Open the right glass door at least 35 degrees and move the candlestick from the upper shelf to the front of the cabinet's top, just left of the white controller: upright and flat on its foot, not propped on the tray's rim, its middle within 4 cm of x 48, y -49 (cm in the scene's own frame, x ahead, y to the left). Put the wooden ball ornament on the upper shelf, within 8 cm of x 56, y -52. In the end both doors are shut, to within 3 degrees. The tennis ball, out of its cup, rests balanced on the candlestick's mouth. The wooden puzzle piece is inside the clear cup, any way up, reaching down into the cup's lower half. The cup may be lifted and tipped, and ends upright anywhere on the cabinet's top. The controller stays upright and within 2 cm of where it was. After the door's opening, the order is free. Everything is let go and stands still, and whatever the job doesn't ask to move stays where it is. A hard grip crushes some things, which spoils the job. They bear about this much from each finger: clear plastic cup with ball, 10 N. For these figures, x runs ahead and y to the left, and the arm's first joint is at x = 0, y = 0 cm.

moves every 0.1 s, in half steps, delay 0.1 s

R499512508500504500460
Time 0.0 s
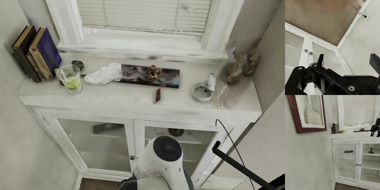C551 R491698305477597502412480457084e547603195

R497526518498510498460
R495560542497524495461
R493592566497536491470
R492624586494546489478
R490644598492550486487
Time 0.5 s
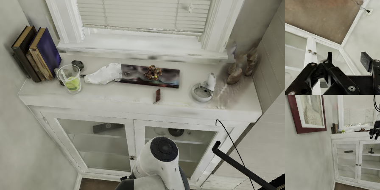C551 R491705310479598504407481467051e542600202

R486654605490554486495
R485656611491556484500
R484658619491556484500
R483660625492556485500
R481668627494554485500
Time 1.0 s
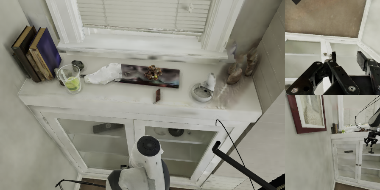C551 R490731325488599506401488500042e524596232

R480676629496550485500
R481684625499544484500
R481688623501538484500
R484692619505528483500
R487694615509520483500
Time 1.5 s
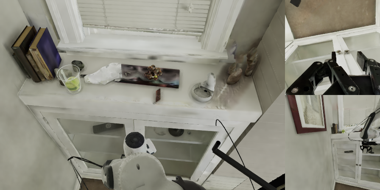C551 R489761343500600506404498528042e503610265

R490696608513508484500
R492698604517500483500
R498700597521486481500
R501700591524476480500
R504690586524470480500
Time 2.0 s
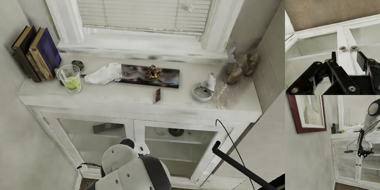C551 R488795358510599514404506529042e488638286

R506680582524468480500
R505650576521468481500
R502626571519472483500
R498588560516478489500
R495560552514482492500
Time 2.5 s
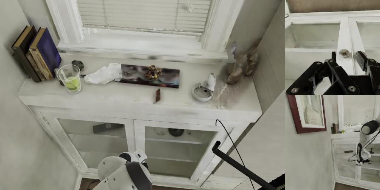C551 R490824366518595526402514515042e479669292

R495532542509488495500
R496514534507492497500
R498504526505494497500
R498498522504496499500
R499498516
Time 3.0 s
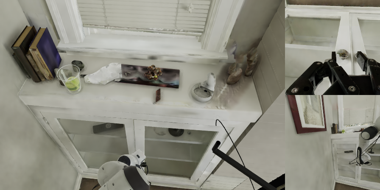C551 R490830370518594530402516510042e478679291

R500500514
R500500510
R499502508
R499502504
hold
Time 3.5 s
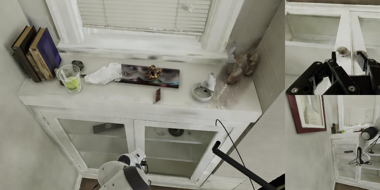C551 R490829372518593532402516509042e478679291

hold
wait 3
R503508507
R506520515
R509538528
R514556539
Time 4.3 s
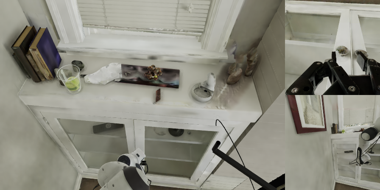C551 R490830373518593532402516509042e478680291

R517566541
R517570541
R516568537
R513564533
R508554526
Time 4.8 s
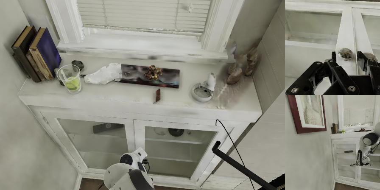C551 R492840379518593533402517508042e482692292

R507544521
R503528517
R504518513
R503510509
R505506507
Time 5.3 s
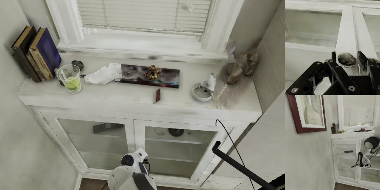C551 R493846381518592534402516508042e486700292

R505504505
R508504503
R506502503
R504502503
hold
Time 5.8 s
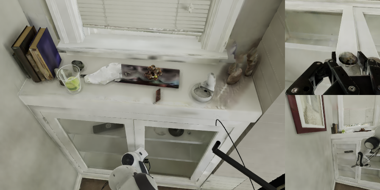C551 R493846382518593533402516509042e486700292

hold
R498502498
R499502496
R499502496
R498500498
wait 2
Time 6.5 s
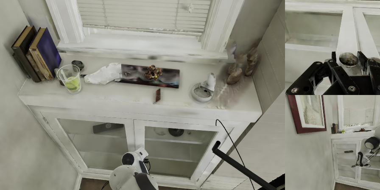C551 R494847382518593532402516509042e487701292

hold
R498498500500498500460
R498498500500498500460
R500498500500500498461
R504498501500500498464
R504498501500500498464
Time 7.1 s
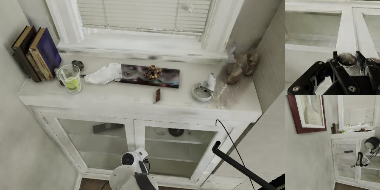C551 R493847382518593532402516509036e487700292

R504498501500500498464
R504498501
R504498501
R504498501
R504498501
R504498490500496498490
R501498480
R501498456500488498490
R502498431500482498490
R504498403498476498490
R506498383496472497490
R510498372497470495490
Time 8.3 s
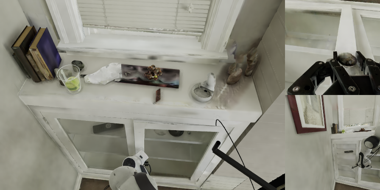C551 R493847376515592535401515503036e486698292

R513496364495468495490
R516496369495470495490
R519496373495472495490
R517496397495478495490
R516496419495484495490
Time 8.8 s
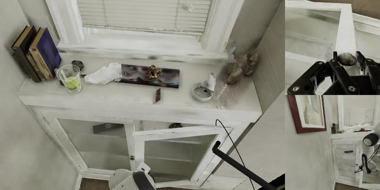C551 R494847358509592538402515488036e484694292

R512496443495490495490
R509496461495494495490
R507496469495496495490
R507496473495496495490
R506496475495496495490
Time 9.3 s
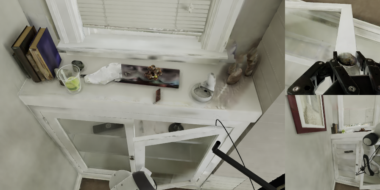C551 R495847353507592538403515483036e483693292

R506496477495498495490
R506496479497498495490
R505496485
R503496492
R500496500
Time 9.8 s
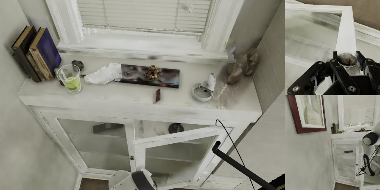C551 R496847350508593536403516481036e483692292

R499496506
R499496508
R499496508
R499496508
R499496508
R499496508
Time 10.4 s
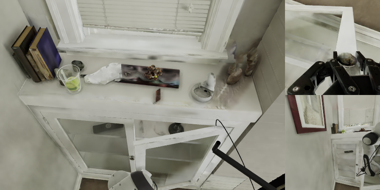C551 R496847349509593535403517481036e482692292

R499496508
R499496508
R499496508502500502514
R499496508502500502512
R499496508502500502512
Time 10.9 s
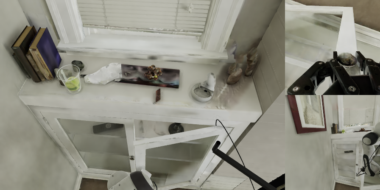C551 R496847349509593535403517481036e482692292

R499498506502500500507
R504504501
R507506497
R507508495
R507508495
R507508495
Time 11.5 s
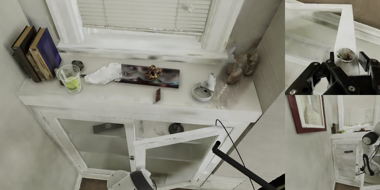C551 R495845350509593536403516482048e482691292

R507506497
R504502501
R499486494
R496470485
R489434468498502502500
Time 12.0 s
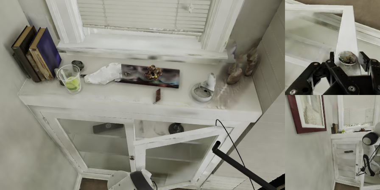C551 R496846349509593536403517482048e481690292

R482400452496506501500
R456358460489518506500
R432330470480530509500
R410310479473540514500
R400298481469544515500
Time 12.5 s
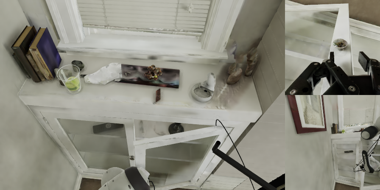C551 R490831348509593535402513489048e478675290

R400292481467544517500
R404294478467544517500
R415294486471536515500
R424296491475528514500
R445300503482514511500
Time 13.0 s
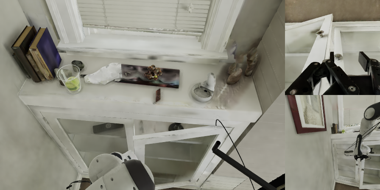C551 R473800351507598520401505512048e480642284

R463302514486504508500
R485304528493488505500
R500304538498476502500
R510308548500466498500
R515310553503462496500
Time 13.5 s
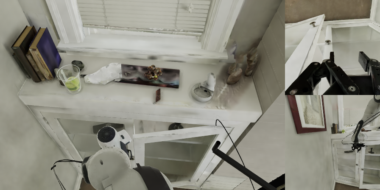C551 R464761360501599515401499513048e490619271

R524330553503462496500
R532350550503466496500
R566388540501472496500
R594418534501478494500
R624452523499484494500
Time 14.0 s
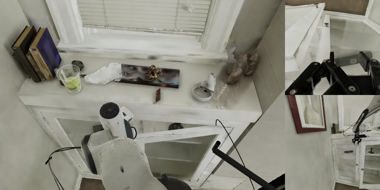C551 R469734371498598519400499496048e500609263

R639474516497488495500
R626486485492492497500
R604490459490496498500
R569488429488498500500
R544484408486500502500
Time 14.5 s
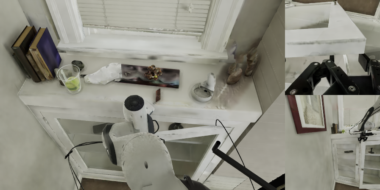C551 R492731374501598518400502494048e507606263

R535482388482500501500
R540484373480502501500
R549482356476506500500
R555482345474510500500
R560482340472512499500
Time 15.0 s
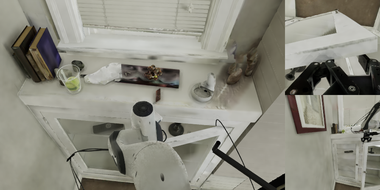C551 R498731358500600508400500497048e513601255

R564480338472514499500
R569480341472514499500
R575480346471514501500
R577482359473512502500
R579482371475512502500
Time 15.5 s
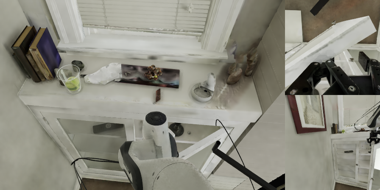C551 R508731334500600491400500506048e521597244

R574482387480510501500
R572482399482510501500
R567484406482508501500
R566484412482508501500
R555484428486506502500
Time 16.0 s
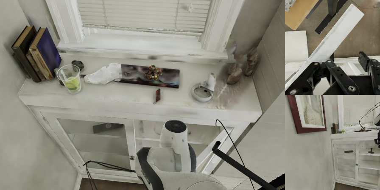C551 R521730314496597476401500515048e528595234

R544486443490502500500
R529486460494500499500
R519486473
R514486480
R513488482
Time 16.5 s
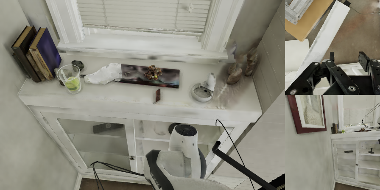C551 R526730308495596471402500519048e531595230

R513488484
R513488484
R510488488
R506490491
R501494494
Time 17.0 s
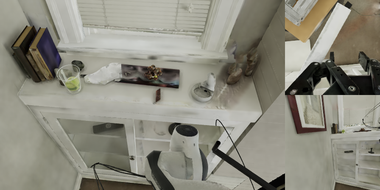C551 R528729306496595471402501518048e531595229

hold
hold
hold
R500504502
R501504504
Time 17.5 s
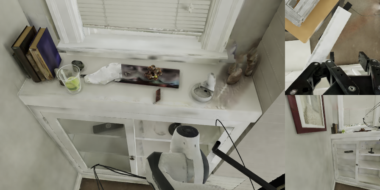C551 R528728305496596471402501517048e532595227

R501504504
R501504504
R501504504
R501502504
R501502504
R501502504
R501500506
R501500506
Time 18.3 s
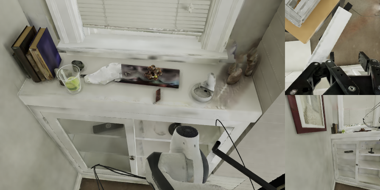C551 R528729305496595470402501517048e532595227

R499498506
R499498504
hold
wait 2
R494488509500500502536
R491474519500500502536
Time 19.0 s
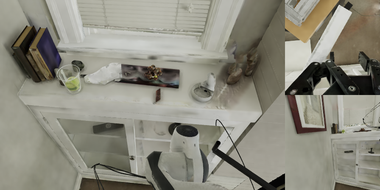C551 R528728306496595471402501518048e532595227

R480438545500500500533
R467404563500502500525
R446378588504512499517
R430366602509520497509
R417364608511528496500
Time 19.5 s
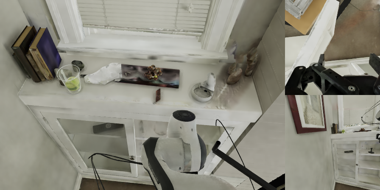C551 R525715317497597475402502521083e531595228

R411368609513532494500
R408374610515536492500
R410378613516538491500
R412380615516540491500
R411380617514540490500
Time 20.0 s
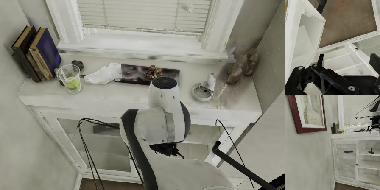C551 R510693337498599488408503539084e528595229

R417386616516538491500
R423390617516536489500
R442406614518528487500
R461416613521520483500
R482432608524512480500
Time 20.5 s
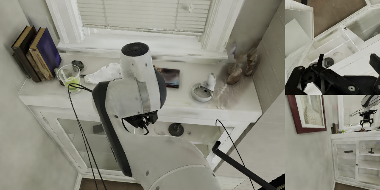C551 R493670360502600504420499560084e520596240

R495444603526504478500
R507456601530496477500
R514464600534490477500
R524472597537484476500
R531478592539480474500
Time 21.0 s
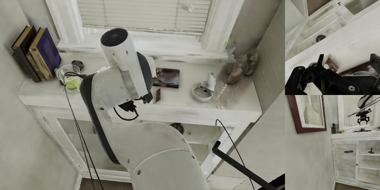C551 R493662379515596523420498560084e516598247

R538484590539476474500
R544492585539474472500
R548498575535474473500
R547500567533474475500
R542498554528476480500
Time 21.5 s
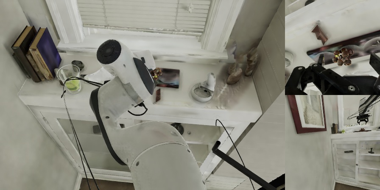C551 R499659397525584549412498548084e515599249

R535498544523480484500
R526496529516484487500
R519496519512488490500
R511496508507492493500
R510496502505494497500
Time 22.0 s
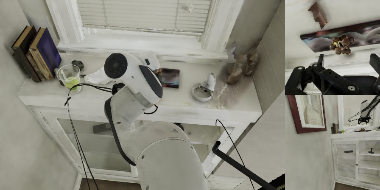C551 R503660405526575560408500540084e516599251

R509496497
R509496497
R511496496
R511496496
R509496495
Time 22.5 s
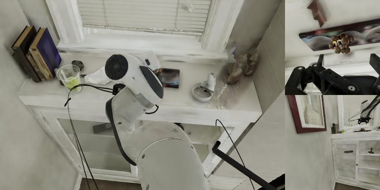C551 R504659406526574562408500538084e516599251

R505496493
R499496492
R497496491
R497496493
R499498496
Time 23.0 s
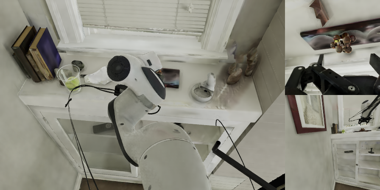C551 R505659405526573563407500538084e516599250

hold
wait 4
R502506514500502500500
R503510529500504500500
R507520556500506500500
R508528583500508500500
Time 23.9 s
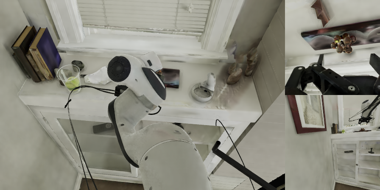C551 R505659405526574563407501537084e516599251

R508538595500508500500
R509546601500508500500
R513550593
R516548586
R517546578
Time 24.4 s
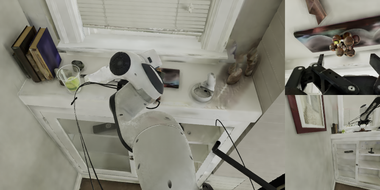C551 R507666414529574561409502541084e512604260

R518544572
R514536561
R511530555
R505518543
R502508535
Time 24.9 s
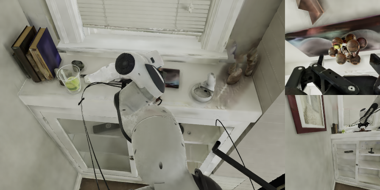C551 R510674423530574561409503541084e510609268

R499502528
R500502524
R500502522
R501504520
R501504518
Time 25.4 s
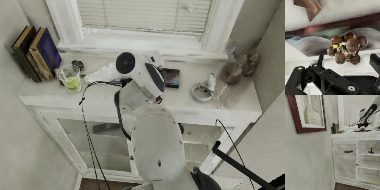C551 R511674425530574561409502541084e510610270

R498504514
R496504510
R495502503
hold
R498498498
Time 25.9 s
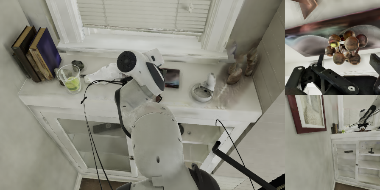C551 R511675427529574561409501542084e510612272

R499498496
R501498496
R501500496
R501500494
R501500496
R501498496
R501500496
R501500496
R501500496
R501500496
R501500496
R501500496
R501500496
R501500496500500500460
R501500496500500500460
R501500496500500500460
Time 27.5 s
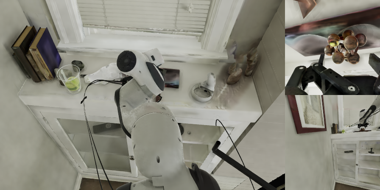C551 R510675427529573561409501541081e510612272

R501502496500500500460
R501502496500500500460
R501502496500500500460
R500500498500500500460
R498500500500500500460
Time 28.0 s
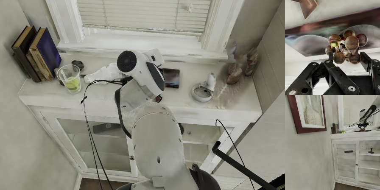C551 R511675427529574561409501542052e510612272

R498500500500500500460
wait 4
R499484496
R497468491
R498434477
R496404463
R493406432489498502490
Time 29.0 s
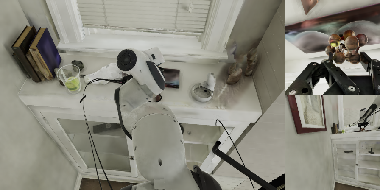C551 R510670426528573562409500541052e511610270

R489418407483498505490
R484458367470494511490
R481490337461492514490
R479512314455490517490
R477518301452490518490
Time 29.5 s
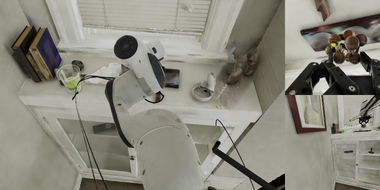C551 R508659411524580554408501539052e514603258

R479522312457490517490
R483524327461490516490
R487538350467492515490
R490552368469494513490
R496570394476498510490
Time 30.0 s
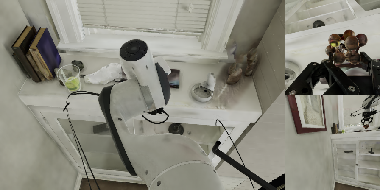C551 R503664376512595530405502532052e521596240

R497584412481500507490
R501600435489500506490
R504612454493502505490
R508636477501504504490
R515656492506508501490
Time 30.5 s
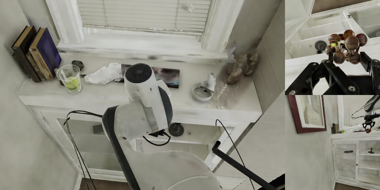C551 R503682361509598519405503530052e523595234

R521674506510510500490
R528684515511512498490
R531688521511512496490
R530688525511514494490
R530682529513512494490
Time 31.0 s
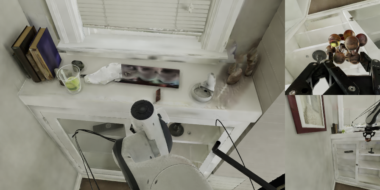C551 R504715359508597523405501532052e520597243

R527676533513512494490
R529662543513510494490
R531648554515510492490
R532630576520508491490
R533616595524506490490
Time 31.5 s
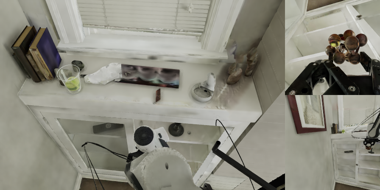C551 R508746361512595529407500536052e512606262

R532600621529504487490
R535590640533502483490
R540576661538500482490
R541566677542498479490
R543558690546496479490
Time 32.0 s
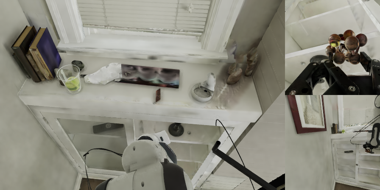C551 R515762376517588544407499538052e496624279

R542552698548494478490
R532552684544494479490
R524552668540492480490
R509558627531492485490
R498560593522492490490
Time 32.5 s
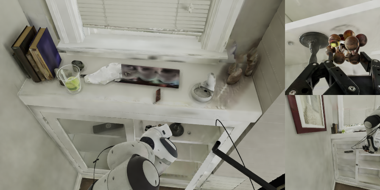C551 R524770403526574563407501538052e483652290

R489554563515494494490
R486542546511494496490
R487522538509496497490
R490508535508496499490
R491498531508498499490
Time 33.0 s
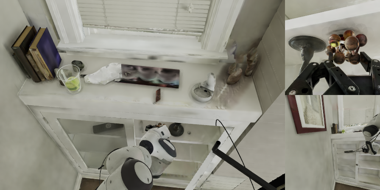C551 R524779409527570567407502536052e481667293

R491498527508498501490
R492498525506498501490
R492500523506498499490
R492500521
R496502513
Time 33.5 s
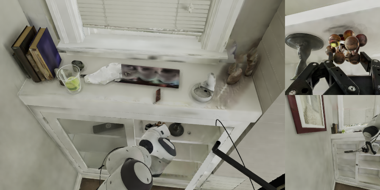C551 R524779411526568568406501535052e481669293

R497502508
hold
hold
hold
hold
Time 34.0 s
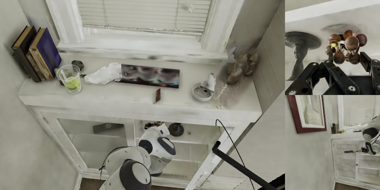C551 R523779413526567569406501534052e481671293

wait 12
R501500496500500502518
R500500498500500502518
R498500498500500502518
R496500499500500502513
R496500499500500502505
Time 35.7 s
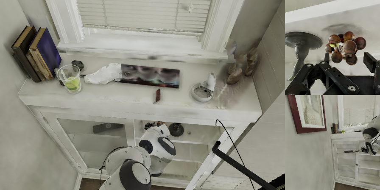C551 R524779413527567569406501535068e481671293

hold
R496502499
R496504497
R498504500
hold
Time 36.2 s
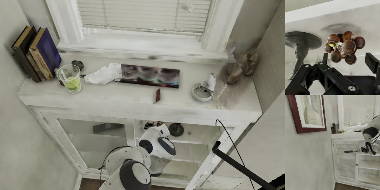C551 R523779412526567569406501535070e481670293

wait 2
R497488491
R495474483
R486450461
R479430444
R491420432497502495500
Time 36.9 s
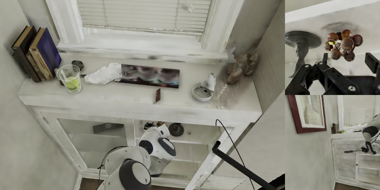C551 R523777411525567570406499535070e481669293

R508416426497506495500
R551432429495514495500
R588448436494520497500
R604464447494522497500
R608472460494522497500
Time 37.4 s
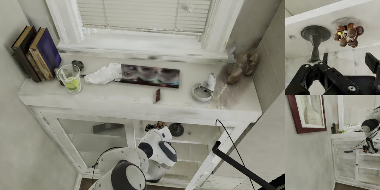C551 R527765400529569567409498541070e477655287

R584480474494518497500
R562482484494514497500
R536486494497508495500
R519488497497504495500
R512492500
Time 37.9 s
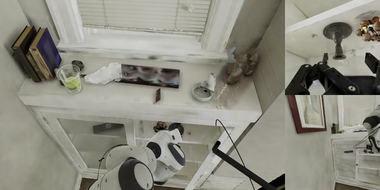C551 R539763395535570562413498550070e480650288

R510492502
R510492502
R510492502
R508492503
R506492503
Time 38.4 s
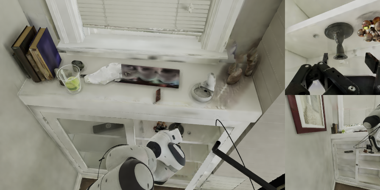C551 R539763394536570562414500550070e481649288

R506494503
R504496503
hold
hold
hold
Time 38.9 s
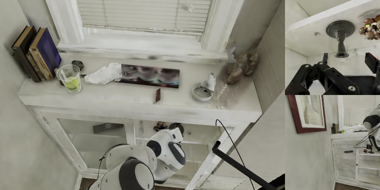C551 R540762395537570561414501551070e481649288

hold
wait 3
R506512511502500498500
R513522520505500497500
R526542541509500495500
R534558563511498494500
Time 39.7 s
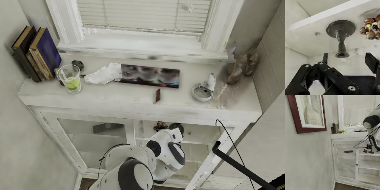C551 R541762395537570561414501551070e480649288

R538568575511496494500
R539574580511496496500
R534572577508496499500
R526570573508496503500
R518558562505496505500
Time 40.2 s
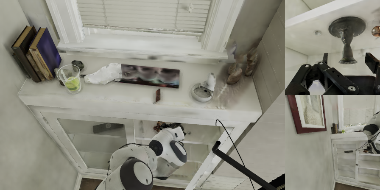C551 R548771404541565564414504551070e482664293

R511548553505498507500
R506534537503500507500
R500526526503500507500
R495520517503500507500
R496518513503500507500
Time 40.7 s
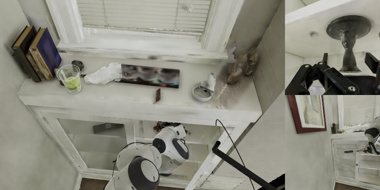C551 R551776410540564565413504550070e487671296

R496518511501502506500
R498516510501502506500
R499514508
R501510506
R501506504
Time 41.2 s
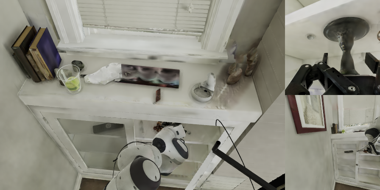C551 R550777411540565565414502551070e488672297

hold
hold
hold
hold
hold
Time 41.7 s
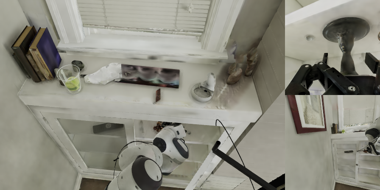C551 R550778412539565565414501551070e489673297

hold
hold
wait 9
R500498498500500500460
R500498498500500500460
R500498498500500500460
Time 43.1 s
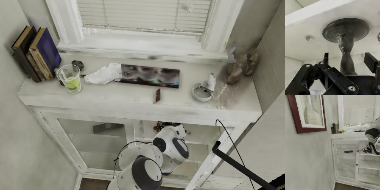C551 R550778412539565565414501551064e489673297

R500496498500500500460
R500496498500500500460
R500498498500500500460
R500496498500500500467
R500496498500500500475
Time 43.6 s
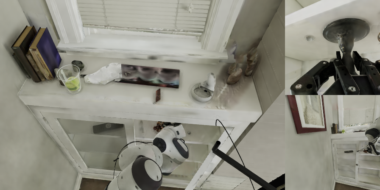C551 R550778412539565565414501551025e489673297

R500496498500500500476
R500496500502500500476
R498496500
hold
hold
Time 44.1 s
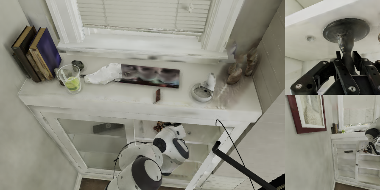C551 R550778411539565565414501551025e489673297

hold
R500482498
R501466492
R490454464495500503490
R478448437489500506490
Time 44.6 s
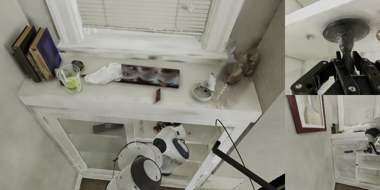C551 R550776411539565566414500550025e488670297

R454452391476500510490
R431458354467500517490
R416462327462498522490
R410464314458498523490
R418450326458498521490
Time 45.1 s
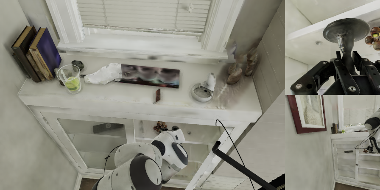C551 R542770393534575557414500551025e487650291

R428438340462498520490
R439414368467496517490
R450398388471494515490
R464374415476494512490
R473354434480492511490
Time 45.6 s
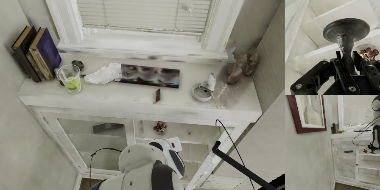C551 R530760368525588541414501551025e495621276

R485328455483492507490
R494308466486490508490
R496298475486490508490
R498294477488490508490
R499290482490492509490
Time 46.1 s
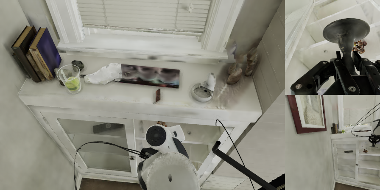C551 R527733363521591535412503547025e512601254

R504282490492494509490
R507278495495496507490
R506276499493494505490
R511286506496492501490
R514298513498492500490
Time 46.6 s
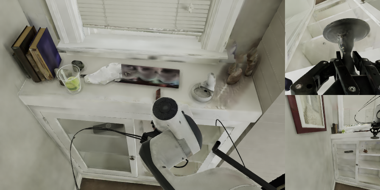C551 R525694359514594530410500543025e543597230

R519328530505492497490
R523356546512494492490
R527394567520494487490
R533422583527494482490
R539452604536494478490
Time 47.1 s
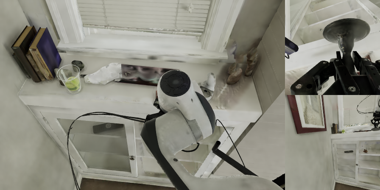C551 R527668364512592537408497538025e549598224

R545472619545496473490
R547492628547498474490
R547506628547500474490
R543520619542500477490
R538528610538500478490
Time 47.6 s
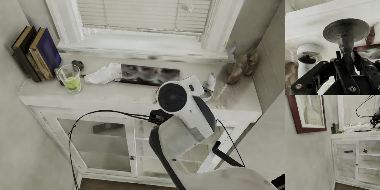C551 R532665382520576562406498533025e542597229

R531534582527500484490
R524538559516502489490
R519528544510502491490
R516516535507504493490
R517500531507504493490
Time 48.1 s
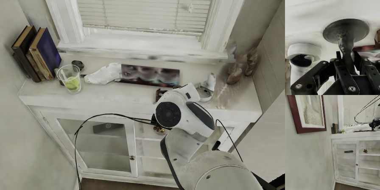C551 R534674390523567571405499532025e531596238

R520500528505504495490
R518500525503504494490
R518500525503504494490
R518500525501504494490
R518500525501504494490
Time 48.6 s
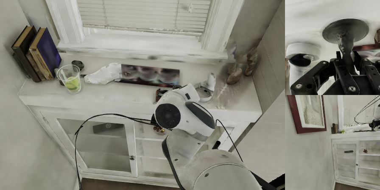C551 R534674391523566572405499532025e530596239

R516500523501504494490
R511498518
R506498511
R501500504
hold
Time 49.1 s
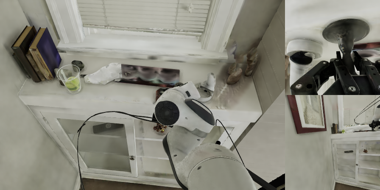C551 R537674394526564572406501533025e528597242

R498500498
R497500495
R497500495
R497500495500500502534
R497500495500500502534
R497500495500498502534
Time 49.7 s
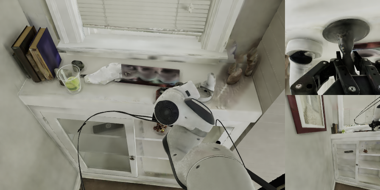C551 R537674395526564572406501533028e527597243

R499500496500498500526
R499500496500498500518
R501500496500498500510
R501498496
R501498496
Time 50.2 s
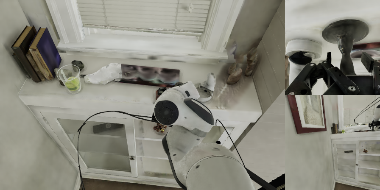C551 R537675394526565572406501534058e527597243

R499496496
R498496498
R498496498
hold
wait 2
R496490487
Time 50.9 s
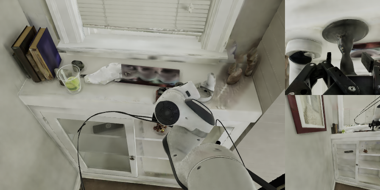C551 R536674394525565572406501533058e528596242

R492478474
R483456444
R478438417498502500500
R473446384491502503500
R473462360485500506500
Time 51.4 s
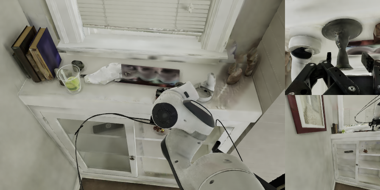C551 R533669388525565572405502532058e534596234

R474496329474496508500
R476526309465492512500
R472544296459490515500
R469552290457488515500
R473552301457486513500
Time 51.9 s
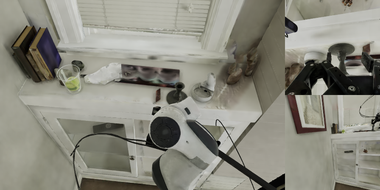C551 R528668360520577561404503529058e552601210

R477550315461486512500
R489550338464484510500
R498552354466482508500
R514556372468478507500
R524558384471474505500
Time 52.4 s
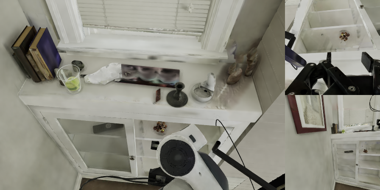C551 R525676330511589544402504518058e566614191

R536560397473470506500
R544566406473468506500
R555570416473462506500
R562574421473458504500
R571578429473452504500
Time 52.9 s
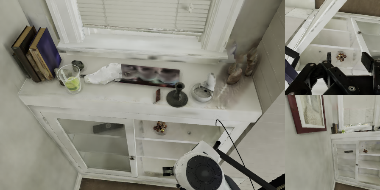C551 R533687313505595531400507496058e572627179

R578580434475450502500
R585580441476450500500
R589580444478450498500e522558477
R586580448478452498500e519550483
R582580449480454499500
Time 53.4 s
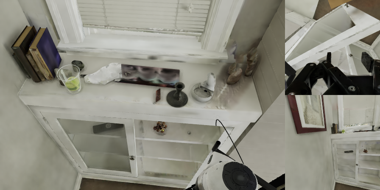C551 R548700302499598517407505464058e574638173

R570592455482460499500
R566606460482466499500
R543616475486478500500
R521624483490488500500
R486600508497498504500
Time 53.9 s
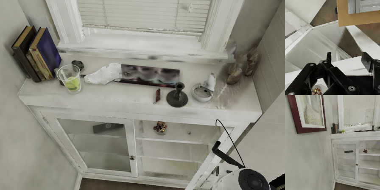C551 R560715295497600509418503443058e576644170

R461578526503504505500
R442550543505510507500
R432534553507514507500
R424526566507518507500
R418524575509520508500
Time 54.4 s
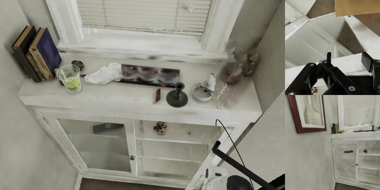C551 R550727301492598515418502442058e581645175

R412524590510522510500
R401526605514524513500
R403526617514526513500
R411526629514528511500
R423526641513530508500e520432704
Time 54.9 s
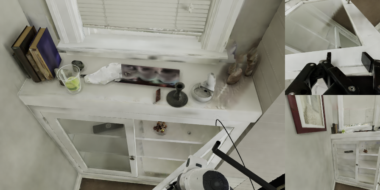C551 R531727318485595529413501451058e590642194

R434526649513530506500e503434711
R447528657513530504500
R456526661516530503500
R469524661516530501500
R477522660516528501500
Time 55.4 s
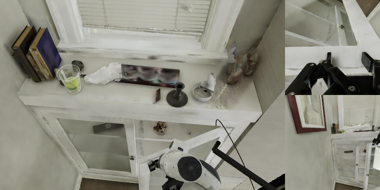C551 R515729342483589542407499464058e594637226

R486520656516528501500
R490518653516526501500
R498516642514524500500
R500514634514522502500
R504514620512522502500
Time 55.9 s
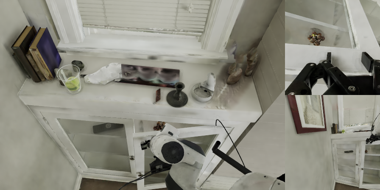C551 R509730364487585552403501475058e591639248

R508516611512520502500
R509516591508516501500
R510516575506514501500
R511516553504512501500
R512516537502510498500
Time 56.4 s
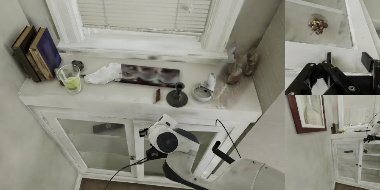C551 R508730381489580559402500482058e588643259

R514516527500510498500
R515516521500508498500
R513514520501508496500
R513514520499508496500
R509512518498506498500
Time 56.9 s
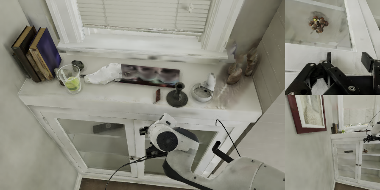C551 R509731383490580559401500484058e588645261

R506508513
R505502507
R505500505
R507496505
R507496505
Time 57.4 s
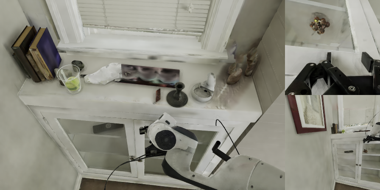C551 R509733384491580559401500486058e587645262

R506488489500502498526
R505480472500502498526
R490460450502500498523
R476442425504500499515
R434428422509498497507
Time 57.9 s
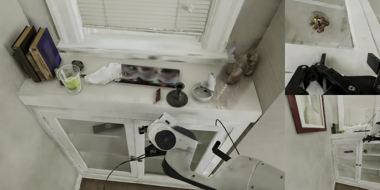C551 R508730383491580560401499486080e587644262

R399420428511496498500
R363418448515496496500
R342416465519494497500
R329416477521494497500
R324416482520494499500
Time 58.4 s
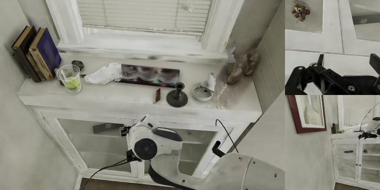C551 R489716377488575566401498484084e584638262

R327414489520494499500
R332410496522496500500
R334408500524496500500
R333408502524496500500
R344410510526498500500
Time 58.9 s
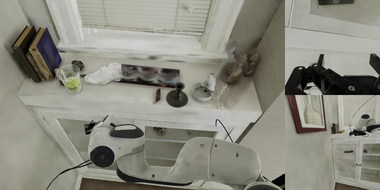C551 R450698375483564575402499479084e566633277

R355412520528502501500
R386424536532508501500
R417438549536514502500
R450456554534518502500
R472466556532518501500
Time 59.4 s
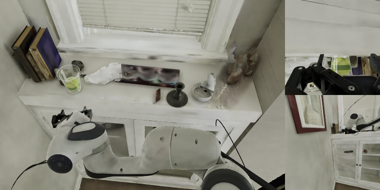C551 R424683380484547587402500482084e547630286

R489476543524514500500
R497482532518512501500
R503490517510508500500
R507496507507504497500
R508500501
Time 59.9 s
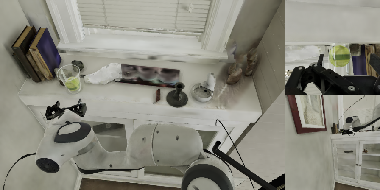C551 R420679387490536593401499490084e538630289

R511504498
R509504495
R509506495
R507504495
R505504493
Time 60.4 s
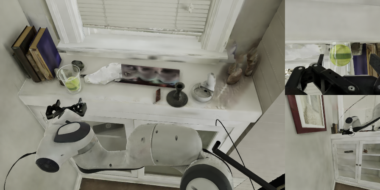C551 R421678388491535593400500490084e537629288

R503504492
R503504492
R503504494
R504504499
R504502501
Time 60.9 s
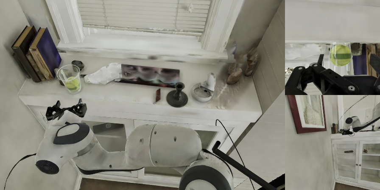C551 R421678387491534594400501490084e537628288

R504502501
hold
hold
hold
hold
hold
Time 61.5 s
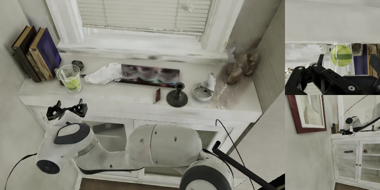C551 R422679387491534594400501490084e537628288

hold
R495502515
R493504531
R486508558
R480510582
R471512588
R465512585
R467514576496494499500
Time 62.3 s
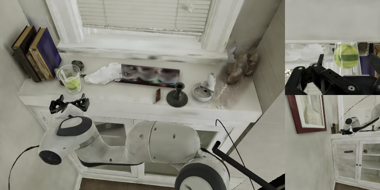C551 R423679396493534594400500493084e535630290

R468514570496494499500
R471512566498494498500
R471512564498494498500
R471512562498494498500
R473510562501494496500
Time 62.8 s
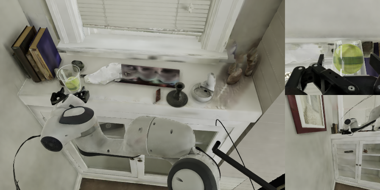C551 R421679405493535594400499493084e532635293

R477500551501494496500
R481492537501494496500
R485488526501494496500
R487484518501494496500
R487490514
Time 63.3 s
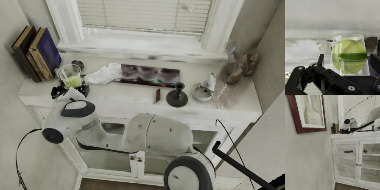C551 R421677411493534594400499492084e530638295

R486496512
R486500510
R488504510
R488504510
R488504510
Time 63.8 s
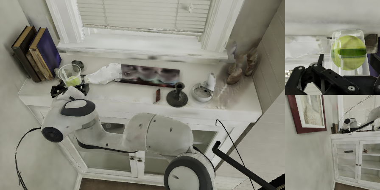C551 R420675411492534594400500492084e530638295

R488506510
R488508508
R491508505
R493506503
R498502502
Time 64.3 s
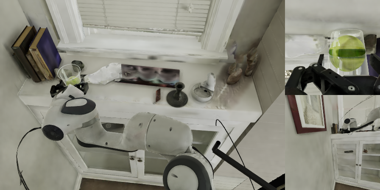C551 R419675413491535593401501490084e529639296

hold
hold
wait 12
R500498498500500500493
R500498498500500500493
R500500498500500500495
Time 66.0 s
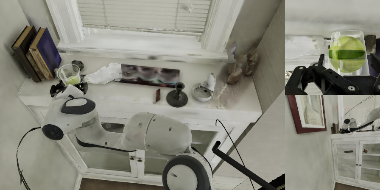C551 R419676413491535593401501490079e529640296

hold
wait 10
R501484496
R501468492
R502432486
R503402482498502502500
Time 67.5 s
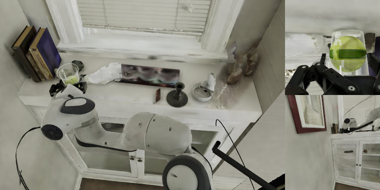C551 R418674412490534594401501490077e529639295

R523396484493508505500
R543402487488514510500
R573436500481522517500
R594468508476528524500
R609498516471532530500
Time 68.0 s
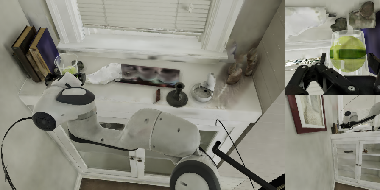C551 R423657410493538592400492496077e532633292

R612516519468534535500
R613524517467536537500
R609526514467536539500
R605528514465534541500
R603528515464534543500
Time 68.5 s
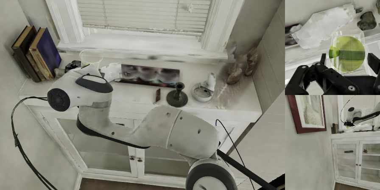C551 R444658414503553585406473520077e540632289

R605526518464534545500
R604526522464534545500
R602526521464534545500
R602526521464534545500
R600528521464534545500
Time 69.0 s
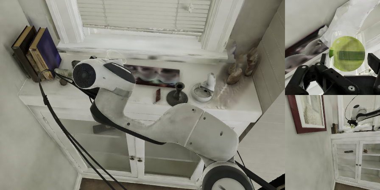C551 R465661417505568573421458545077e549634288

R600528521464534547500
R588532519464530547500
R576538517466526547500
R551546511470518548500
R529554507474512546500
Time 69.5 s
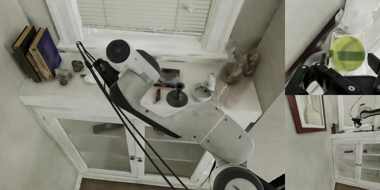C551 R483664420500580560444450566077e555639288

R510558502478506545500
R498556502480502543500
R492546501485500538500
R492536501488498533500
R492522499492498523500
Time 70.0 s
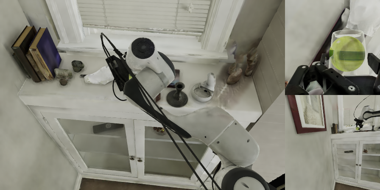C551 R486673421485584552457447573077e560647289

R492512497493498517500
R493508495494498513500
R493506495494498511500
R495506495494498509500
R495508495494498509500
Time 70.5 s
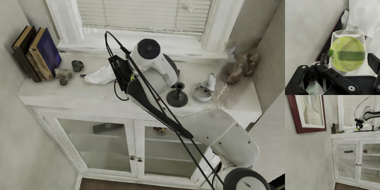C551 R486674421481584551460446574077e562650290

R498508498495500507500
R500508500497500506500
R500504500
hold
hold
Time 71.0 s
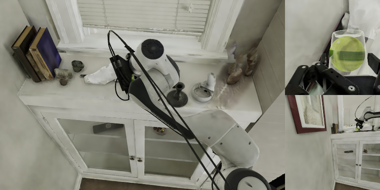C551 R485675421477584549462446575077e562652290

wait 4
R502500500498500500500
R502502500498500502500
R502504500497500508500
R504504503496500513500
R506504503495500517500
R506504503495500519500
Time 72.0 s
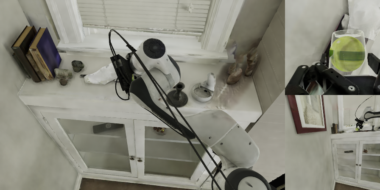C551 R485675420475584548464446576077e563652290

R505502505497498520500
R503500505499498520500
R501498506499498518500
R501496506499498516500
R499492506499498516500
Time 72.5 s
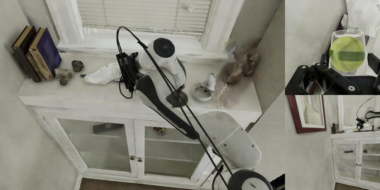C551 R486676420468583545469446578077e564655290

R499490508501498516500
R501490508501498516500
R503490507501496516500
R503492507500496514500
R503490507500496514500e507506497
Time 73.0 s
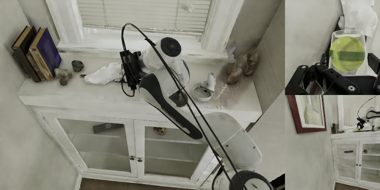C551 R486675420462581544474445579077e565657290

R503490509502498514500e507504497
R503490509502498514500
R505494509502498512500
R505498507502498511500
R503498509503498509500
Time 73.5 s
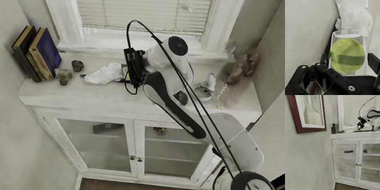C551 R486673420455579542478445580077e566658290

R503498507503498507500
R501498506503498507500
R501496506e503496496
R501496506e503494496
R505498507
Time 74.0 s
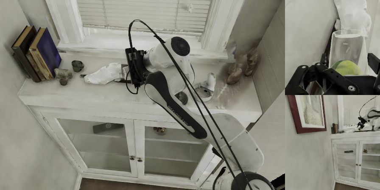C551 R486672420453578541479444580077e567659290

R507504507
R505506505
R502504502
hold
hold
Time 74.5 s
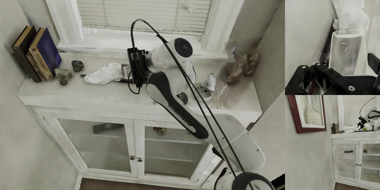C551 R487673421451576542480443579077e567659289

hold
hold
hold
hold
hold
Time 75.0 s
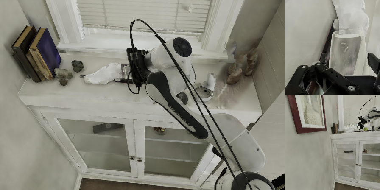C551 R487672421452577543479443579077e567658289

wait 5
R492486497
R485470491
R478454486503500492500
R471442479509498483500
R474454473518492468500
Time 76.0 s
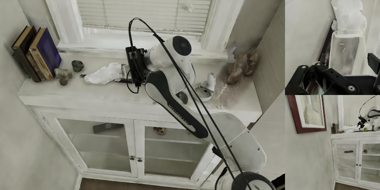C551 R486670421452577543478442579077e567656289

R481470470524490455500
R493490472529488446500
R503504472532486441500
R513512474535486437500
R515510472537484435500e513438460
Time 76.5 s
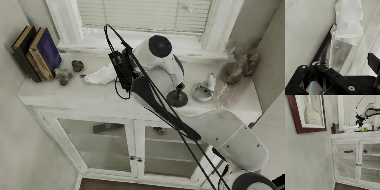C551 R481664416469579553458439567077e565647286

R513506474537484435500e509434457
R511502473539482436500
R509498473539482436500
R507494473541482436500
R503492472541482436500
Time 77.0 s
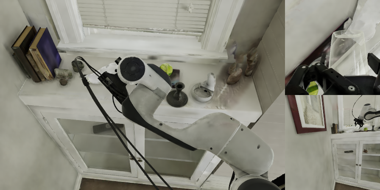C551 R482667413492574567431448550077e566638281

R501492472541482436500
R499490471541480438500
R497488471541480438500
R495484471541480440500
R491484470541482440500
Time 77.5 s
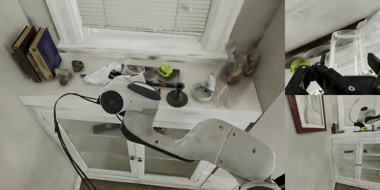C551 R484668409510557582410470532077e565629275

R487484471538482446500
R484486473537484449500
R484504477531486461500
R483520481528488468500
R482528485520490479500
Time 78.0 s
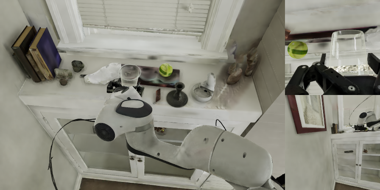C551 R484671406517537591402495520077e562622270

R480530488516492489500
R475520494513494496500
R470518495510494500500
R471516493506496501500
R471510493506496501500
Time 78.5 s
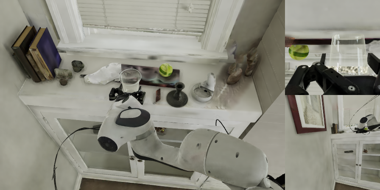C551 R486677405518531593402501518077e560620270

R468498495506496501500
R466484496508496501500
R464480498508494501500
R464480498508494501500
R470482497508496501500
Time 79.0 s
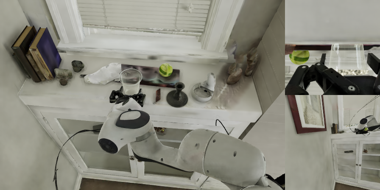C551 R485680404518532593402502518077e560621271

R480486499506498501500
R490490498
R496496499
hold
R502504498
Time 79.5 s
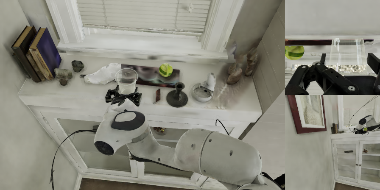C551 R482677404516528594401501517077e559621271

R504504499
R504502499
hold
hold
hold
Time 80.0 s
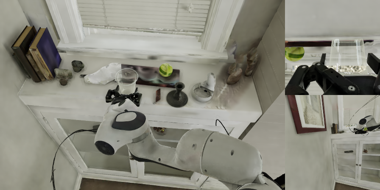C551 R482678404516529594401500517077e559622272

hold
R500500500500498500507
R500500500500498498507
R498500500498498500506
hold
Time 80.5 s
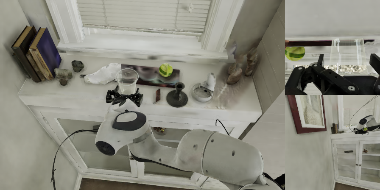C551 R482678404516528594401500517084e560622271

hold
hold
hold
hold
hold
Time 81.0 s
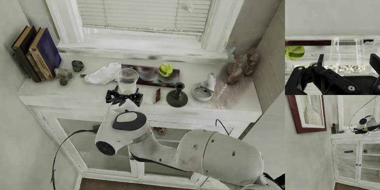C551 R482678404516529595401501516084e560622271

hold
R500506490
R500508478
R499508457
R502506441
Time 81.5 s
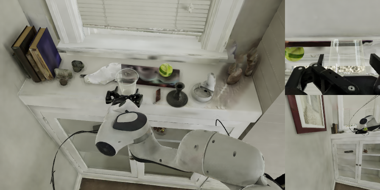C551 R482678403515530594401500515084e561621270

R502498419
R504490403
R523486402
R542486408500504498500
R586488425496502499500
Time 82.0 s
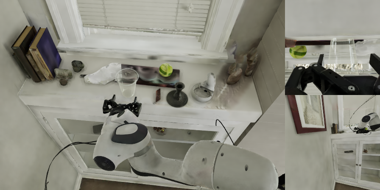C551 R480676389512531594401500513084e566619262

R620488439492498499500
R636490450488494500500
R640490453484492501500
R617492457485492504500
R594492459487492504500
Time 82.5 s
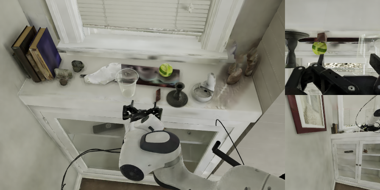C551 R503672380511536593401502511084e578619242

R558498467491494503500
R535504475491494503500
R511510484494496501500
R500514490
R495514493
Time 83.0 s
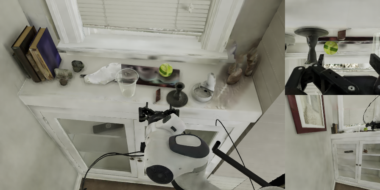C551 R514669376506540591400500507084e587625230

R495516495
R497516495
R499516496
R498514498
R500512498
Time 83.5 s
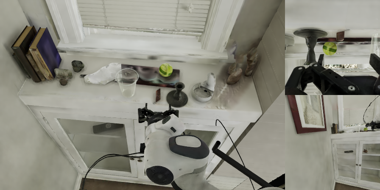C551 R513670375506541591400500506084e587626230

R502508500
R504506503
R506506503
R506504503
R504502503
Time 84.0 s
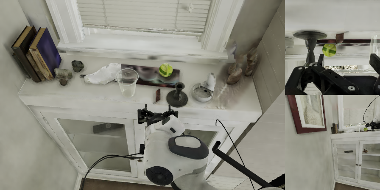C551 R513671374506541591400500506084e587626230

hold
hold
hold
hold
hold
R502506514502500500461
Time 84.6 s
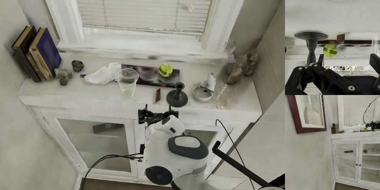C551 R513672375507542591400501507084e587625230

R501514529502500500461
R503526545502500500463
R500530561502500500472
R497528568504500503481
R494526570506498503489
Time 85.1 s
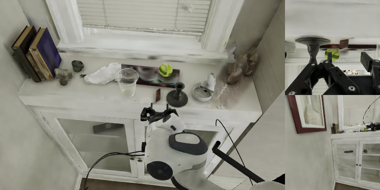C551 R515676379508543590400502508051e586626235

R492522570506498503500
R493520566506498503500
R492516558
R492512549506498503500
R490506535506498503500
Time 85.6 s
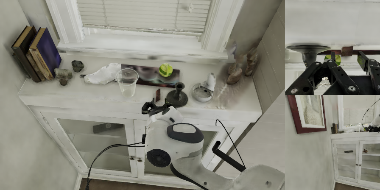C551 R516681389508543590400502509044e586628244

R490500523506496503500
R489498514504496503500
R490498510504496503500
R488498508504496503500
R488500508504496503500
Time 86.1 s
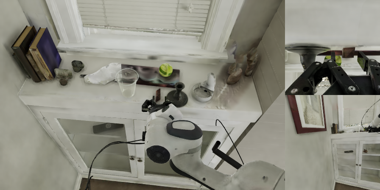C551 R516682392509543590400502509044e585629247

R491500507
R493500505
R495498503
hold
hold
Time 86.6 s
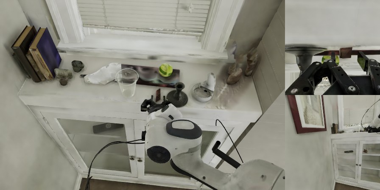C551 R515682393507541591400501507044e585629248

hold
hold
hold
hold
hold
R502500498500500500460
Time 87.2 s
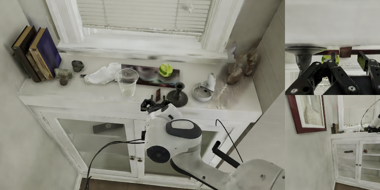C551 R515682393507541591400501507044e584629248

R502500498500500500460
R502500498500500500460
R502500498500500500467
R502500498500500500476
R502500498500500500481
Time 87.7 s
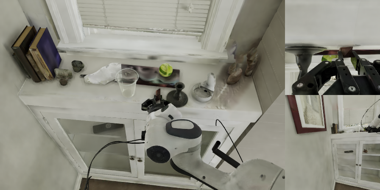C551 R515682393507541591400501507019e584628248

R502500498500500500481
R502500498500500500481
R502500498
R502500498
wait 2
R498484500
R498466500
R494426501
R489392504496502501490
R469370515488504500490
R449362526482504499490
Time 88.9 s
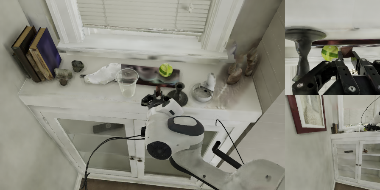C551 R514672393506541591400498508019e583627247

R429364537474506496490
R413370546468506495490
R409396543461502493490
R413420536457498493490
R425450522448492493490
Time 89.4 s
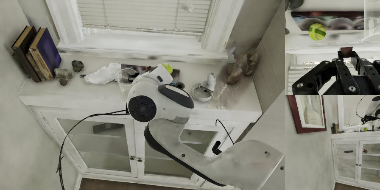C551 R501649399507556583400498509019e572619253

R435472513440488494490
R444494507436482495490
R445508501434478497490
R446516495434476497490
R445520491433474499490
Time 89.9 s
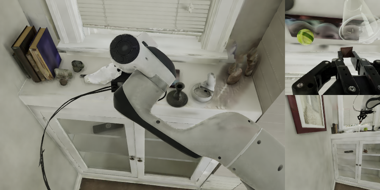C551 R491642401504577563400502504019e560617266

R449518487439476500490
R452518486445476501490
R460516485457480503490
R466518486465482504490
R476520486473486504490
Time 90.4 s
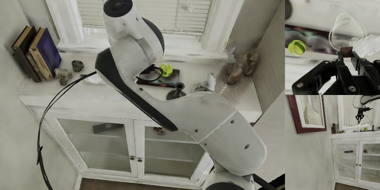C551 R484643401501593537400503494019e544620279

R482522485479488505490
R485522483481488503490
R485522481483488503490
R485524481484490501490
R484520485488492502490
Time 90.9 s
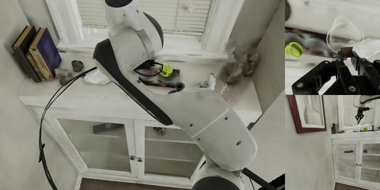C551 R483643400499595531400502491019e540622282

R489514492494494501490
R495506495
hold
R504498499
R504498499
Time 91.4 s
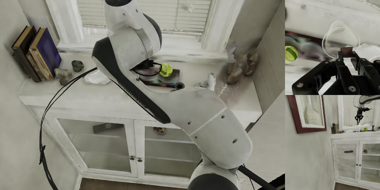C551 R481646399497596527401500488019e538623284

hold
hold
hold
hold
hold
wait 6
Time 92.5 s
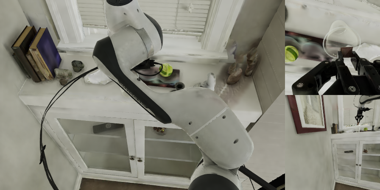C551 R482645399497596527401500488019e539623283

hold
hold
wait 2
R499512504494502499490
R499526506488502500490
R501550508480502499490
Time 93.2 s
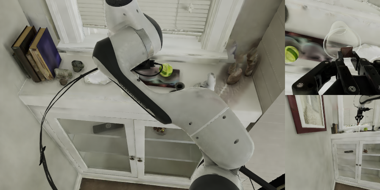C551 R482646398498596527401501488019e539623284

R496566513474502500490
R491572515475500502490
R487574514481498503490
R488572510487498504490
R493568507491498505490
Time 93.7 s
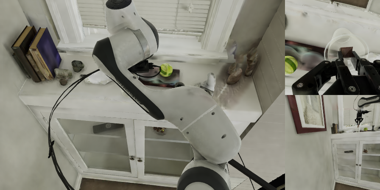C551 R483657399500599517401502489019e535627287

R495558505493498503490
R493550505
R493534505
R493522505
R491514505
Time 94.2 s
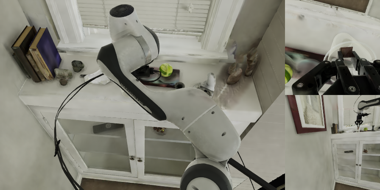C551 R483664399500599513401501488019e537630289

R491512507
R491510507
R491510507
R493510505
R493508505
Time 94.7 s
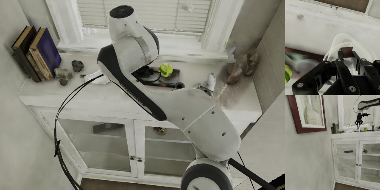C551 R483665399499599513401501488019e537630289

R495506503
R497502504
hold
hold
hold
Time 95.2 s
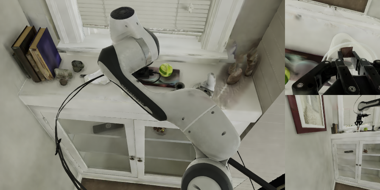C551 R482666400499599513401500488019e537631289

hold
hold
R500498502500500500514
R502498500500500500506
R502498500500500500506
hold
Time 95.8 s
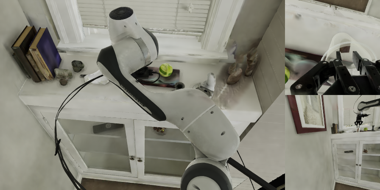C551 R482666400499599513401501488025e537631290

hold
hold
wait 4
R500484500
R500470498
R500438498
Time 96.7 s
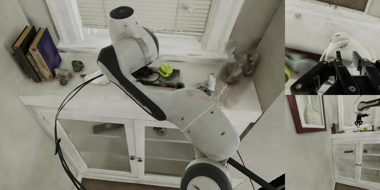C551 R482665400499599514401500489025e536631290

R503414496
R522412504503500496500
R537420510507504497500
R576454529513512496500
R608484543517516495500
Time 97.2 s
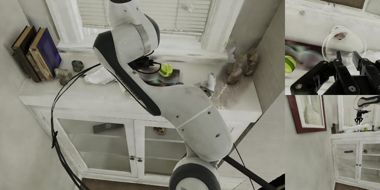C551 R483653402498599516400499491025e531629290

R635506555521522493500
R648520560525526494500
R643526557527526494500
R631530551527526494500
R605528540523520496500
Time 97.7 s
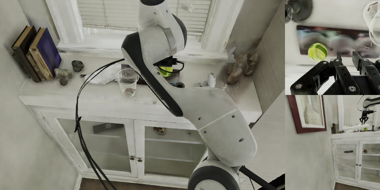C551 R506652412502596528400500505025e541629287

R582526530519518497500
R554520519514512498500
R533514512511508498500
R515510505507504497500e517488483
R504506499
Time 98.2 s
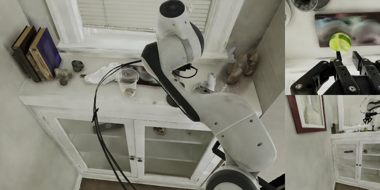C551 R523656420507592538402500517025e551630284

R501506496
R503506494
R505506493
R507506493
R506504491
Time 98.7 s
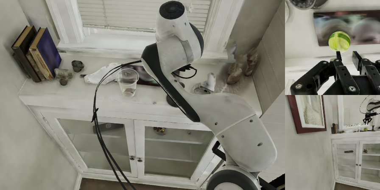C551 R523656421506592539402499517025e552630284

R506502491
R503498492
R501498496
hold
hold
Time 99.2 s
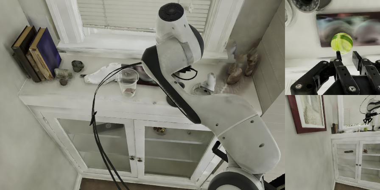C551 R524657419508592539402501518025e552628282

hold
hold
hold
R499512508502500502540
R500526512502500502540
R501544518500500502540
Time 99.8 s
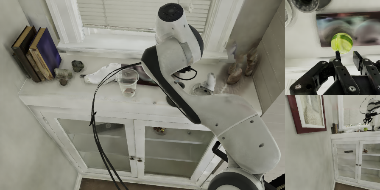C551 R524657419508592539402501518027e552628282

R502558525500498502540
R501566531500498502540
R500570535502498502532
R498568536502498502524
R498568538502498500516
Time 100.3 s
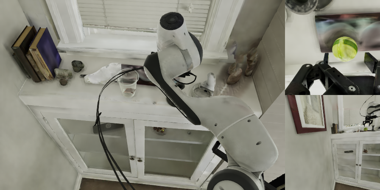C551 R526667423508592539402501518072e554631284

R495566540502500500508
R495566540
R494554535
R494542534
R495524528
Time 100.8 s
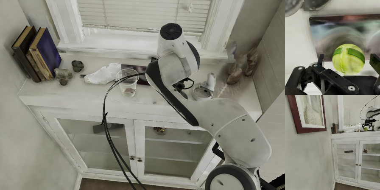C551 R526678426508592539402500518084e554636287

R496512522
R495504519
R495500519
R495502517
R497502518
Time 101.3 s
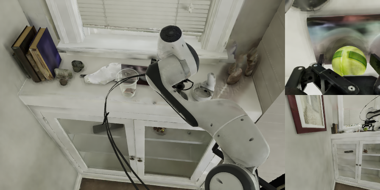C551 R526680428507592539402500518084e554637288

R495504515
R496504511
R497502506
hold
R501498496
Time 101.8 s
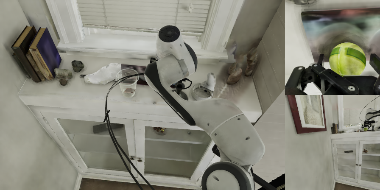C551 R525681431508591540402500518084e553639289

R501496494
R501496492
R501498494
R501500496
R503502496
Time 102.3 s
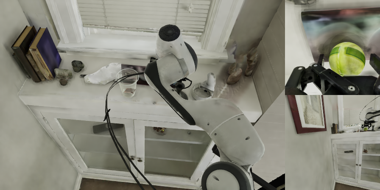C551 R525681430507591540402500519084e553639289

R503502496
hold
hold
hold
hold
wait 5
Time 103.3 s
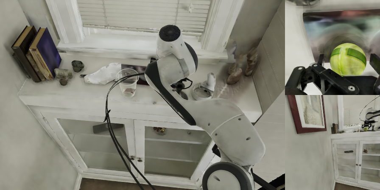C551 R526681430508592539402500518084e553639289

hold
hold
R500498502500500500460
R500498502500500500460
R500498502500500500460
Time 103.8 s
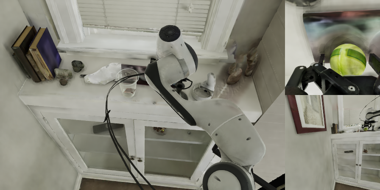C551 R526681430507592539402500518077e553639289

R500498502500500500460
R500498502500500500460
R502498502500500500460
R502500502500500500460
R502500502500500500460
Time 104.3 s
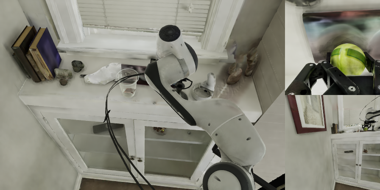C551 R525681430507592539402500518060e553639289

R502500502500500500460
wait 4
R503484496
R504468490502502498490
R506430479502504498490
R508394465504506499490
R511370445504508499490
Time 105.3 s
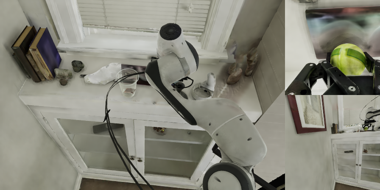C551 R526677430508591541402500518060e554637288

R516364432502508498490
R522390406502510498490
R525420387500510498490
R533464368501510496490
R537498356499510496490
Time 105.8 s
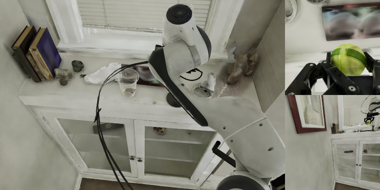C551 R530653419509589545402499521060e557627278

R532518361499510496490
R524528372501508496490
R511526400502506498490
R501524423
R494516450
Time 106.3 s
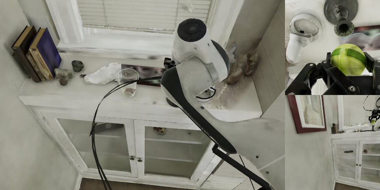C551 R538653399512589544403501524060e569620260

R489512468
R485506479
R487502484
R488500486
R490498486
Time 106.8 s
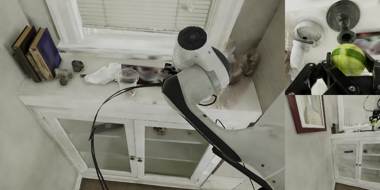C551 R538655396512589544403501524060e572619256

R492498486
R497498491
R499498494
hold
hold
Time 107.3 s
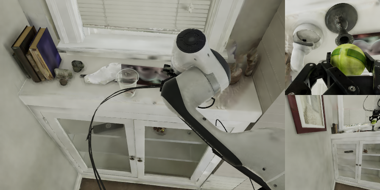C551 R537655394512589545403500526060e572618254

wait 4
R500506502
R500512500
R500516500
R500522498
R500522500
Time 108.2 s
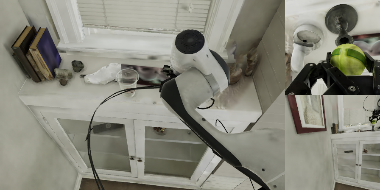C551 R537655394513589545403501526060e571618254

R500524502
R501522504
R501520504
R501516506
R501512506
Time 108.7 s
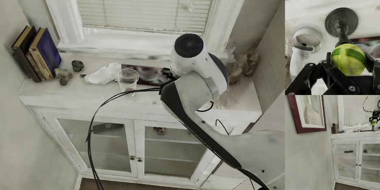C551 R536658393513589544403501526060e572618253

R501510506
R503508507
R503508507
R503506507
R501504506
R499502504
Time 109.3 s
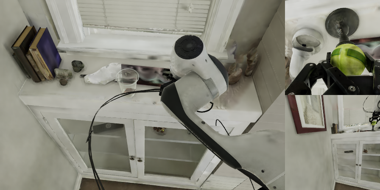C551 R537659393513589544403501526060e572618253

R497500504
hold
R496498501
R496498501
R496498501
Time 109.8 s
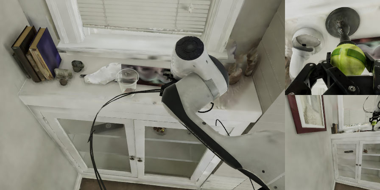C551 R537659394513589545403501526060e573619253

hold
hold
hold
hold
R502498500500500500519
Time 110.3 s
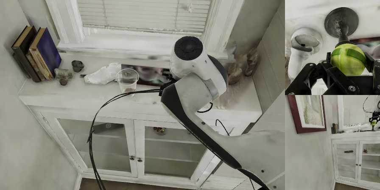C551 R536659394512588545403500526060e573619253

R502498500500500500519
R502498500500500500519
R502498500500500500513
R502498500500500500505
hold
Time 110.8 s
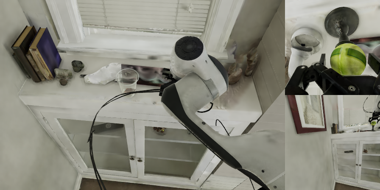C551 R536659394512588545403500526079e573619253

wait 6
R497488493
R496476487
R494458475
R496444465
R496428453
R495420444
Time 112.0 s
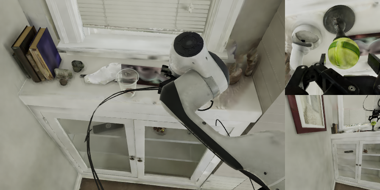C551 R535652392512588547403500525078e573618252

R495424444
R497430447
R499452457494500497500e477468470
R499468467492500497500e476470476
R504486476493500495500
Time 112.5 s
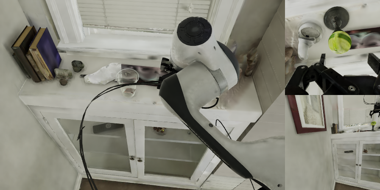C551 R533638385511587547403498526078e572616248

R505496483493500495500
R504502487495500495500
R506504487495500495500
R506504487495500495500
R506504487495500495500
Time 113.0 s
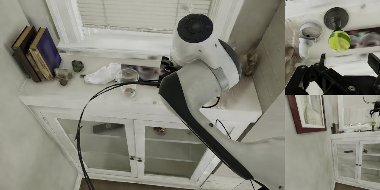C551 R533637384511588547403498526078e571615247

R504504489495500495500
R503502492497500495500
R501502496
hold
hold
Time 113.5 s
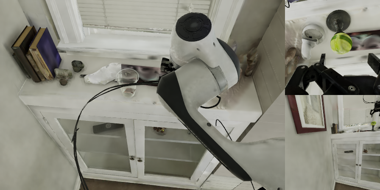C551 R533637382513588545403501526078e569613246

R502504502
R502504502
R500504502
hold
hold
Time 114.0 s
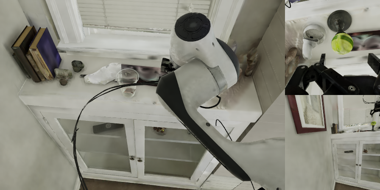C551 R534637382513588545404501526078e569613246

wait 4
R496502501
R496500501
R496500501
R496498501
R496498501
R498498502
hold
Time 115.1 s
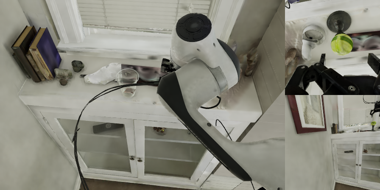C551 R534637382512589545403501526078e570613246

hold
hold
hold
hold
hold
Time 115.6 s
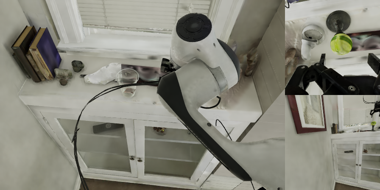C551 R533637382512589545403500526078e570613246

hold
hold
hold
hold
hold
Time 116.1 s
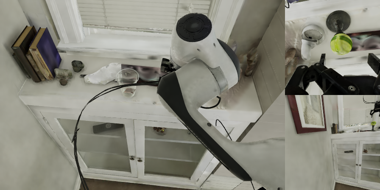C551 R533637382512589545403500526078e570613246

hold
hold
hold
hold
hold
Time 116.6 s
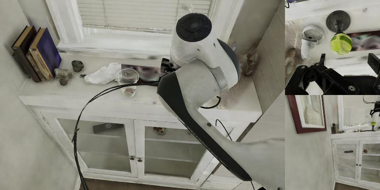C551 R533637382512589545403500526078e570613246

done
